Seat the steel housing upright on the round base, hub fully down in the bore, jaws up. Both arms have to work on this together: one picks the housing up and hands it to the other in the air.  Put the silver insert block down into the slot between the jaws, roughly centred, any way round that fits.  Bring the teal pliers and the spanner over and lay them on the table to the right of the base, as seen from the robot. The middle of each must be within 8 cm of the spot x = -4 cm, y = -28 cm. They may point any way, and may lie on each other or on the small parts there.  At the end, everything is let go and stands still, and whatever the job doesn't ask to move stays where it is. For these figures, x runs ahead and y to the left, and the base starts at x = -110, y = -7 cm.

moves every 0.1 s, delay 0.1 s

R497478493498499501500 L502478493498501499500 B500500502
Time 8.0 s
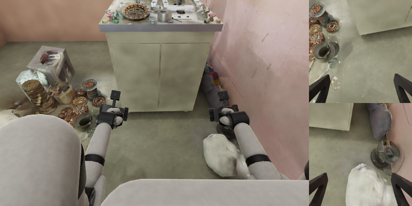C546 R588652381514566574598478500089e576599263 L449651383491565576598519496089e454599264

R493456487497498502500 L505457486496501498500
R492444486497498502500 L506443486497502498500
R494446485496498502500 L504446484496502498500
R492449483496498503500 L504449483496502498500
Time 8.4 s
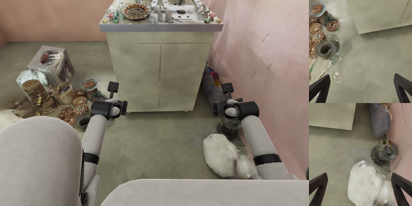C546 R586635376512570570598481503089e579599261 L450634378493569572598517494089e451599262

R492448484496498503500 L506448484496502498500
R491446485496497503500 L507447484496503497500
R491444486497497502500 L507444486497503497500
R492443487498498502500 L505443487497502498500
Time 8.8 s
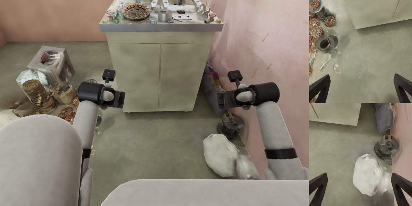C546 R583612367507576565599486507089e584595262 L452612369497576565599513490089e446596264

R491445486497498503500 L507445486497502498500
R497445487501494502500 L500444487502505499500
R499464492500497500500 L499464492500503500500
R500481497496502498500 L500482496496498502500
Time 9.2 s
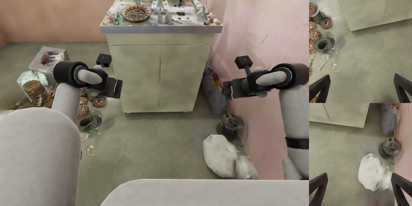C546 R583601367501576565599489511089e591593268 L454599368502576565598510485089e442594270

R494474492498497501500 L504475492498502499500
R496474493499499502500 L503475492499501498500
R499481496496503499500 L500481496496497501500
R494473492499498502500 L503472493499502498500
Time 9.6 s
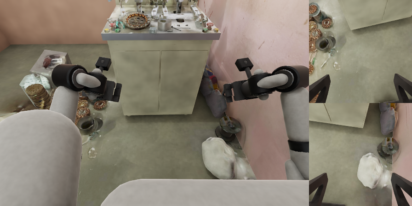C546 R580604365500578563599490512089e591593267 L454603366502578563599510486089e441594268

R496475492498498502500 L505475492498502498500
R499481496496503499500 L501481496496497501500
R495472493499498501500 L504473493499502499500
R496475493498498502500 L504475493499501498500
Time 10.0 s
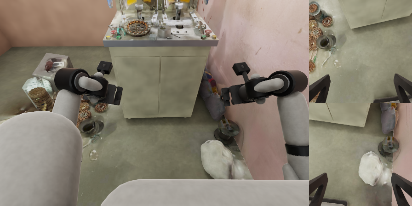C547 R574607357496580560599493515089e587594261 L451606358505579561599506484089e438594261

R500482496496502498500 L502481496496497501500
R495471493499498501500 L503472493499502498500
R496474493499499502500 L504475492498502497500
R499482496496503499500 L501481495496497501500
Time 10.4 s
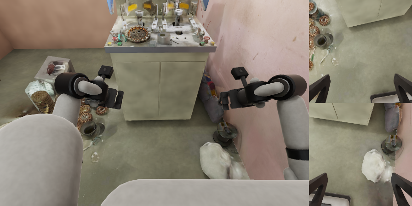C546 R577605358496581559599494515089e589591262 L454604360507580559598505482089e439591263

R494472493499498502500 L504473493499501499500
R495474492498498502500 L504474493498501498500
R500481496496502498500 L500481496496497502500
R495472493499498501500 L501472492499501500500
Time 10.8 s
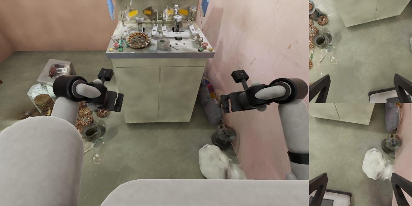C546 R579612360495582557598494517089e594595264 L458611361506582557598505483089e444595264

R496474493498499502500 L504474492498501498500
R499482496496502499500 L500481496496497501500
R495472492499498501500 L501473493498501499500
R496474492498499502500 L503473493499501499500
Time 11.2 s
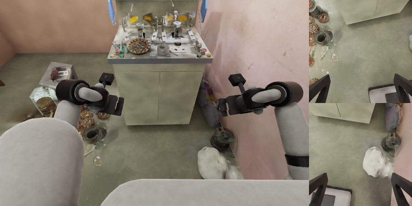C546 R577614355493583555599497517089e592595260 L459614356510583554598501481089e443596261

R498482496496502499500 L500481496497497502500
R494472493499498502500 L503472492499501499500
R496473493498499502500 L503475492498501498500
R498481496496502499500 L500481496497498502500
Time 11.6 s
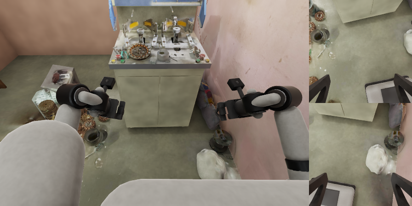C546 R576616350491584553598499518089e591596255 L459615351511584553598500480089e442596256

R495471492499498501500 L502473493498501500500
R497473493499499501500 L503472493499501499500
R499482497497502498500 L500481496497498502500
R497491499497502499500 L502493498497498501500
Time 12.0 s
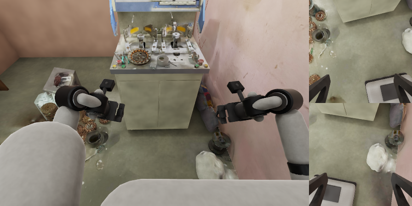C546 R575620347491586551598499519089e592598252 L459619348509586551598501480089e442598253

R499493500 L502495499
R500497500 L501497500
hold
hold
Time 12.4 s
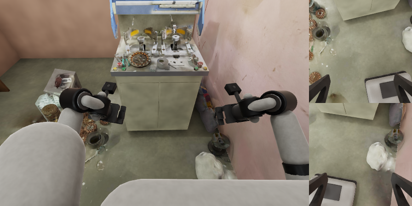C546 R570624349492586550599499517089e585601254 L456624351510586550598500480089e438600257

hold
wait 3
B505500500
B510500500
B515500500
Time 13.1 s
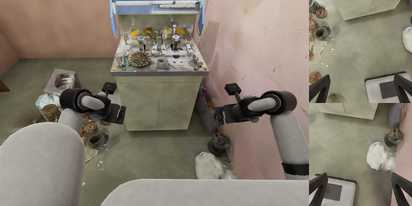C546 R571625349492586550599499517089e585601255 L455624351510586550598500480089e438601258

B518499500
B519499500
B519499501
L500498500 B519499501
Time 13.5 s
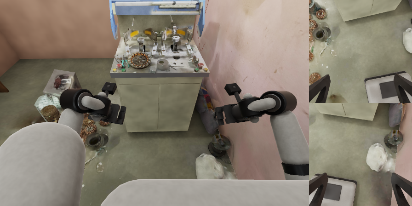C546 R572625351491586550598499518089e588602256 L457625351509586550598500482089e441602257

B519499501
B519499501
B519499501
B519499500
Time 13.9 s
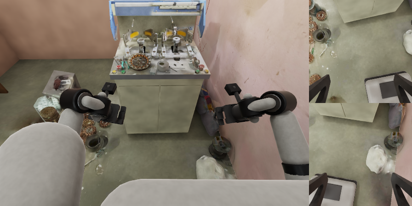C546 R575623347492586550598499517089e590599252 L460623348509586550598500481089e443599253

B519499500
B519499501
B519499501
B519498501
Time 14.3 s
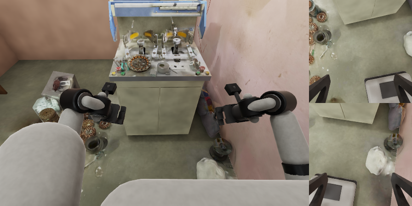C547 R578629347492586550599499517089e592606253 L463629349510586550598500480089e445605255

B519498500
B519498500
B519499501
B519499501
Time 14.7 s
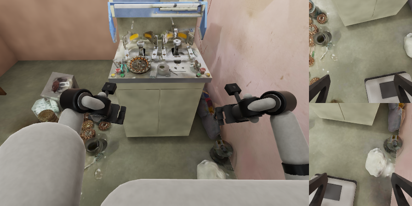C546 R578621348492586550599499517089e592597254 L463621350510586550598500480089e445597256

B520499501
B520499500
B520499500
B519499501
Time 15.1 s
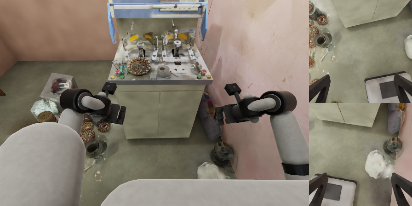C546 R575624350492586550599499517089e590601255 L460624352510586550598500481089e443600257

B519499501
B519498501
B519498501
B519498501
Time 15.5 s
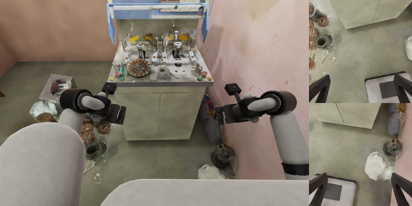C546 R576624351492586550598499518089e591600256 L461623351509586550598500481089e444600257

B519499500
B519499501
B519499501
B519499501
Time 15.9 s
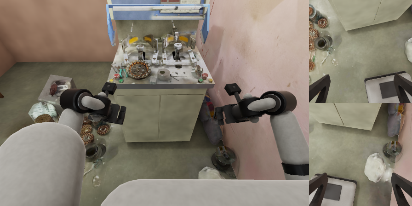C546 R575627349492586550598499517089e590603254 L460627350509586550598500481089e443603256

B519499500
B519499500
B519499501
B520499501
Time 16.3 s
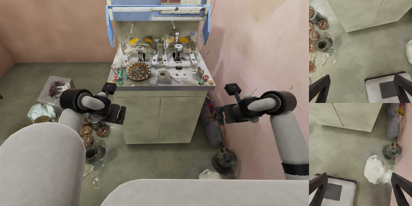C546 R574628349492586550599499517089e589604255 L459627351510586550598500481089e442604257

B520498501
B520498501
B519498500
B519499500
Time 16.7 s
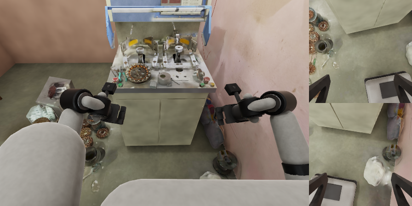C546 R576623351491586550598499518089e592599256 L461622351509586550598500482089e445599257

B519499501
B519499501
B519499501
B519499501
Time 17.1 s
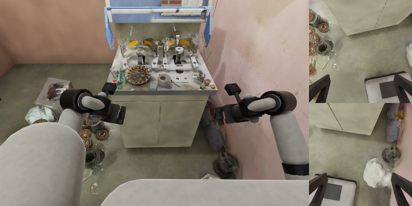C546 R574623351492586550598499517089e590600256 L459623352509586550598500481089e442599258

B519499501
B519499500
B519499500
B519499501
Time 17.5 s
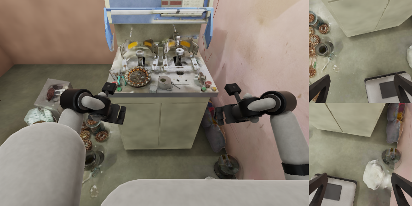C546 R573625357491586550598499518089e590601262 L458624356509586550598500482089e443601262

B519498501
B520498500
B520498500
B520499501
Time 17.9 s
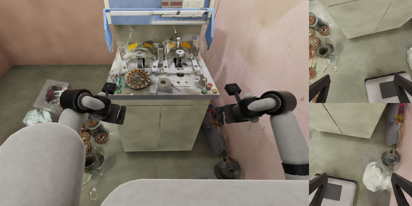C546 R573622347492586550599499517089e589598253 L458622348509586550598500481089e442598254

B519499501
B519499501
B519499501
B519499500
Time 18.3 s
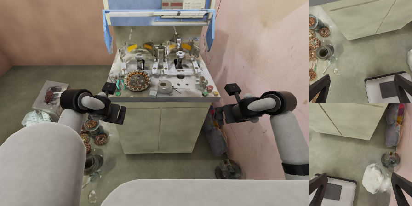C546 R570625350492586550598499518089e586602256 L455625351509586550598500481089e439601257

B519499500
B519499501
B519499501
B519499501
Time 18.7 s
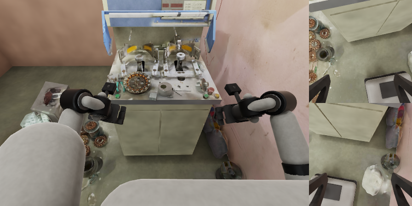C546 R574626351492586550599499517089e589602256 L459626352510586549598500480089e442602258

B519499501
B519499501
B519499501
B519498500
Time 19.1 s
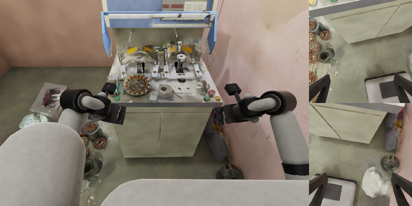C547 R574626349491586550598499518089e590602255 L459625349509586550598500482089e443602255

B520498501
B520498501
B520499501
B519499500
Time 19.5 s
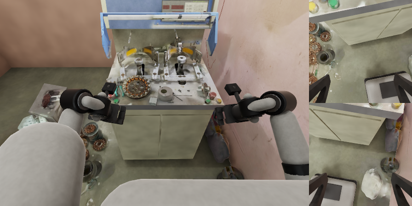C546 R573623351492586550599499516089e588600256 L458623353510586549598500480089e441599259

B519499500
B519499501
B519499501
B519499501
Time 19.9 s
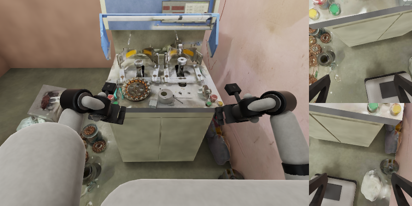C546 R571626354491586550598499518089e587603260 L456626355509586550598500482089e440603260

B519499501
B519499500
B519499500
B519499501
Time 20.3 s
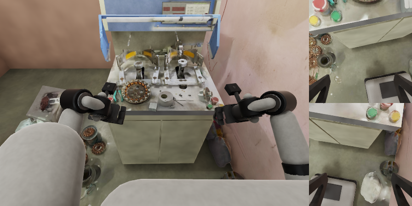C547 R571627349492586550598499517089e586603255 L456626350509586550598500481089e439603256

B519499501
B519499501
B519499501
B520499501
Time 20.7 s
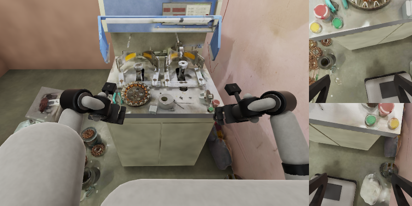C546 R572623353491586550598499518089e588600258 L456623353509586550598500482089e441599258

B520499500
B520499500
B519499501
B519499501
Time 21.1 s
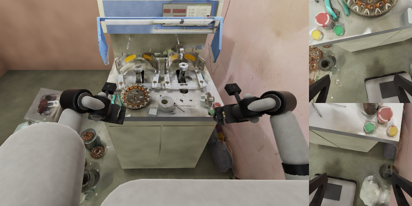C546 R575626352492586550598499518089e590602257 L460626352509586550598500481089e443602258

B519499501
B519499501
B519499500
B519499500
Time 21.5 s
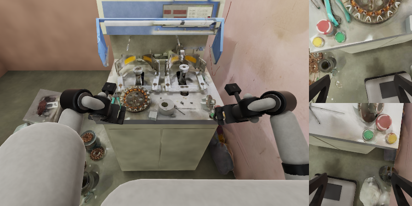C546 R573629354492586550598499518089e589605259 L458629354509586550598500481089e442605260

B519499501
B519499501
B519499500
B519499501
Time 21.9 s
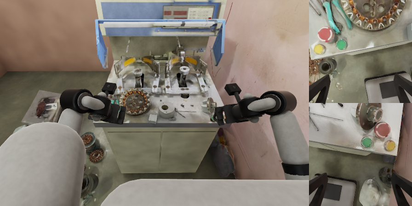C546 R573625350492586550599499517089e588601255 L458625351510586550598500481089e441601257

B519498501
B519498501
B519499501
B519499500
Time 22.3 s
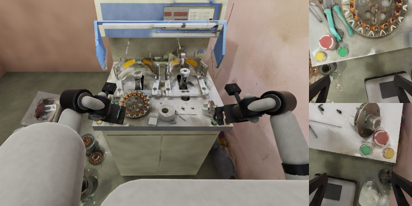C546 R576622350492586550599499517089e591598255 L461622351510586550598500481089e444598257

B519499500
B520499501
B520499501
B520499500
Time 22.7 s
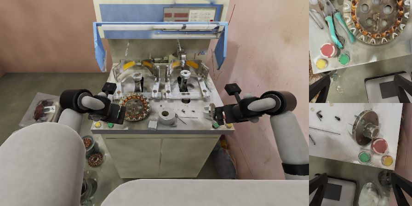C546 R569625355492586550599499516089e583602261 L454625357510586549598500480089e436602263

B519499501
B519499501
B519499501
B519499500
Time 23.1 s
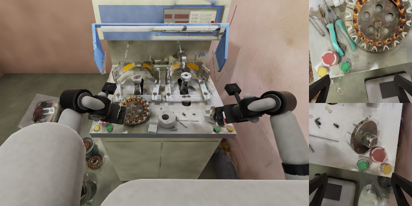C546 R570626357491586550598499518089e586602262 L455626357509586550598500482089e439602262

B519499500
B519499501
B519499501
B519499501
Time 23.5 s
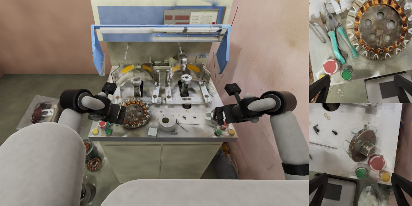C547 R572627348492586550599499517089e587603254 L457626350510586550598500480089e440603256

B519499501
B519499501
B519499500
B519499500
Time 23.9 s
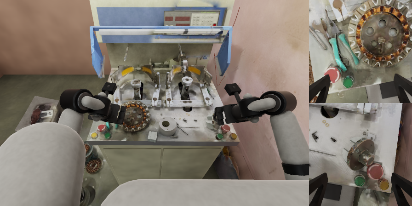C546 R574625352492586550598499518089e590601257 L459625352509586550598500481089e443601258

B514499501
B510499501
B505499500
hold
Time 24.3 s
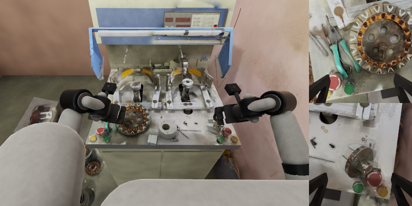C547 R572624349492586550599499517089e587601254 L457624350510586550598500481089e440600256

hold
hold
R502501500499492499474 L509495503502508499500
R503503500498485499474 L519492507503516498500
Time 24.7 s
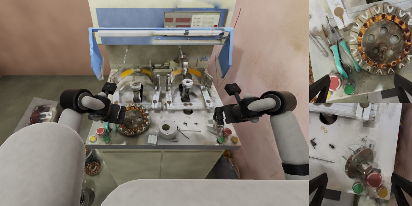C547 R571625348489586549598500521077e591597254 L458624350512586550598500478089e436598256

R509504501498482497486 L522492506503520498500
R509503501499481497500 L520488508505520498500
R510504500498481496500 L519490506504520499500
R512504500498482496500 L519491507504519499500
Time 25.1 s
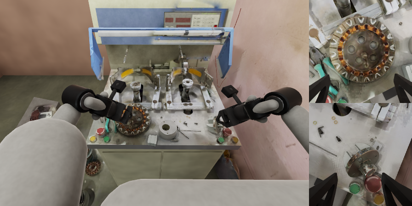C547 R572628348478588542589500546061e608581254 L468622353530582549587497451089e424586258

R511502502499482496500 L519489508504519498500
R511502502499482496500 L517491508504519499500
R510502501499482497500 L516491508504518499500
R510501502499484497500 L515491507503516499500e490471513
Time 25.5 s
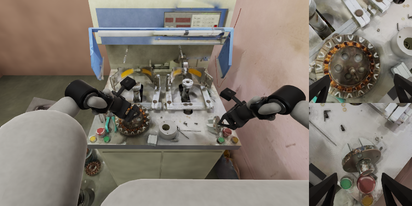C547 R574630348470589533573499568061e616566257 L477619356546578543571498430089e417575262

R508500502499489498500 L510492505502512499500e493477510
R505499502500492499500 L507492505502510500500
R504499501500492499500 L507494504502509500500
R504501500499492499500 L508495502502508499500
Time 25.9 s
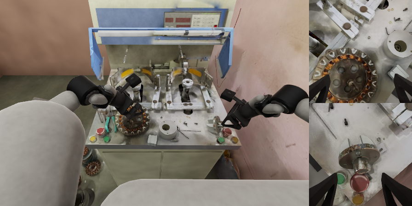C547 R575631349467590529564499577061e617560258 L481617357552576539561499420089e415569265

R505500501500493499500 L506496503501506499500
R504499501500494499500 L505497502501506500500
R503499500499496499500 L505497502501505500500
R504501500499491498500 L503497501
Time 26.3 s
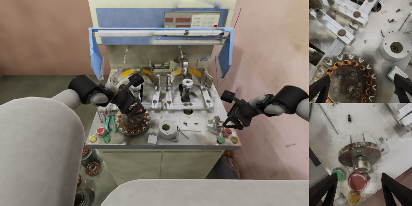C547 R576632349465591525557500582061e618559259 L484616358556575536554501416089e415567267

R505502502499485498500 L501498500e498491503
R504501501499489499500 L501498500e498491503
R502497502500496500500 L498497501
R499497501 L497497502
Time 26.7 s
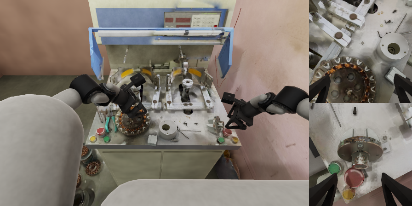C547 R578633349464592518546500589061e617557260 L485616358557575534551500414089e415566268

L498498501
hold
hold
hold
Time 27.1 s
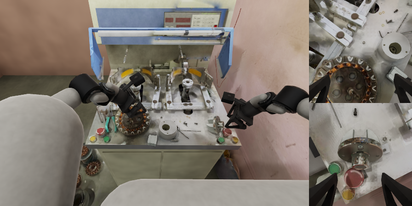C547 R578633349464591518545500589061e617557260 L484616358557575535552501415089e415565268

hold
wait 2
R497505501
R495510503
R493513503
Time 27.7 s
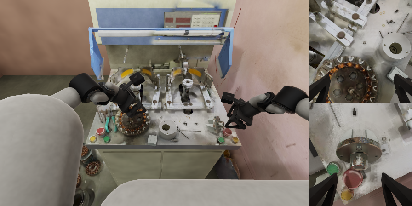C547 R578635349464592518545500590061e617559261 L484616358557575535552501415089e414565268

R493512503
R496505503
R496504502
R497505503
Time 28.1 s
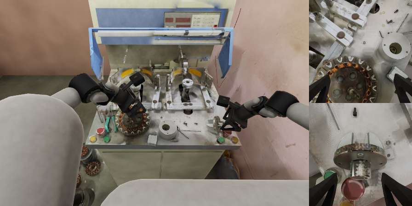C547 R576639350464592518545500590061e615563262 L484616358557575535552501415089e414565268

R496507502
R496506501
R498501501
R498502501
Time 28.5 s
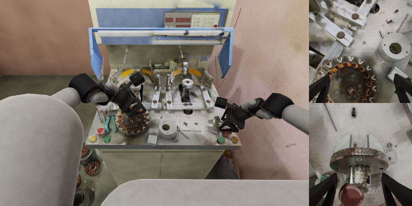C547 R575642351464591518545500590061e614565262 L484616358557575535552501415089e414565268

R498504501
R497504501
R498502501
hold
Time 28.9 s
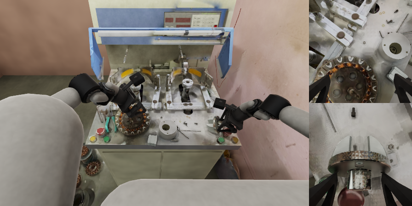C547 R574644351464592518545500589061e613566263 L484616358557575535552501415089e414565268

hold
hold
hold
R499499499501500500460
R499499500501500500460
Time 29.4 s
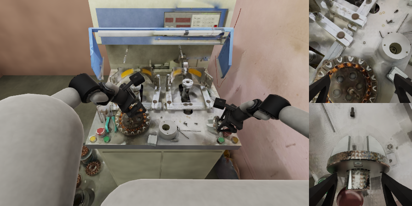C547 R574644352464591518545499589048e613567263 L484616358557575535552501415089e414565268

R500498500500500500460
R501498500500500500471
R500498500500500500471
R500498500500500500471
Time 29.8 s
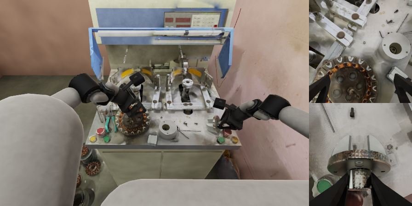C547 R574644352464591519545499589030e613566263 L484616358557575535552501415089e414565268

R500498500
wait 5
R500496500
R501494500
R501491500
R500488499
R498477499502500501490
R496467500503500502490
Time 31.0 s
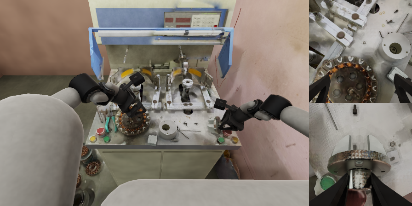C547 R574642348463592516545502589030e614565261 L484616358557575535552501415089e414565268

R493467504509501504490
R489472506513502507490
R481483500514502511490
R477489496514503513490 Le498492502
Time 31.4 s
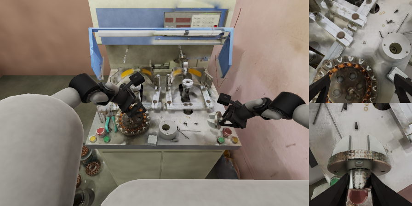C547 R570634349456585530549495587030e618561256 L484616358557575535552501415089e414565268

R478489498516503513490 Le498491502
R478486499517503513490 L499498501
R477485500517503514490 L500497501
R476485499516503514490 L500498501
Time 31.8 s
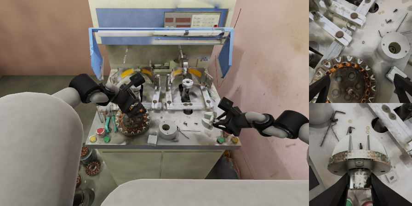C547 R562633347445568549555486582030e619563249 L484616358557575534552500414089e414564268

R475484499516503514490
R475482500517503515490
R475480502519504515490e492520487 L512497494497500493477
R476480502518504515490e488524487 L523496489495499486477
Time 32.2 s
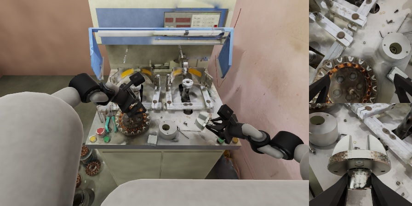C547 R555632345438549561562482577030e617569243 L485615358558574534552499415084e414564268

R479481502517504514490 L529495487494499483487
R479479503518505515490 L532497484493500482500
R478479501518505516490 L533495485494500482500
R478479501518505516490 L532494486495500483500e505512496
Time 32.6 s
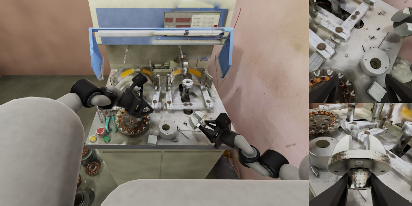C547 R547630343435524572569479569030e610581237 L495614353572562530551481416065e416569266

R479478502519505516490 L532494485494500483500e506512496
R479477502519505516490 L531495485493500483500
R482477502517505515490 L528496486494500484500
R485477502515504513490 L523497489495500486500
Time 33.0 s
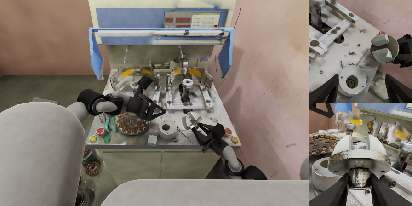C547 R537628341438494578578479559030e596595232 L508611348586544526544462419065e418575264

R488478503513504510490 L519498490496500489500
R493480504510503507490 L513498493497500493500
R494481503509502506490 L512498493497501494500
R495481503509502506490 L512496493498501493500
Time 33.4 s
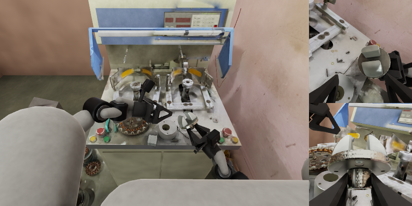C547 R534626341442481580582480554030e588601231 L513611346590536525541454421065e420579263

R494481503509502506490 L512498493497501493500
R494480503509501506490 L512499492497501494500
R495480504508501506490 L511497493498501494500
R495480504508501505490 L511497493498501494500
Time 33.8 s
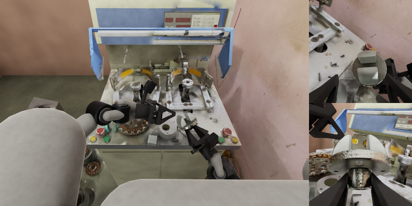C547 R532626340445474579584482552030e583604232 L516611345592531525538450422065e422582262

R495480503508501505490 L511497493497501494500e502501500
R496481503507501504490 L509497494498501495500e501499501
R498482504506501503490 L504498496
R500482504505501503490 L502498498
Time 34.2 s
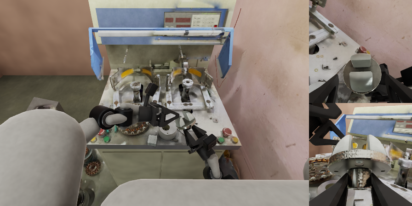C547 R530625340447470579584482551030e581605232 L518611343593526524535446423065e422583261

R501483504505500502490 L501498498
R500483503505500502490 L501498498
R499483503505500502490 L501498498
R499486503504500502490 L501498498
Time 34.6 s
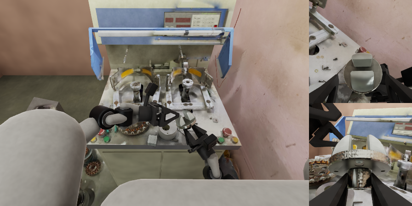C547 R531624341447467578585482550030e580605233 L518611343594526524535446423065e422583261

R500490502 L501498499
R500493501 L501498499
R500496500 L501498499
R500497500 L501499499
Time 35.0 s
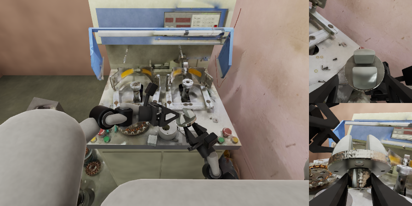C547 R530621341447465577585482550030e580605234 L519611343594526524534446423065e423583261

hold
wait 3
L508500501
L516501502500501500500
L520501504
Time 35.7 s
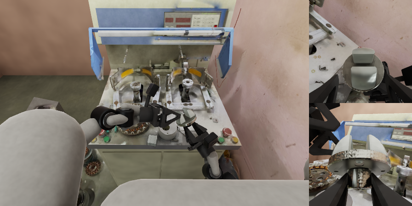C547 R530621341447465577585482550030e580605234 L522612341594525522532444423065e424584262

L518501507
L511501506
L508501505
L508503506
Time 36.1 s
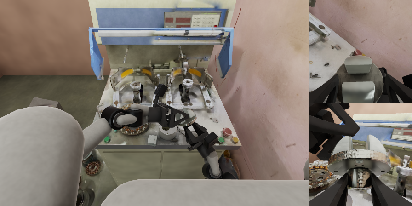C547 R530621341447465577585482550030e580605234 L528612343595524521532445423065e428587264

L509503505
L506501505
L504501505501500502500
L505502505
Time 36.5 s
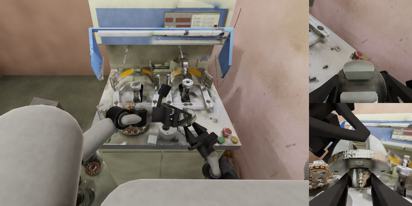C547 R530621341447465577585482550030e580605234 L531613343595524521531445423065e430588266

L506502504
L504500503
L503500503
L503501503
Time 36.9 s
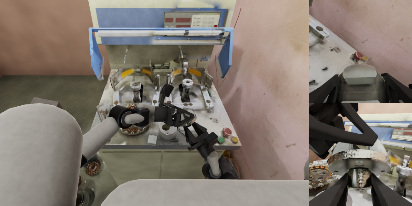C547 R530621341447465577585482550030e580605234 L533613344595524521531445422065e432589267

L502501502500499501460
L500500502500499501460
L499500503500499501460
L500499501500500501462
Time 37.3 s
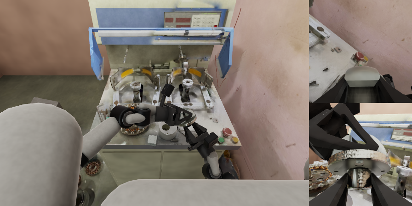C547 R530621341447464577585482550030e580605234 L533614345594525521532445423038e433589267

L500500501500500501462
L500500501500500501462
hold
hold
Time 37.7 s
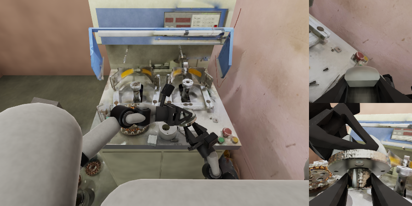C547 R530621341447464577585482550030e580605234 L533614345594526521532445423038e433589268

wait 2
R500501499 L500497500
R501503499 L500495500
R502504498500500499533 L500496500
R502504498499500499533 L500496501
R503505498499500499529 L500495501
R503506498499500499510 L501494500
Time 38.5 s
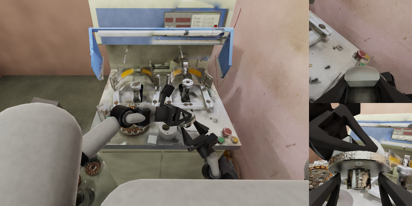C547 R530622341447464577585482550059e580605233 L533615345594527521533445423038e433589268

R509513486498500499500 L502493500
R515520475496500499500 L501493501
R512522476494500498500 L501493501
R501528476489499497500 L498494502507502503490
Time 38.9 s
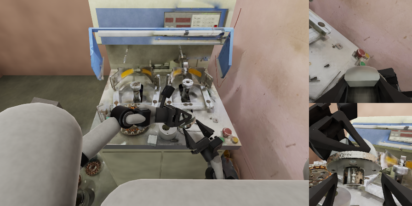C547 R534623337448463577585482549061e582604231 L533616344594528521533445423038e432589268

R497528477486499498500 L494496502513505507490
R493533477481499497500 L491498501516508510490
R487537476478499497500 L491498501515508510490
R485535477479498497500 L491497502515508510490
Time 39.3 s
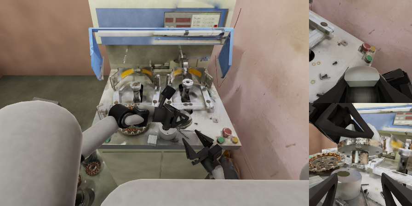C547 R532631330447478582585489552061e585602225 L530618344592535519533461414038e430585268

R487535478479498497500 L491497502516508510490
R493525484486499498500 L491498503516508511490
R498515489494499498500 L491499502516508511490
R501510492497500498500 L490498503516508510490
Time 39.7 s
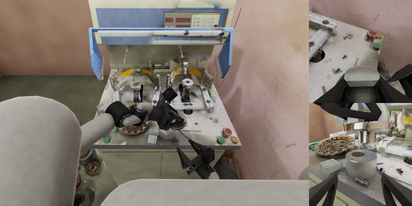C547 R528638326446494584584499554061e587599221 L526620344587546518527485405038e426580270

R501511493497500498500 L490498503516507510490
R500510493497499499500e506495503 L490499503516507511490
R500510493497499499500e506495503 L490499503515507511490
R501507495 L491500504514507510490
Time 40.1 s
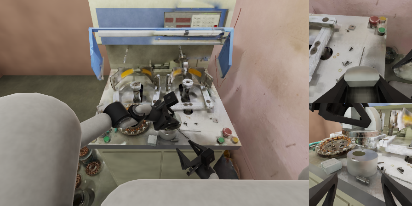C547 R527639325445494584584500555061e588599221 L522622344582555519518508402038e423576270

R502504498 L492501505512505508490
R501503498 L495500504508503504490
L497501504504501502490
L498503504503500501490
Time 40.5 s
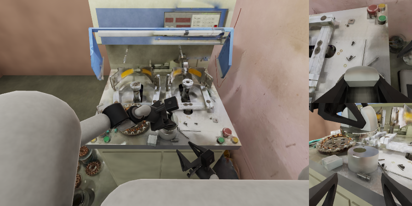C547 R528640324445496584584499555061e588599221 L520624344578559521510521403038e422574271

L498505504503500501490
L500504503
L501503504502500501490
L501500504
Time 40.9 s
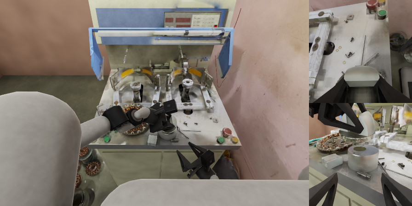C547 R528641324445496584584499555061e589599221 L519628344577560521509522403038e422574270

R499498500 L501497504
R500498500 L500496504
L501496504
R500498501 L501496504
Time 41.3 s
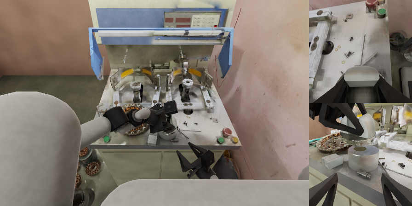C547 R528641324445496584584499555061e589599221 L519628344577560521509522403038e423575270

R500498501 L500496504
R500498501 L500496503
L499496503
L499497503
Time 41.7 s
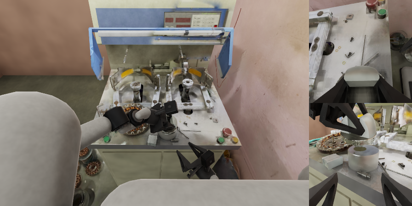C547 R528641324445496584584499555061e589599221 L519628344577560521509523403038e423575270

L499497503
L500497502
L500497501
L500498501
hold
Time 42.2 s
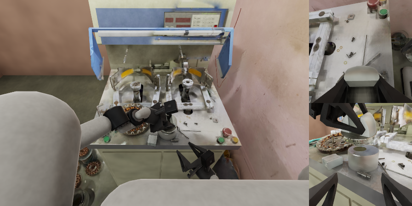C547 R528641324445496584584499555061e589599221 L519628345577560522509523403038e423575271

hold
L498501503
L497503507
L497505505
L500505500
L502504497
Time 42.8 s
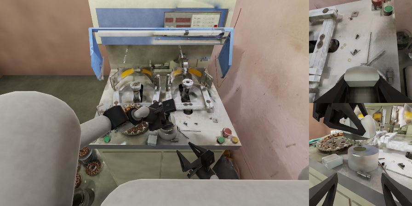C547 R528641324445496584584499555061e589599221 L518629348577560524511525404038e423575271

L502506496
L501507495
L501507494
L503505493498502499490
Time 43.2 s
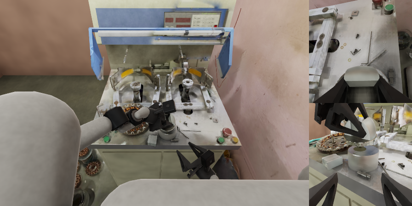C547 R528641324445496584584499555061e589599221 L518630348577560524510525404038e424576271

L504504492497502498490
L503503494494501496490
L501504496491501495490
L499503499488501493490
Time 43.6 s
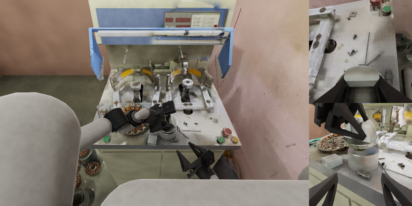C547 R528641324445496584584499555061e589599221 L518632347579558520511519402038e425578271

L499502500487501492490
L498504500487501492490
L498506500488501493490
L498507497492500496490
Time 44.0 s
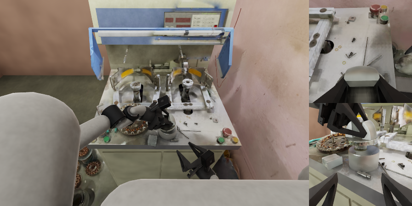C547 R528641324445496584584499555061e589599221 L518631350585551512511504401038e427579272

L498507494495500499490
L498508493496501500490
L498508493496501500490
L498508493496501500490
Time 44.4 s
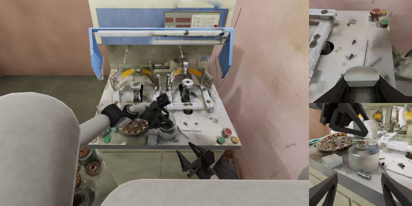C547 R528641324445496584584499555061e589599221 L518631350586550511511503401038e427580273

L497508493496500501490
L498507493497500501490
L498507494
L498505496
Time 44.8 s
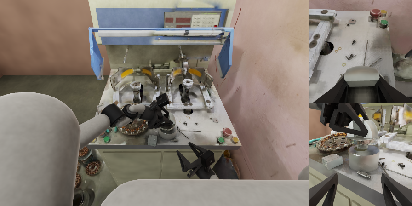C547 R528641324445496584584499555061e589599221 L518630350586550511511502401038e427580273

L498503497
L498503497
L498502497
L498502497
L499502498
L499502499
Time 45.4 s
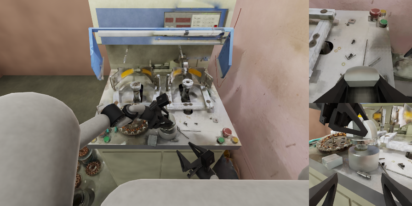C547 R528641324445496584584499555061e589599221 L518631350586550511511502401038e427579272

L499502498
L499502499
L499502499
L499501499
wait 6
L500496499501500501490
L500491498502500502490
L500487499504500503490
L503477505508500501490
L510467511511501500490
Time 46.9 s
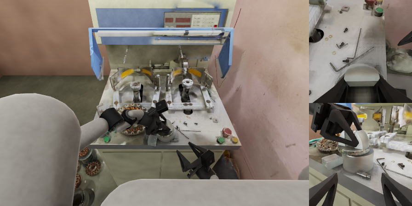C547 R528641324445496584584499555061e589599221 L515636344582556509511499401038e425578271

L511468513512501500490
L511469513513501500490
L510470514513501499490
L511471513512501499490
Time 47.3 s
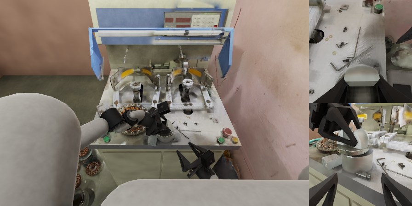C547 R528641324445496584584499555061e589599221 L515635344580559511511505401038e424577270

L511471513513501500490
L511471513513501500490
L511471514512501500490
L510472513512500499490
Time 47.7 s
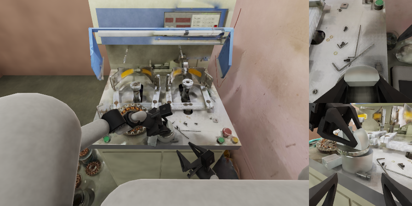C547 R528641324445496584584499555061e589599221 L516635343577562515509513401038e424576270

L510472513513500500490
L510472513511500498490
L510473513508501497490
L509473514507501497490
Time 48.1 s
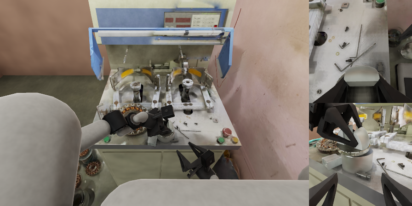C547 R528641324445496584584499555061e589599221 L516635343575563518509518402038e423576270

L509473513507501497490
L509473513507501497490
L509475512507500497490
L506480511506500497490
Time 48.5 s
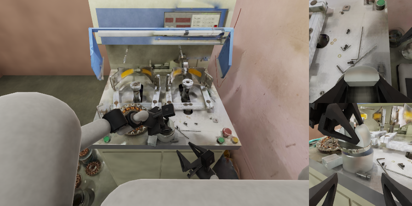C547 R528641324445496584584499555061e589599221 L517632344576562520509521403038e423576270

L505486508504500498490
L503494502
L501500498
L500501498
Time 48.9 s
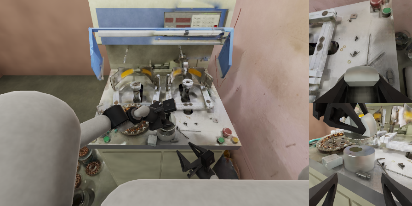C547 R528641324445496584584499555061e589599221 L518628347577559522509525403038e423575271

L500501498
L500501498
hold
hold
hold
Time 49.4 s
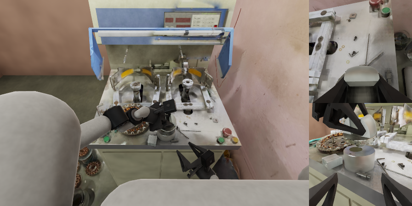C547 R528641324445496584584499555061e589599221 L518628347577560522509524403038e423575271

hold
L496499496499500502490
L492500492498500503490
L494502494
L496503499
L499504500
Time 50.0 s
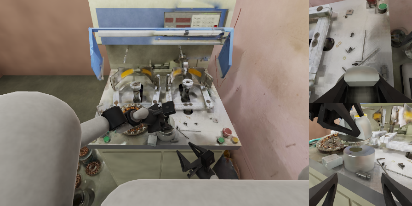C547 R528641324445496584584499555061e589599221 L516629344576562521508523403038e422574270

L499505500
L500505500
L502503500
L503502499499500499490
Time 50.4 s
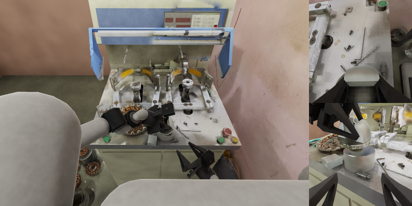C547 R528641324445496584584499555061e589599221 L516631344575562521508523403038e422574270

L503501498
L501501499495500497490
L500501501492500495490
L499501503489500493490
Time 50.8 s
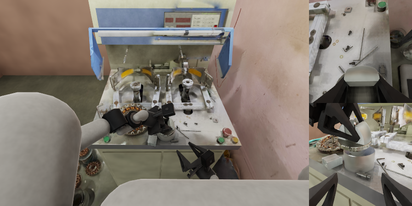C547 R528641324445496584584499555061e589599221 L516632344577561518510517402038e423576270

L498500504488500491490
L499500504488501491490
L498501504489501492490
L500499502493501495490
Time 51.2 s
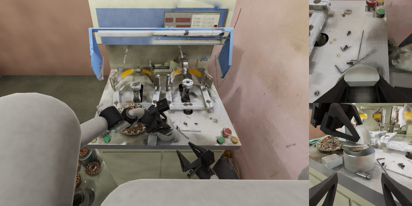C547 R528641324445496584584499555061e589599221 L515633346582556511511503401038e424577271

L501497500498501497490
L501497499
L501497499
L500498499
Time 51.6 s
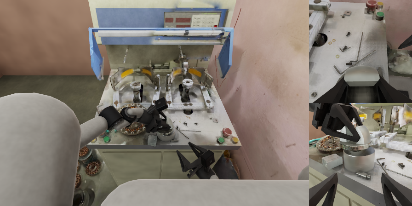C547 R528641324445496584584499555061e589599221 L515634346584554509511500401038e425578271

L500497499
L501497500
L501498500
hold
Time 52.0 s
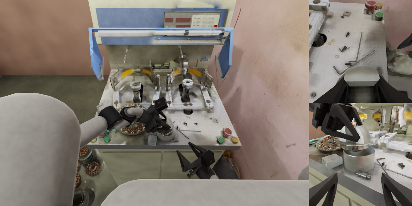C547 R528641324445496584584499555061e589599221 L515633346584553508511499401038e425578271

L500498500
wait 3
L500501500
L500504499
L500506499
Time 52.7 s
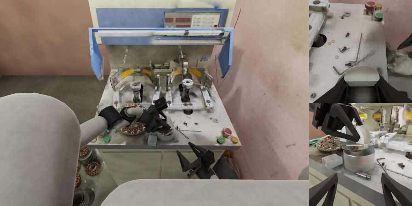C547 R528641324445496584584499555061e589599221 L515633346585553508510499401038e425578271

L500506499
L500505500
L501503500
L501503500
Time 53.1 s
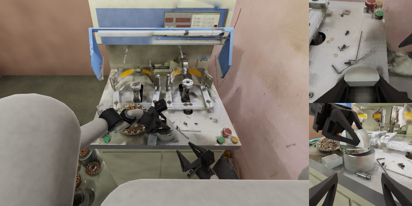C547 R528641324445496584584499555061e589599221 L515636346585553508511498401038e426579271

L500502499
L499502499500500501522
L499502499500500501522
L498502499500500501520
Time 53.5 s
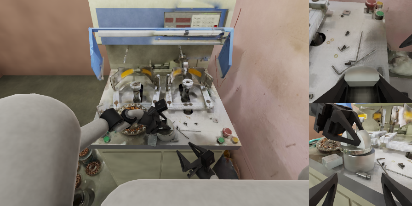C547 R528641324445496584584499555061e589599221 L516635347585552509510499401046e426580271

L496508496498500502505
L483501493497499503500
L472489492498500503500
L464484496498498504500
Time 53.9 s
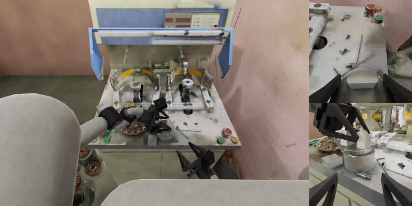C547 R528641324445496584584499555061e589599221 L514632346586551508510499401058e425578271

L463486499498496504500
L466493501497492507500
L466501505496489511500
L466504508495486512500
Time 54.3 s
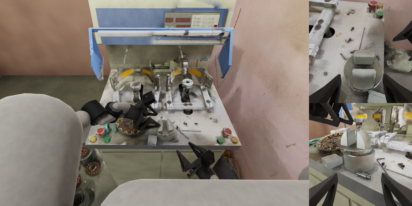C547 R528641324445496584584499555061e589599221 L501626346580558513519496402058e417568268

L466503510495485512500
L466504510495484513500
L467504510495484514500
L467504511495485513500
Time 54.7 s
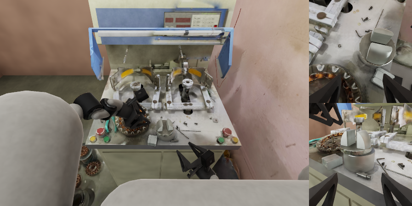C547 R528641324445496584584499555061e589599221 L489628350566572524540494408058e414562268

L467503510495485513500
L466503510496484513500
L467503510496485513500
L469503509496485511472
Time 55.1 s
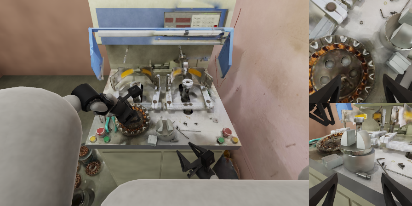C547 R528641324445496584584499555061e589599221 L478629353549582529557496418058e414560269

L472503510496484510472
L473506507497482507484
L476507505498481504500
L477509503499480503500
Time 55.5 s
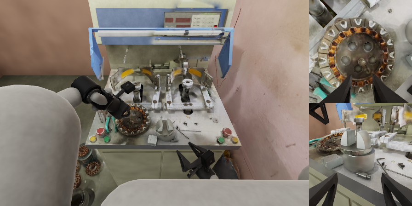C547 R528641324445496584584499555061e589599221 L467627359531587538576501435029e415562271

L479515498498480501500
L479514498498480501500
L477513498497480501500e511532490
L479513499498481501500e516537489
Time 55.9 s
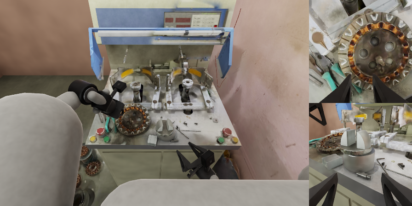C547 R528641324445496584584499555061e589599221 L460630360521587544590501456029e418570268

L483515497498481500500
L486516494497481500500
L485514496498480500500e561563489
L493514496498482497500
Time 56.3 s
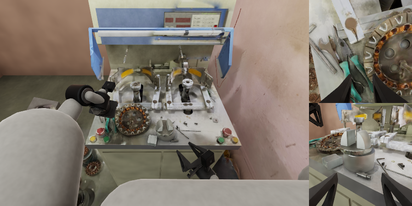C547 R528641324445496584584499555061e589599221 L449633362505588548599502487029e432591264

L493512498498486498500
L489508499499488501500
L492505498499493502500
L494505497498494501500
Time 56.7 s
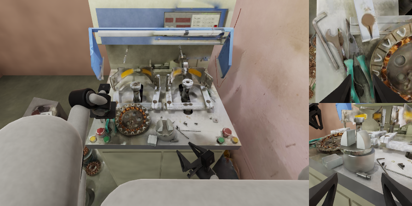C547 R528641324445496584584499555061e589599221 L448635362501587549600499501029e447601264

L491507496498492501500e522507502
L491506497498491501500e524507502
L495508496498493499500
L494506497498493500500
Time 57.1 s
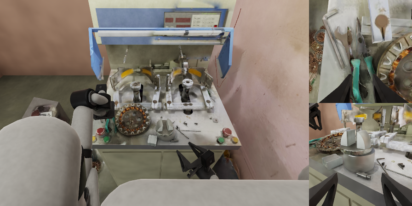C547 R528641324445496584584499555061e589599221 L445636363496588548599499511029e453603265

L492506496498494502500e516503502
L496505496498497501500e511502501
L502504496
L500502497
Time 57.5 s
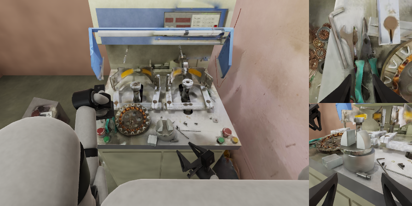C547 R528641324445496584584499555061e589599221 L443637363492588547599500517029e457604266

L501502497
L501503496
L500502497
L500501498
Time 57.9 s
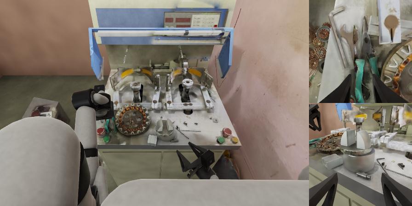C547 R528641324445496584584499555061e589599221 L443638362492588547599500517029e458604266

hold
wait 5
L499507500498501500500
L499516500496501500500
L498517500496500500500
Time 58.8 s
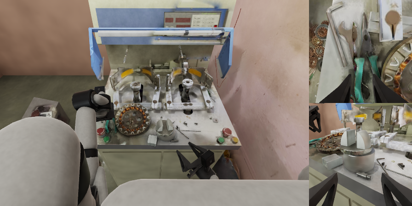C547 R528641324445496584584499555061e589599221 L443642361493590543599499517029e457604266

L500513501497500500500
L498507503e507499505
L499506503499501501500e508499504
L502505501
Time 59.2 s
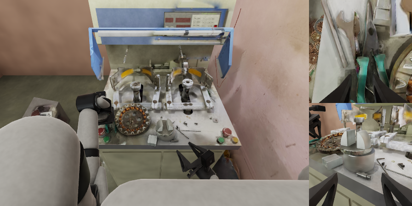C547 R528641324445496584584499555061e589599221 L442647361493591541599501517029e458604267

L503505501
L500505501
L501504501
L501502501
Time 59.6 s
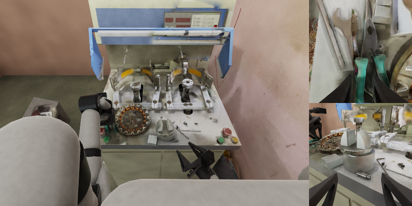C547 R528641324445496584584499555061e589599221 L443649361493591540599500516029e459604267

L500501501
hold
Le505499502
L500499501500500500470e505499502
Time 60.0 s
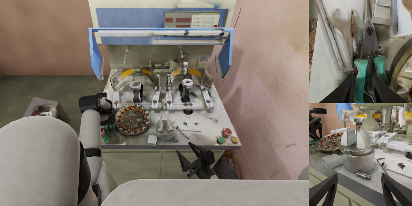C547 R528641324445496584584499555061e589599221 L442649361493591540599501516029e459604267

L503499501500500499470
L500498500500500500482
L501498501500500500482
L500498501500500500482
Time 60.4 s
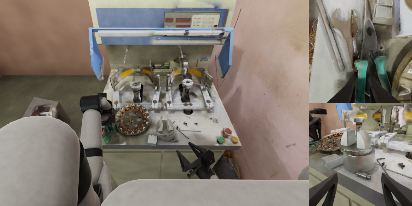C547 R528641324445496584584499555061e589599221 L442650361493591540599500516018e461605267

L498497500500497500490
L498497500500494500490
L498495501500493500490
L497493501500494500490
L498491500501497500490
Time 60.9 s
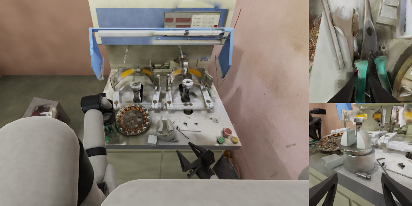C547 R528641324445496584584499555061e589599221 L442650361491592539597500523018e464605268

L497488501
L497483503504499502490
L497479506505499502490e506500500
L496475505506499502490
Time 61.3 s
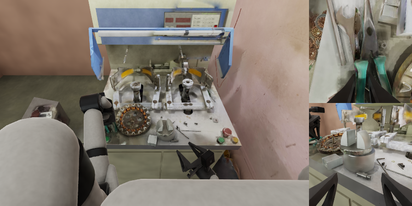C547 R528641324445496584584499555061e589599221 L442646361489591541597500524018e465605268

L498474504506500501490
L498471503507500502490
L498470501507500502490
L499481500504500501490
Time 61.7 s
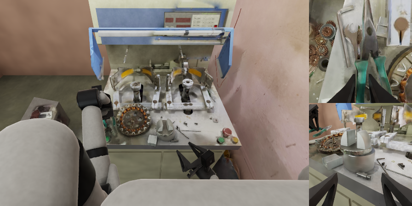C547 R528641324445496584584499555061e589599221 L441634362487586549597500525018e466606267

L499493500
L498499500
L498499500
L498499500
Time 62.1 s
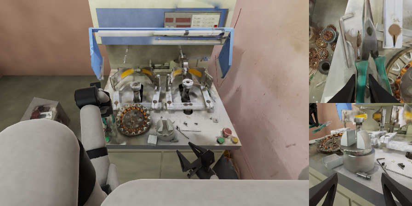C547 R528641324445496584584499555061e589599221 L441633362487586550597500525018e466606267

L499498500
L499498500
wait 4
L511492501501508500490
L523485501502516500490
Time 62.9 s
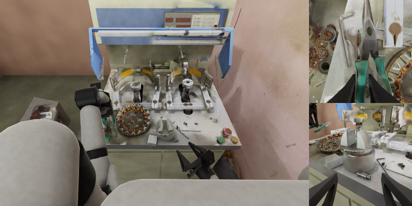C547 R528641324445496584584499555061e589599221 L442633361489586550598500521018e463606266

L529479502503520501490
L525480500503519502490
L525481501503518503490
L530482502502520501490
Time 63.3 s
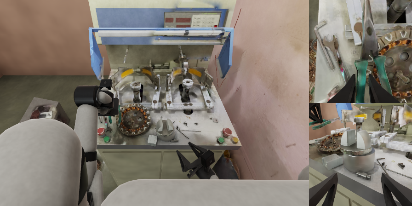C547 R528641324445496584584499555061e589599221 L454627362503584554600500494018e452604264

L535484503501520500490
L533485505501518501490
L524489504502512501490
L524490504501511501490
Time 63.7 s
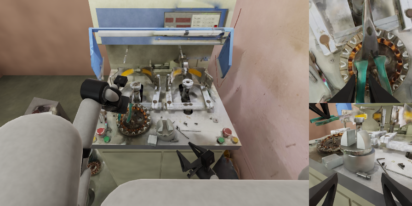C547 R528641324445496584584499555061e589599221 L468623362517584551595500469018e444599266

L530491503500514500490
L528490504501513499490e481480513
L523492504501511501490e481478514
L524495503500512503490
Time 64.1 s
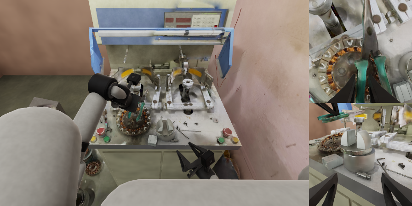C547 R528641324445496584584499555061e589599221 L479622362526585547588499453018e439593270

L527493503501512502490
L528492504501512501490
L531495503500513501490
L531495503500513501490
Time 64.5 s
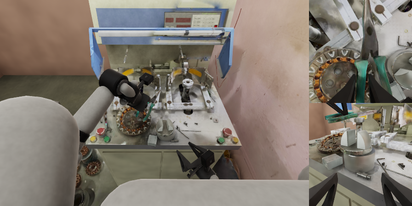C547 R528641324445496584584499555061e589599221 L493622361533586539577499437018e436585277

L530493505502512501490e497474521
L532493505502513501490e499472523
L529494504501512501490
L530493505501512501490
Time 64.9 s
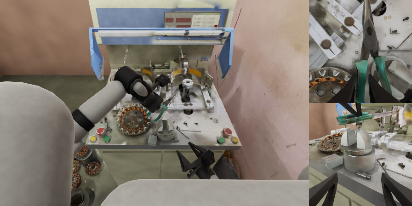C547 R528641324445496584584499555061e589599221 L504622361539586533566499425018e436578284

L536493505501513501490
L537491503501513500490
L537492503502513500490
L537496501501514500490
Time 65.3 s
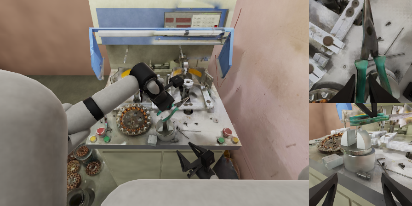C547 R528641324445496584584499555061e589599221 L518622361542587524550500414018e441571292

L537497499500513500490
L537498498501512500490
L538501496502513500490
L540505493501514500490
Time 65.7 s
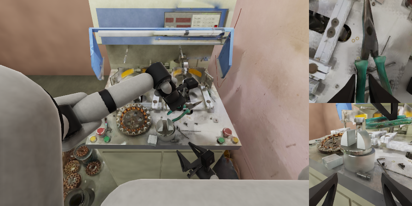C547 R528641324445496584584499555061e589599221 L531625359545588516534499406018e448567298

L527501497501509500490
L527500497501508500490
L531504495501511500490
L539507490501513500490
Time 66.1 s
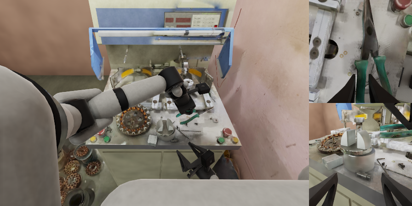C547 R528641324445496584584499555061e589599221 L541629357546589509521499402018e455565301

L528501494501508499490
L523505497501507501490
L524516497501508503490
L521514495500507502490
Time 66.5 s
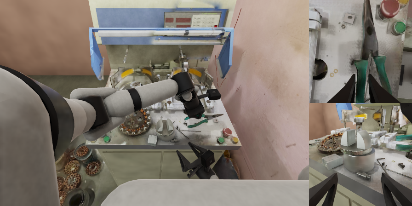C547 R528641324445496584584499555061e589599221 L549635355543590504510500400018e463565303

L516515495500504501490
L508526499500502504490
L504520500500501504490
L507512495
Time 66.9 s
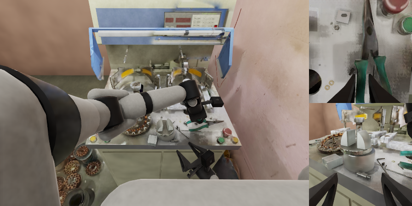C547 R528641324445496584584499555061e589599221 L552643354540592503507500400018e470566303

L508508498
L506508500
L504506500
L505503500
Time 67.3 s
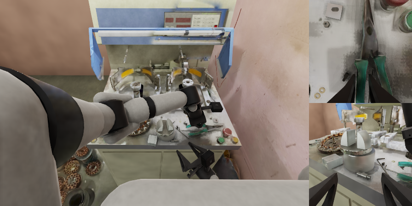C547 R528641324445496584584499555061e589599221 L552648353539592501506499400018e472568302

L506500501
L505498501501500499514
L505497501501500499511
L505496502502500499510
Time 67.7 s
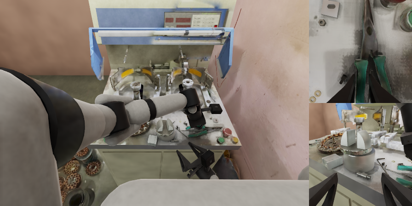C547 R528641324445496584584499555061e589599221 L552649353539592501506499400027e473568302

L505495502
L504491502
L504486502
L501478501
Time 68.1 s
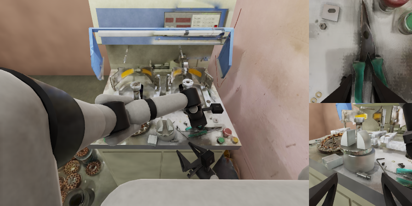C547 R528641324445496584584499555061e589599221 L554648353540592501505499400027e472568302

L498472502
L498462503501500497500
L499456503500500494500
L496473503500499497500
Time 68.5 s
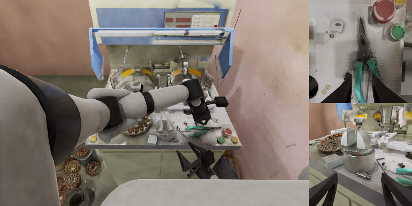C547 R528641324445496584584499555061e589599221 L555635353543590502505500400027e469565303

L495492502
L498500499
L499501497
L499501497
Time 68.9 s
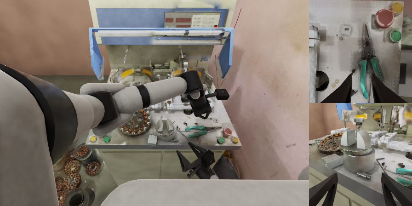C547 R528641324445496584584499555061e589599221 L554630355545589504506501400027e466563304

L499501498
hold
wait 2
L485496502500496499518
L471491506500492499518
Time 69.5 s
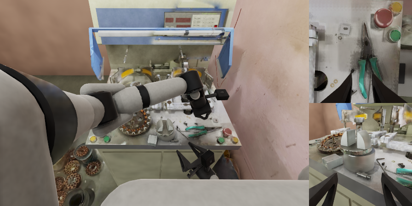C547 R528641324445496584584499555061e589599221 L554630353545589503506500400031e465563304

L462489513501488500511
L462488515502488500500
L466488511502489499500
L464489510501489500500
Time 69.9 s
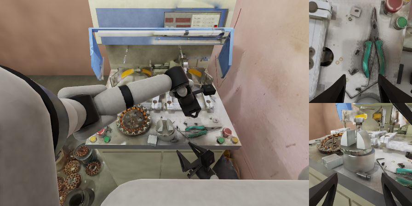C547 R528641324445496584584499555061e589599221 L539626357545589509521499402044e454563301

L462490510501489500500
L463490510502489500500
L463492509501489500500
L463496506501489500500
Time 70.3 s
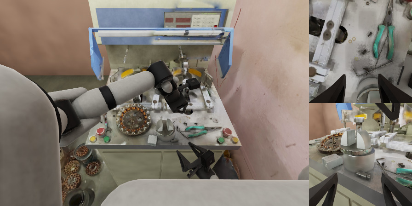C547 R528641324445496584584499555061e589599221 L526623359544589515534499406044e445564297

L462497505501489500500
L462499503501489501500
L461500504501489501500
L462500503501489500500
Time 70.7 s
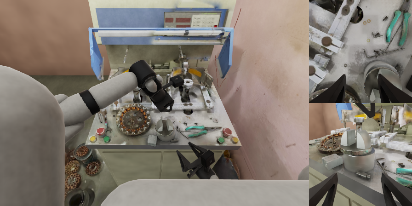C547 R528641324445496584584499555061e589599221 L510622361541588522549500413044e436566291

L461501502501489501500
L461502501501488501500
L461501502501488501500
L464502502500489501500
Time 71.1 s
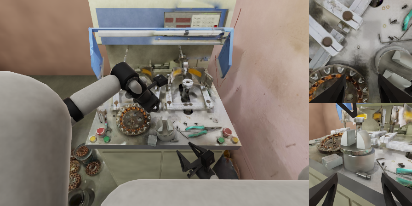C547 R528641324445496584584499555061e589599221 L495623361537588529562500422044e429569284

L465504501500487501500
L465505501501484500500
L476505499501489500500
L476508497500489501500
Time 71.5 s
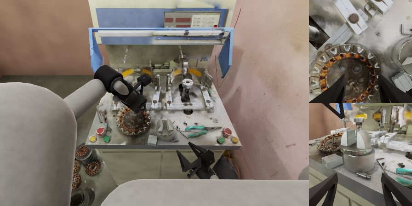C547 R528641324445496584584499555061e589599221 L482625362531588535575500434044e426574277

L472506499501484500500
L464508502502481500500
L469512497500482499500e507524480
L470511497500482500500
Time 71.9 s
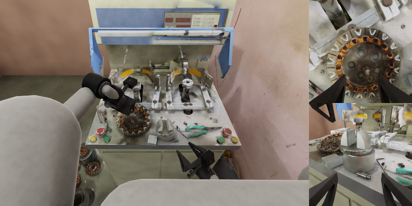C547 R528641324445496584584499555061e589599221 L470628362523588542587501451044e426581271

L470508500501481500500
L475508500501481499500
L478509500501481499500
L482510500500481499500e542532493
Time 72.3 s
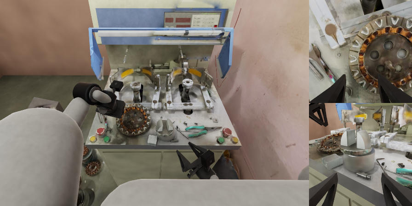C547 R528641324445496584584499555061e589599221 L457632361510587547598501478044e435593265

L482510500499480499500e550531497
L486509501500480498500
L487508502500481499500
L483508501500482500500
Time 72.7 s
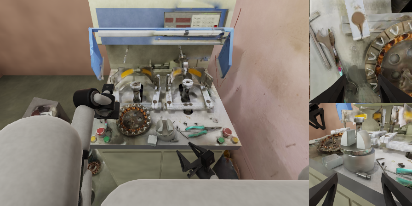C547 R528641324445496584584499555061e589599221 L450636361497588548600500505044e451603264

L487507500500484499500
L488505500500487500500
L493502501500492500500
L493502500500493501500
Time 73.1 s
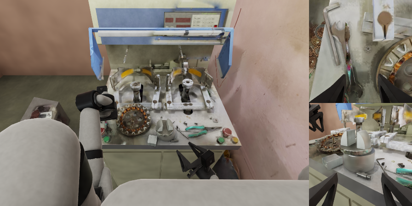C547 R528641324445496584584499555061e589599221 L446639362491588547598499520044e462606266

L490502500499492501500
L490503500499491501500
L490502501500492501500e521498507
L491501501500492501500
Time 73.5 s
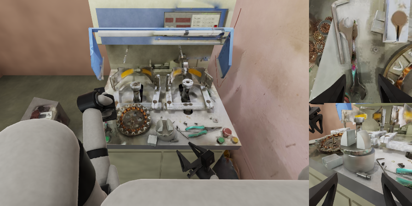C547 R528641324445496584584499555061e589599221 L442641361485588544595501530044e467606267

L496499502501494499500
L497498501501496500500
L496499500
L495499499
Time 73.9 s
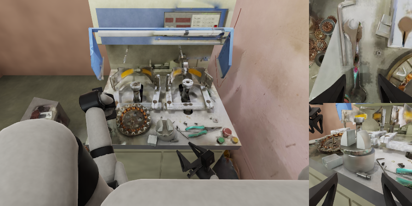C547 R528641324445496584584499555061e589599221 L443641362485588545594499534044e471606269

L495499499
L495498499
L498498500
hold
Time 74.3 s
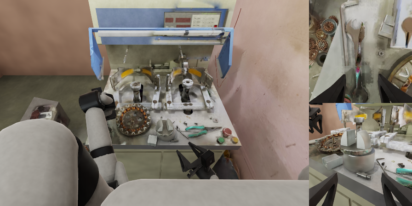C547 R528641324445496584584499555061e589599221 L442641362484588544594500535044e472606269

hold
hold
L498503500497499499500
L497507499495499498500
L497508499495499498500
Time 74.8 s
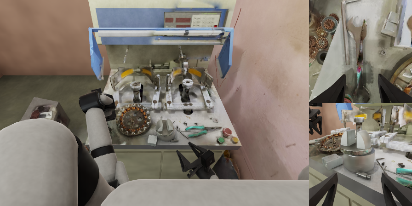C547 R528641324445496584584499555061e589599221 L441643361484590541593500536044e472605269

L498506502496499498500
L500509501494499497500e507492514
L501510500493499497500e509490516
L506507503495499495500
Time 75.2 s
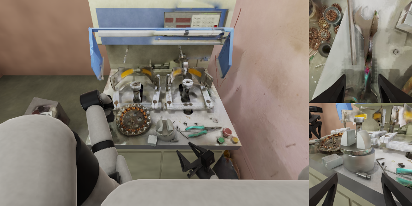C547 R528641324445496584584499555061e589599221 L439649360484594531592503539044e473603274

L506505503496499496500
L503504502498500497500
L503504502
L502503501
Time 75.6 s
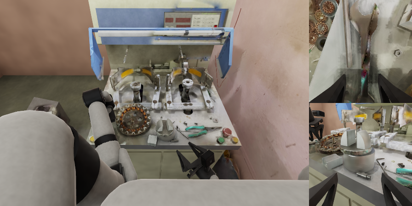C547 R528641324445496584584499555061e589599221 L440651360487595527592501540044e474601277

L502503502
L502503501e506498502
L503502501e507498502
L504500501
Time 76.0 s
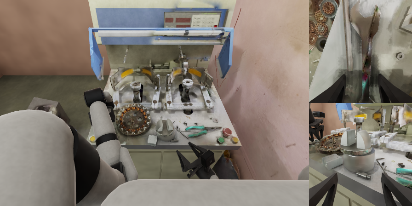C547 R528641324445496584584499555061e589599221 L439652361486595528592501540044e475601278

L503500501
L502499501500500499460
L502499500500500499460
L502499500500500499468
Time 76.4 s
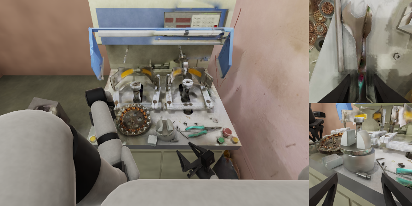C547 R528641324445496584584499555061e589599221 L440652361487595528592501540032e476600278

L501499500500500500468
L501499500500500500468
L502498502
L503496504
L503493505501500500490
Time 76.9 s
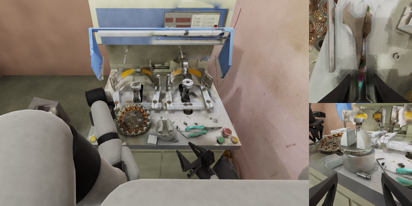C547 R528641324445496584584499555061e589599221 L440652362488595528592500540032e476600278

L502491504
L500486503503500502490
L499482504506500503490
L499478503508500504490
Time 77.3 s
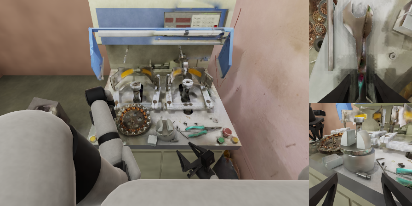C547 R528641324445496584584499555061e589599221 L440648363487594532591499540032e477601277

L500476503508501505490
L500473501509500506490
L499469502511500506490
L498479501507500504490
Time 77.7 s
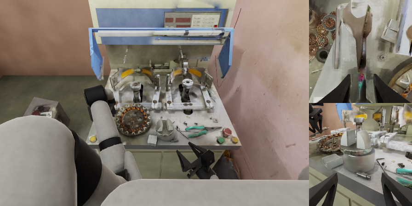C547 R528641324445496584584499555061e589599221 L441639363482589543592499540032e478603274

L499493500502500502490
L500497500
L499497501
L499496502
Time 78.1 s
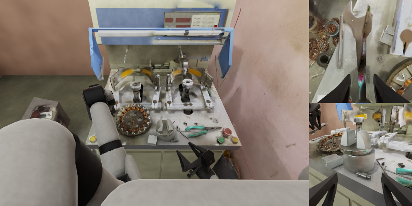C547 R528641324445496584584499555061e589599221 L441637363481587546592499540032e479604272

L499496502
L500497501
L500498500
L500498500
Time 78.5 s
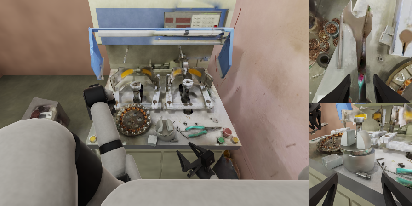C547 R528641324445496584584499555061e589599221 L441637363480587546592500540032e478604271

L499497501
L499497501
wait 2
L508493499501508500490
L516486499502516500490
L521484499503520499490
L519486497502519500490
L520486497501520500490
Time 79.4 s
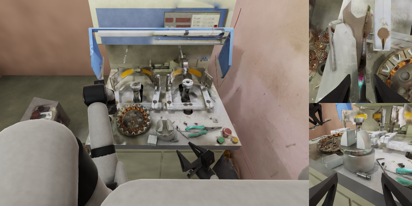C547 R528641324445496584584499555061e589599221 L447631364490584553598499520032e469606267

L517485496501519502490
L518485497501519502490
L525483501502520500490
L531486501500520500490
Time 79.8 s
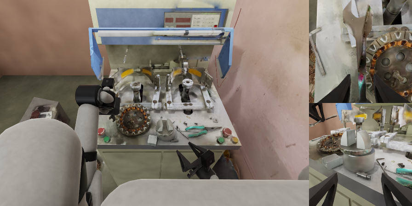C547 R528641324445496584584499555061e589599221 L455626362503584555600500494032e453604263

L534488501500520500490
L524491502500513499490
L522492502500512500490
L531493501499515500490
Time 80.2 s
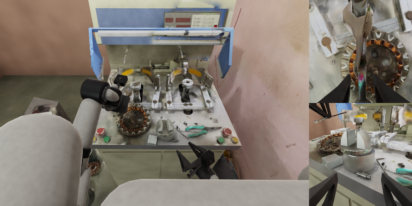C547 R528641324445496584584499555061e589599221 L466623363514584553596502470032e444599266

L529494501499513498490
L524494502499512499490e482480513
L530496501498514500490e480475517
L525495501499512501490
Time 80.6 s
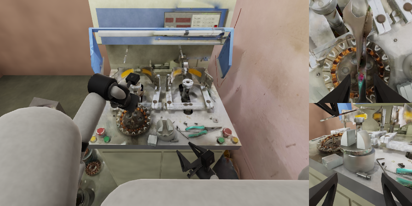C547 R528641324445496584584499555061e589599221 L481622362527584546587499451032e439593270

L522494503500511501490
L530498500499513501490
L533497499499513500490
L529495502499512500490e495475521
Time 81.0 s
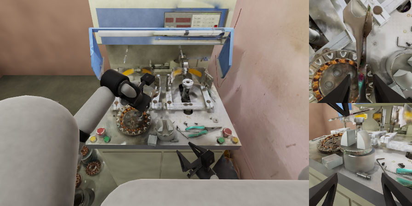C547 R528641324445496584584499555061e589599221 L493622361533585541577500437032e436585277

L531496503499514501490e496471524
L529495501499513501490
L529494503500512501490
L535496502500513500490
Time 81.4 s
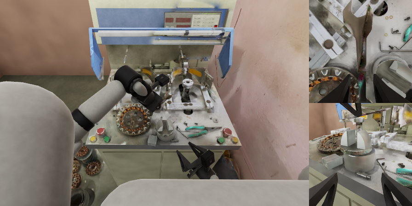C547 R528641324445496584584499555061e589599221 L504622362537586534565501424031e436577285

L536494500499513499490
L534494502499513500490e512478521
L535496503499514501490e516477522
L535496502499513500490
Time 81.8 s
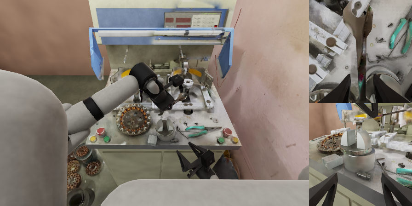C547 R528641324445496584584499555061e589599221 L516622361542587526552500415031e440571291

L535498503500511499490
L536504503499511500490
L537507501499511500490
L538505503499510500490
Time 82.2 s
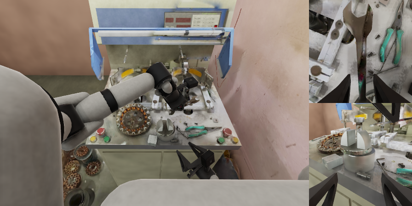C547 R528641324445496584584499555061e589599221 L530625362545588519538500407031e449567298

L538506503499510500490
L538508502499510500490
L525502500499507500490
L525504500499507501490
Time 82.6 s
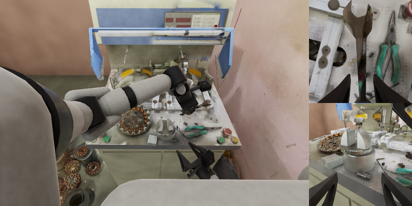C547 R528641324445496584584499555061e589599221 L544629363546588512525500403031e462565303

L529509503499508501490
L533511500498509501490
L529514498498507504490
L522519499498505508490
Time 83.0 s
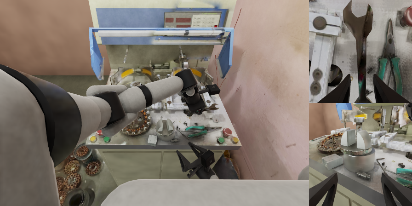C547 R528641324445496584584499555061e589599221 L553636365543590508516501401031e474563304

L514525497497504510490
L510526496497502511490
L507521495498501506490
L509513494
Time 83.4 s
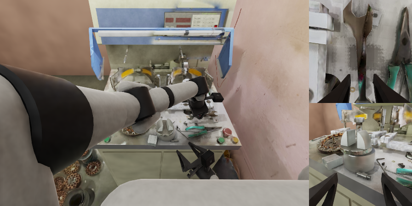C547 R528641324445496584584499555061e589599221 L555646366530595506513502401031e488561304

L505510496
L500508497
L502505497
L503502498
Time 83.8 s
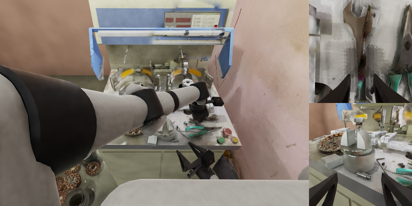C547 R528641324445496584584499555061e589599221 L556650365530595505512502401031e492561303

L502501498498500500514
L501501497498500500512
L501500496498500500511
L501499496
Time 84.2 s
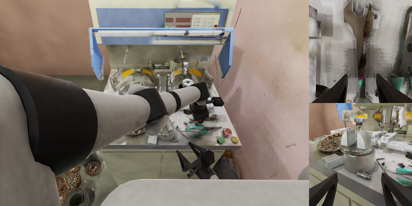C547 R528641324445496584584499555061e589599221 L556651366530595506512502401041e493561303

L500494497
L501489497
L499481498
L496473500
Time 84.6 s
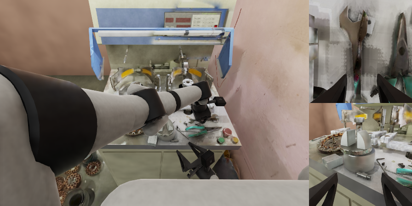C547 R528641324445496584584499555061e589599221 L558648364530595504512500401041e491561304

L497463501500500493500
L497457501501500486500
L489477504501498492500
L486497505
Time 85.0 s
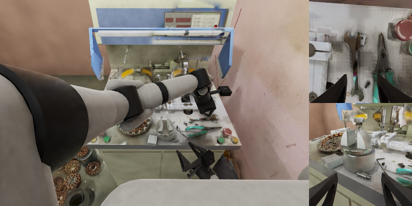C547 R528641324445496584584499555061e589599221 L559633364543590505511500401041e480560306

L494501502
hold
hold
L498499501
hold
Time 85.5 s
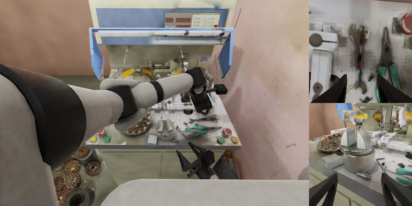C547 R528641324445496584584499555061e589599221 L557633365542591505512500401041e477560306

hold
L487493497501500499500
L474486494501500497500
L462487493501499497500
L470496498
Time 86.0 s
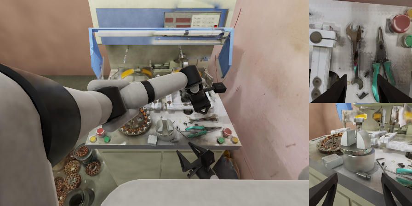C547 R528641324445496584584499555061e589599221 L551629362546588506512500401041e467561305

L473495495500499498500
L474488489501500495500
L466488489501499496500
L462494488502496495515
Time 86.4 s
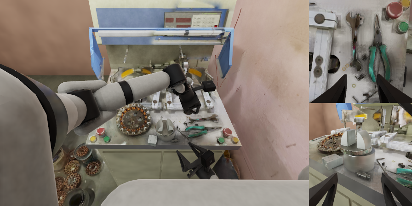C547 R528641324445496584584499555061e589599221 L540624359550586507513501401041e452561301

L466494483503495493515
L470497480503495493509
L469500480503493492500
L470499477504492491500
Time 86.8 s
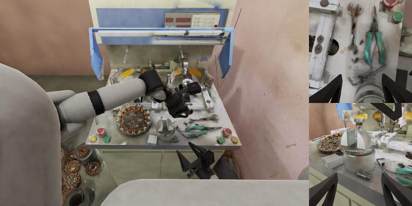C547 R528641324445496584584499555061e589599221 L530622353557581515520504402055e438562293

L471501476503493492500
L471502475503493492500
L471498476504492491500
L472500476503493492500
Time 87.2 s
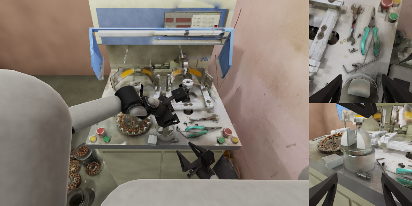C547 R528641324445496584584499555061e589599221 L518620344567569528532508405055e422562278

L471503476503492492500
L471502476504490491500
L478503480501492494500
L483508485500489496500
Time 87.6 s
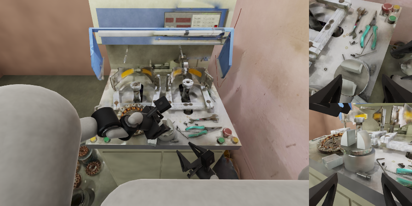C547 R528641324445496584584499555061e589599221 L509621336570561538542508410055e414559267

L487507489503486495500
L490512488502483495500
L491519487499482497500e502509492
L496515489500483496500e504513494
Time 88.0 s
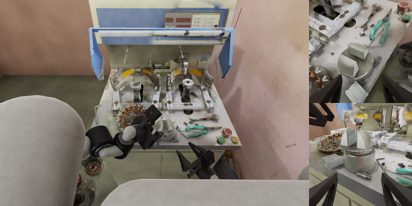C547 R528641324445496584584499555061e589599221 L503626332561555557564507424055e412562260

L495514493501483497500
L494513495502482497500
L497516490500482496500
L497520483499480495500e540574417
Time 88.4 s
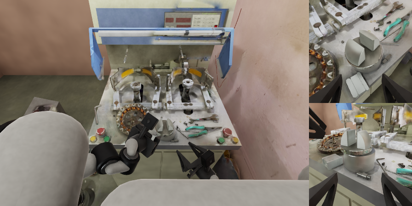C547 R528641324445496584584499555061e589599221 L499629334547550573580510441055e418576248

L497527477497479494500e552563417
L499523480498481494500e552543434
L501513489499486495500
L498505497501489496500
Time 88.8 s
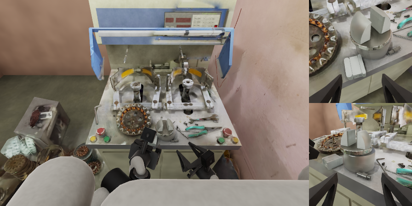C547 R528641324445496584584499555061e589599221 L498639326532550580592504462055e431594225

L497502500501493498500e526510478
L498504498501494499500e526508479
L500504497500494498500
L500505497500494498500
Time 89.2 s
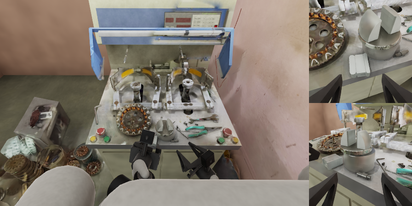C547 R528641324445496584584499555061e589599221 L496640326523548585596502473055e443599216

L498505498501493499500e527505483
L498505497501492499500e532505480
L501503497500496498500
hold
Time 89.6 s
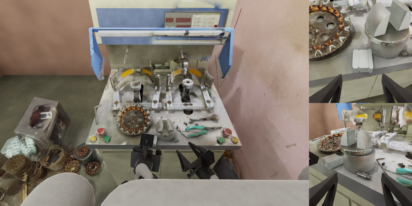C547 R528641324445496584584499555061e589599221 L495643325515548586599501483055e450601211

L502498501
L502498501
L502498501
L501498501
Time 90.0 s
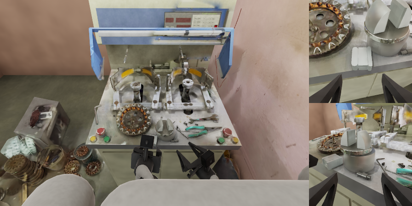C547 R528641324445496584584499555061e589599221 L495643325515548586598501482055e451601210

hold
hold
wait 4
L501504505
L501509509
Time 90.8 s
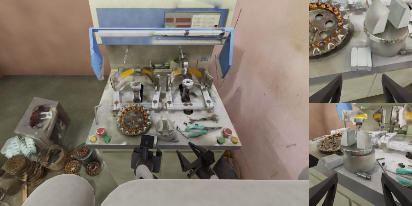C547 R528641324445496584584499555061e589599221 L495644326516548587598501482055e453602211

L502511511500499499500e519506503
L502509511e523506501
L501505507
L502505504
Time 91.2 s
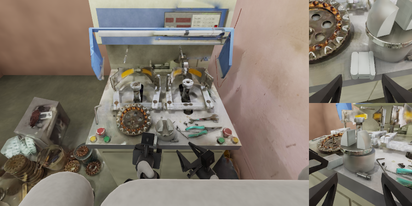C547 R528641324445496584584499555061e589599221 L496647330515547587598500483055e458604213

L502504506
L502504507e515503501
L501499506e516502498
L500500504
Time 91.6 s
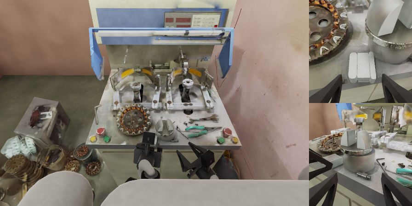C547 R528641324445496584584499555061e589599221 L496648333515546587598500482055e460605213

L502505501
L502504502
L502502502
L502500504e510501500
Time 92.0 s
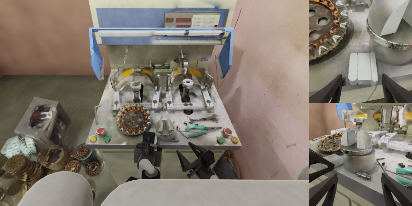C547 R528641324445496584584499555061e589599221 L496650334515547587599500483055e464606214

L502501502e511500499
L500501500
L500502497499499500460
L500502498499499500460
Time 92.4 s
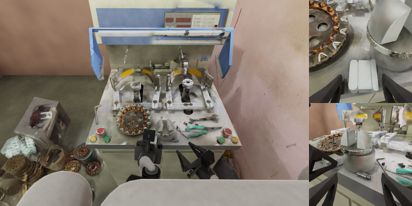C547 R528641324445496584584499555061e589599221 L497649335515546587599500483042e466607214

L500502498499500500460
L501502497499500500463
L501502498499500500463
L500501498499500500463
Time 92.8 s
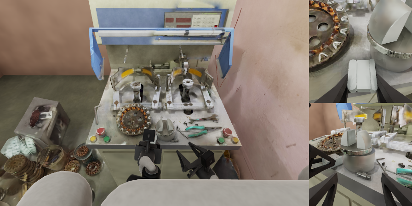C547 R528641324445496584584499555061e589599221 L496649336515546587599500483037e465606214

L500501498
L500501498
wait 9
L500488498499503501490
L499476497498506501490
L499471500498512501490
L499467507500516500490
L498466510501518501490
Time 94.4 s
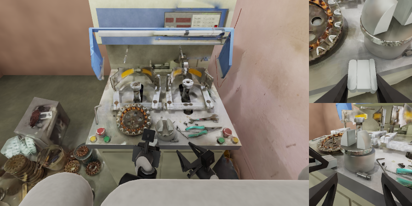C547 R528641324445496584584499555061e589599221 L496647331524555580596500472037e458604214

L500464511502519501490e420479543
L501466510501520501490
L495467512501520505490
L498466512500518506490
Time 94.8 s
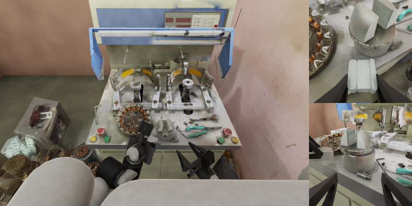C547 R528641324445496584584499555061e589599221 L495640331544561566583499445037e430593230

L502465510499516507490
L502465511498514510490
L502463514498512513490
L505462515498511512490
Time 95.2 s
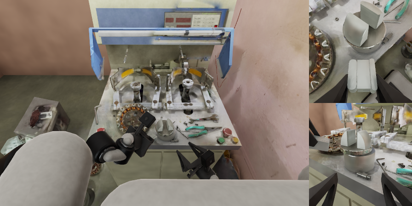C547 R528641324445496584584499555061e589599221 L494634330545575549571503429037e416578250

L507461515499512511490
L513462514498512510490
L515465512496512510490
L517470517496512510490e513475549
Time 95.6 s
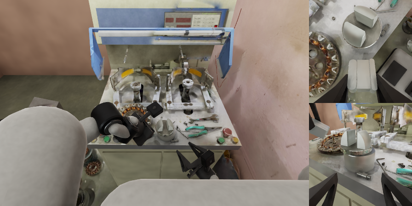C547 R528641324445496584584499555061e589599221 L494626332537586536560508420037e417572263

L518473520497513511490e516467552
L520474523497513511490
L522476524498513511490
L524478524498513511490
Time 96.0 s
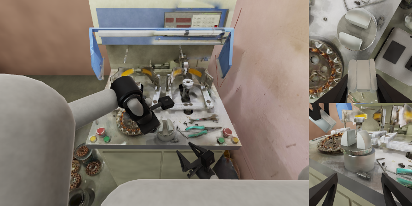C547 R528641324445496584584499555061e589599221 L498622337522596518543508410037e426561283

L524479521496513511490e534450544
L523478523497512510490e536446539
L523477522498511508490
L522480516500510505490
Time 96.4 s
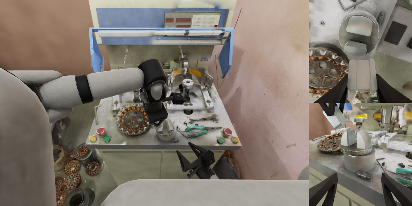C547 R528641324445496584584499555061e589599221 L502621341507600507531504405037e437548296

L519485512500510505490
L516490509498509506490
L516489511499509506490e531468511
L517488509500507502490e523474507
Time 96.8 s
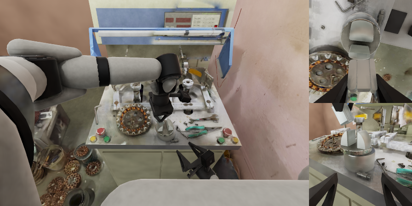C547 R528641324445496584584499555061e589599221 L505619345496600501521502402037e448537302

L514490506500506502490
L511496504498507504490
L510499502498508504490
L512495504500506501490
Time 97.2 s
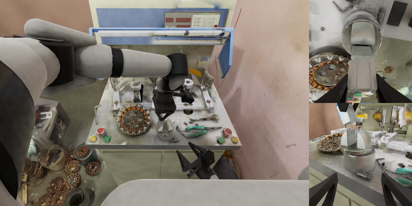C547 R528641324445496584584499555061e589599221 L506620345490599497517499401037e454532304

L511492504501504499490
L509492503502504499490
L508492503502503499490
L508492503502503499490
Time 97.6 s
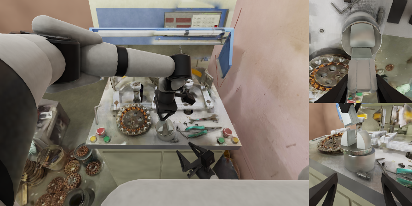C547 R528641324445496584584499555061e589599221 L506620346489599497515498401037e457531304

L508493503502503499490
L507494502501503499490
L505496500
L502497499
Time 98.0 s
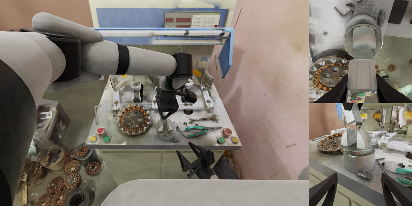C547 R528641324445496584584499555061e589599221 L508619347490599498513500401037e457530304

hold
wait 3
L502501499499499499490
L504504498
L503508497
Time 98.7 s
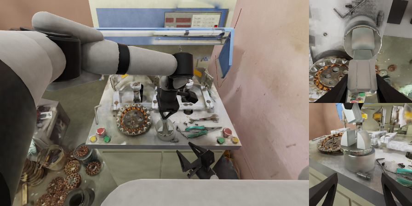C547 R528641324445496584584499555061e589599221 L509619346490599498512499401037e457531305

L502509499
L500507502
L499506503
L499505502
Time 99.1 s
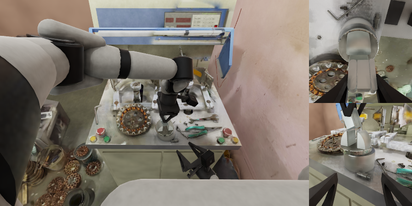C547 R528641324445496584584499555061e589599221 L509622345491599496513497401037e458533305

L499505502
L498503502500499503490e508495501
L497502502500499506490e515492502
L500499502500500510490
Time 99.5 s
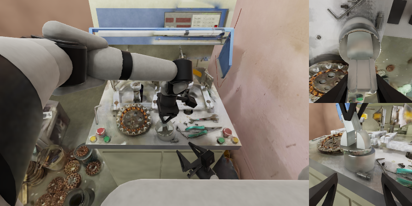C547 R528641324445496584584499555061e589599221 L508624345488599496513497401037e460533305

L501499502500500513490
L504501500498500514490
L505503501498500515490
L504504501499499513490
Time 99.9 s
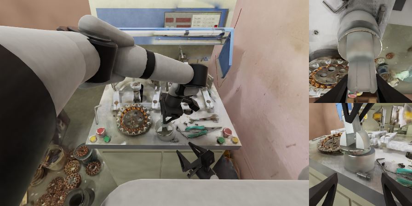C547 R528641324445496584584499555061e589599221 L509626345469595493513498401037e474532306

L504504501500499510490
L504505501499500508490
L504506499499500506490e526501495
L505506499500500504490e522501495
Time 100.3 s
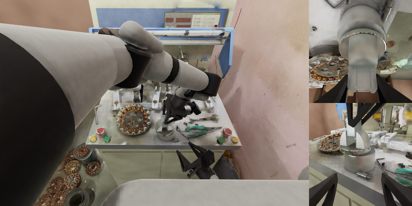C547 R528641324445496584584499555061e589599221 L510627346458590493514499401037e486533305

L504504500
L503500502
hold
hold
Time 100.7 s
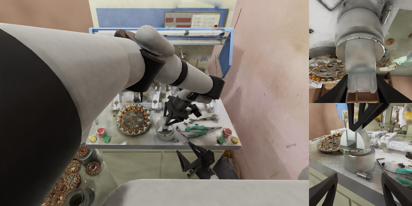C547 R528641324445496584584499555061e589599221 L511629345455589492514499401037e490533304

hold
L501503501
L501505501
L500504501
hold
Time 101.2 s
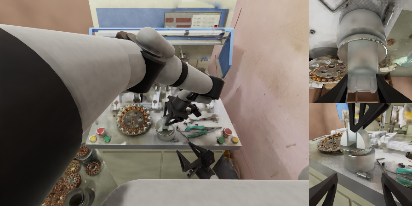C547 R528641324445496584584499555061e589599221 L511630346455589493514499401037e491534304

hold
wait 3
L500499501500500501518
L500498501500500501518
L500498500499500500517
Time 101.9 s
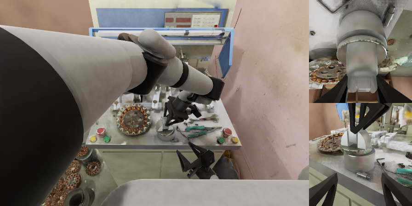C547 R528641324445496584584499555061e589599221 L511630346455589494514500401043e491534304

L500499498
L500491498
L500482498
L499473500501500497500
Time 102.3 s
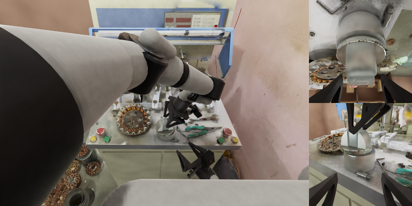C547 R528641324445496584584499555061e589599221 L512629346455589493513499401053e491533304

L498469500501499495500e487468498
L495464504502498493500e483464497
L497460506503499492500
L497474504502499494500
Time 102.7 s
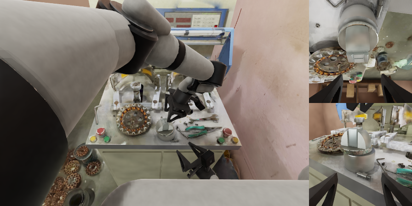C547 R528641324445496584584499555061e589599221 L512615345464593493513498401053e486522304

L496489504
hold
L501500498
hold
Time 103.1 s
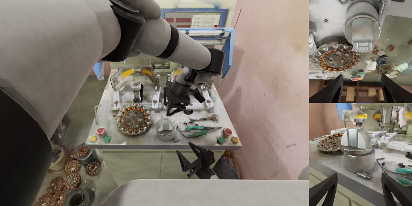C547 R528641324445496584584499555061e589599221 L511612347466594495514500401053e482518303

hold
hold
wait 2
L486501503502499494460
L472503506504498488460
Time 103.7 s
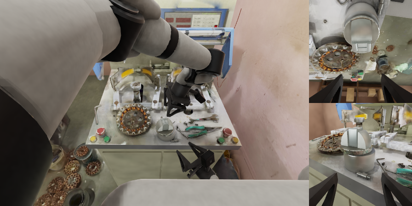C547 R528641324445496584584499555061e589599221 L511613346469595496512500401040e478518303

L467502508504495491467
L464503509504495491487
L471504506505497487500
L473503504504497490500
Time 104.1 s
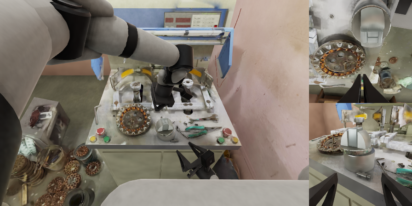C547 R528641324445496584584499555061e589599221 L500615349486599502515504401003e460517301

L467502507504496490500
L469503507505497487500
L470502506504496490500
L466502507504496491500
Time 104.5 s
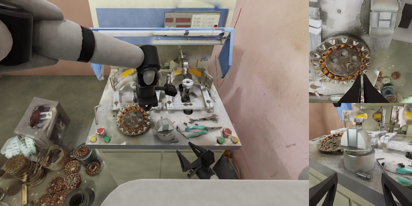C547 R528641324445496584584499555061e589599221 L487617352501600507522507403003e445517295

L470503506505498488500
L471503506504497491500
L465504506504496491500
L467504508505498488500
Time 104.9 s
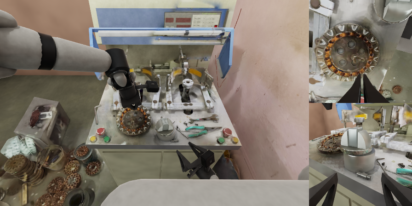C547 R528641324445496584584499555061e589599221 L479618354518597513525508403003e434518288

L467504505504497492500
L465506505502497496500
L467506508503498495500e485509489
L469507506502498496500e486509490
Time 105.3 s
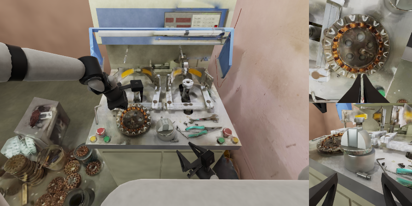C547 R528641324445496584584499555061e589599221 L467620358529594520528512405003e427520283

L463510505500496501500
L466511507499497504500
L468509510500498505500
L469509510500498506500
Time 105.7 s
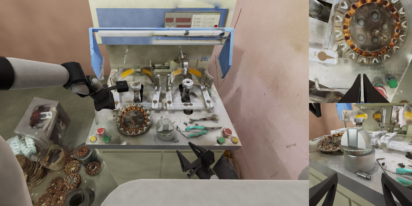C547 R528641324445496584584499555061e589599221 L452624361524594523534514407003e424523282

L470511510500499507500
L471511510500499507500
L471511510499498506500
L470511511499498506500
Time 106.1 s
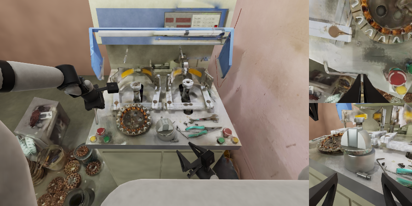C547 R528641324445496584584499555061e589599221 L439628365514596525536518408003e425526284

L471511510499498506500
L474513509499499506500
L478514508499499505500
L483513506499499504500e502514506
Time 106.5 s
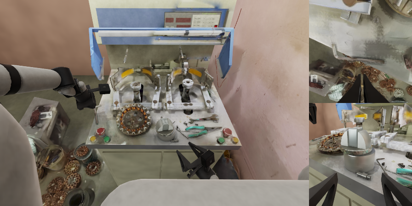C547 R528641324445496584584499555061e589599221 L426633369505597526537522410003e427531286

L489509504e501511503
L491510501499500502500
L492511500
L496510502
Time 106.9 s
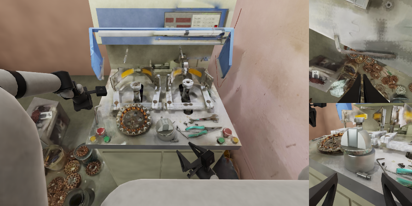C547 R528641324445496584584499555061e589599221 L422637370502597525537523410003e427535288

L498507504
L497505503
L498505502
L498506501499500501500
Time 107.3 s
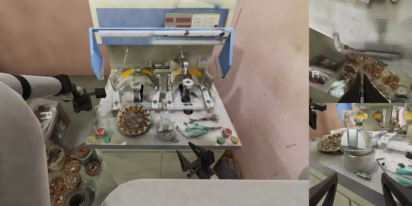C547 R528641324445496584584499555061e589599221 L421640372502597526537523410003e428537289

L498506501
L499504501
hold
hold
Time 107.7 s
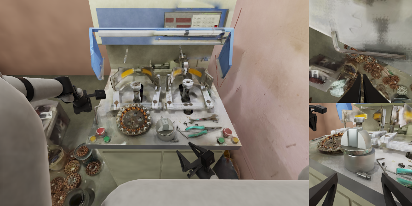C547 R528641324445496584584499555061e589599221 L420642372501597526537523410003e429539290

L501498501
hold
hold
L501498501
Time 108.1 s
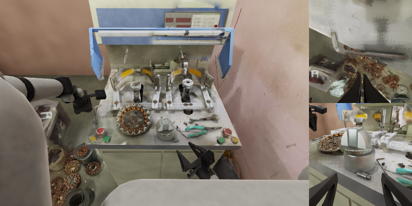C547 R528641324445496584584499555061e589599221 L420642372501597525537523410003e429539290

hold
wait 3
L503508495499497503500
L507516490498495506500
L510518493499497504500
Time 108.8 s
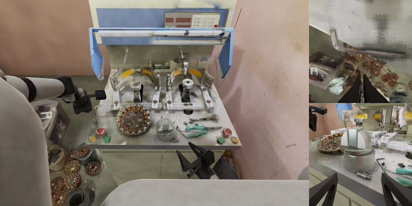C547 R528641324445496584584499555061e589599221 L419644371495597524540524411003e430540290

L511517496
L504511499
L499507501
L500503503
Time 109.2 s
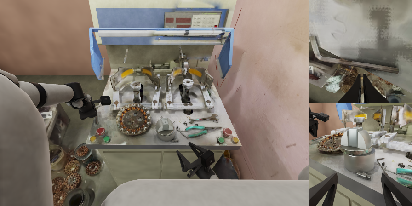C547 R528641324445496584584499555061e589599221 L422650369495597522540522411003e431543292

L504501503
L506500504
L506499504
L507499505
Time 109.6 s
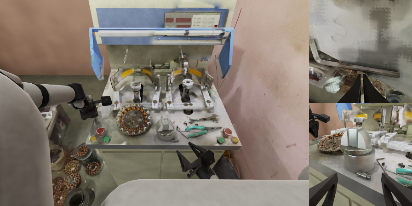C547 R528641324445496584584499555061e589599221 L424650370496597522540522411003e432544292

L507499504
L508500505
L508500504
L507500503
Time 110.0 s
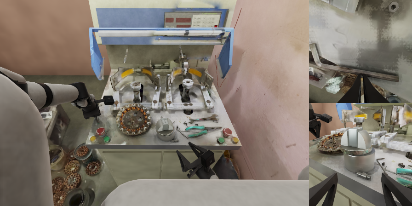C547 R528641324445496584584499555061e589599221 L426650371495597522540522411003e433544293

L506500502
L505500502
L505500502
L503498501
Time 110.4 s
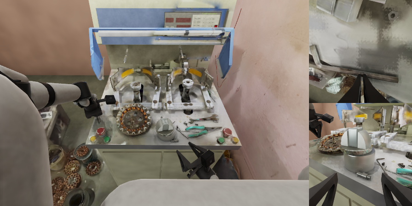C547 R528641324445496584584499555061e589599221 L427650372495597522540523411003e434545294

L500496500
L498486499
L498477499
L495464500
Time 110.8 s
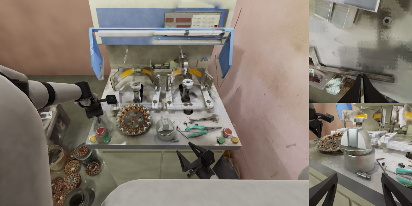C547 R528641324445496584584499555061e589599221 L429648371496597522539522411003e433542293

L493456500
L495471499
L496488500
L498500496
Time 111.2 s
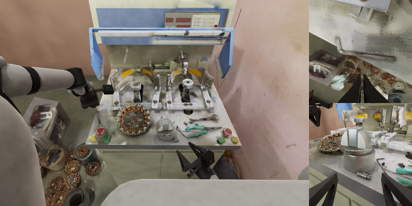C547 R528641324445496584584499555061e589599221 L427635373495597525539525411003e430534291

L500503495
L500502496
L499502496
L500502496
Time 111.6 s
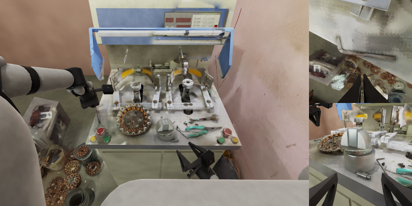C547 R528641324445496584584499555061e589599221 L427635373495597524539524411003e430534290

L500501497
hold
L499498500
hold
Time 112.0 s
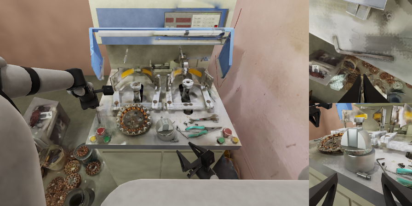C547 R528641324445496584584499555061e589599221 L427636372495597523540524411003e430534290

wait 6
L500491495500500500540
L500484490500500500540
L497478490500500500540
L495474494502500501540
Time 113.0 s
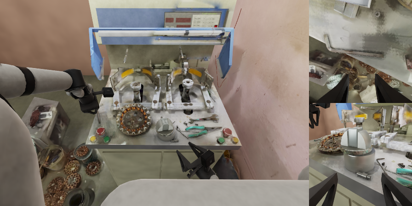C547 R528641324445496584584499555061e589599221 L428633367496598521540521411047e428531287

L497476492502500500540
L498478490501500500526
L497485496501500501511
L497491502
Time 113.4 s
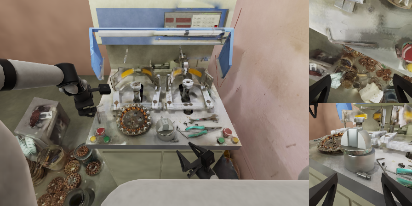C547 R528641324445496584584499555061e589599221 L427626363496597522539522411088e425525283

L500497502
L500498501
L500498501
L500498501
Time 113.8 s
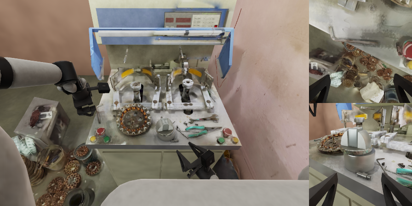C547 R528641324445496584584499555061e589599221 L427626364496597522539522411088e425524283

L500498501
L500498501
L500498501
hold
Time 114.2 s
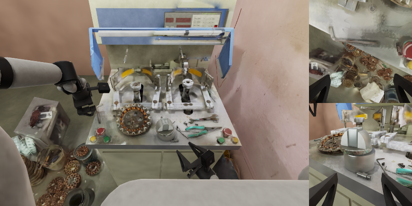C547 R528641324445496584584499555061e589599221 L427626364496597522539522411088e425524283

hold
hold
hold
hold
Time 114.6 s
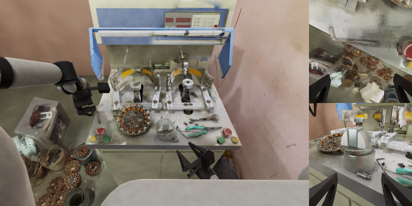C547 R528641324445496584584499555061e589599221 L427626364496597522539522411088e425524283

hold
hold
hold
hold
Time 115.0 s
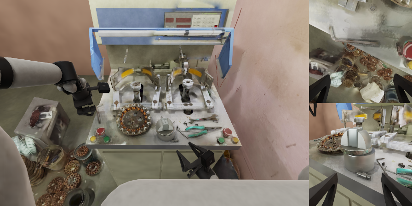C547 R528641324445496584584499555061e589599221 L427626364496597522539522411088e425524283

done
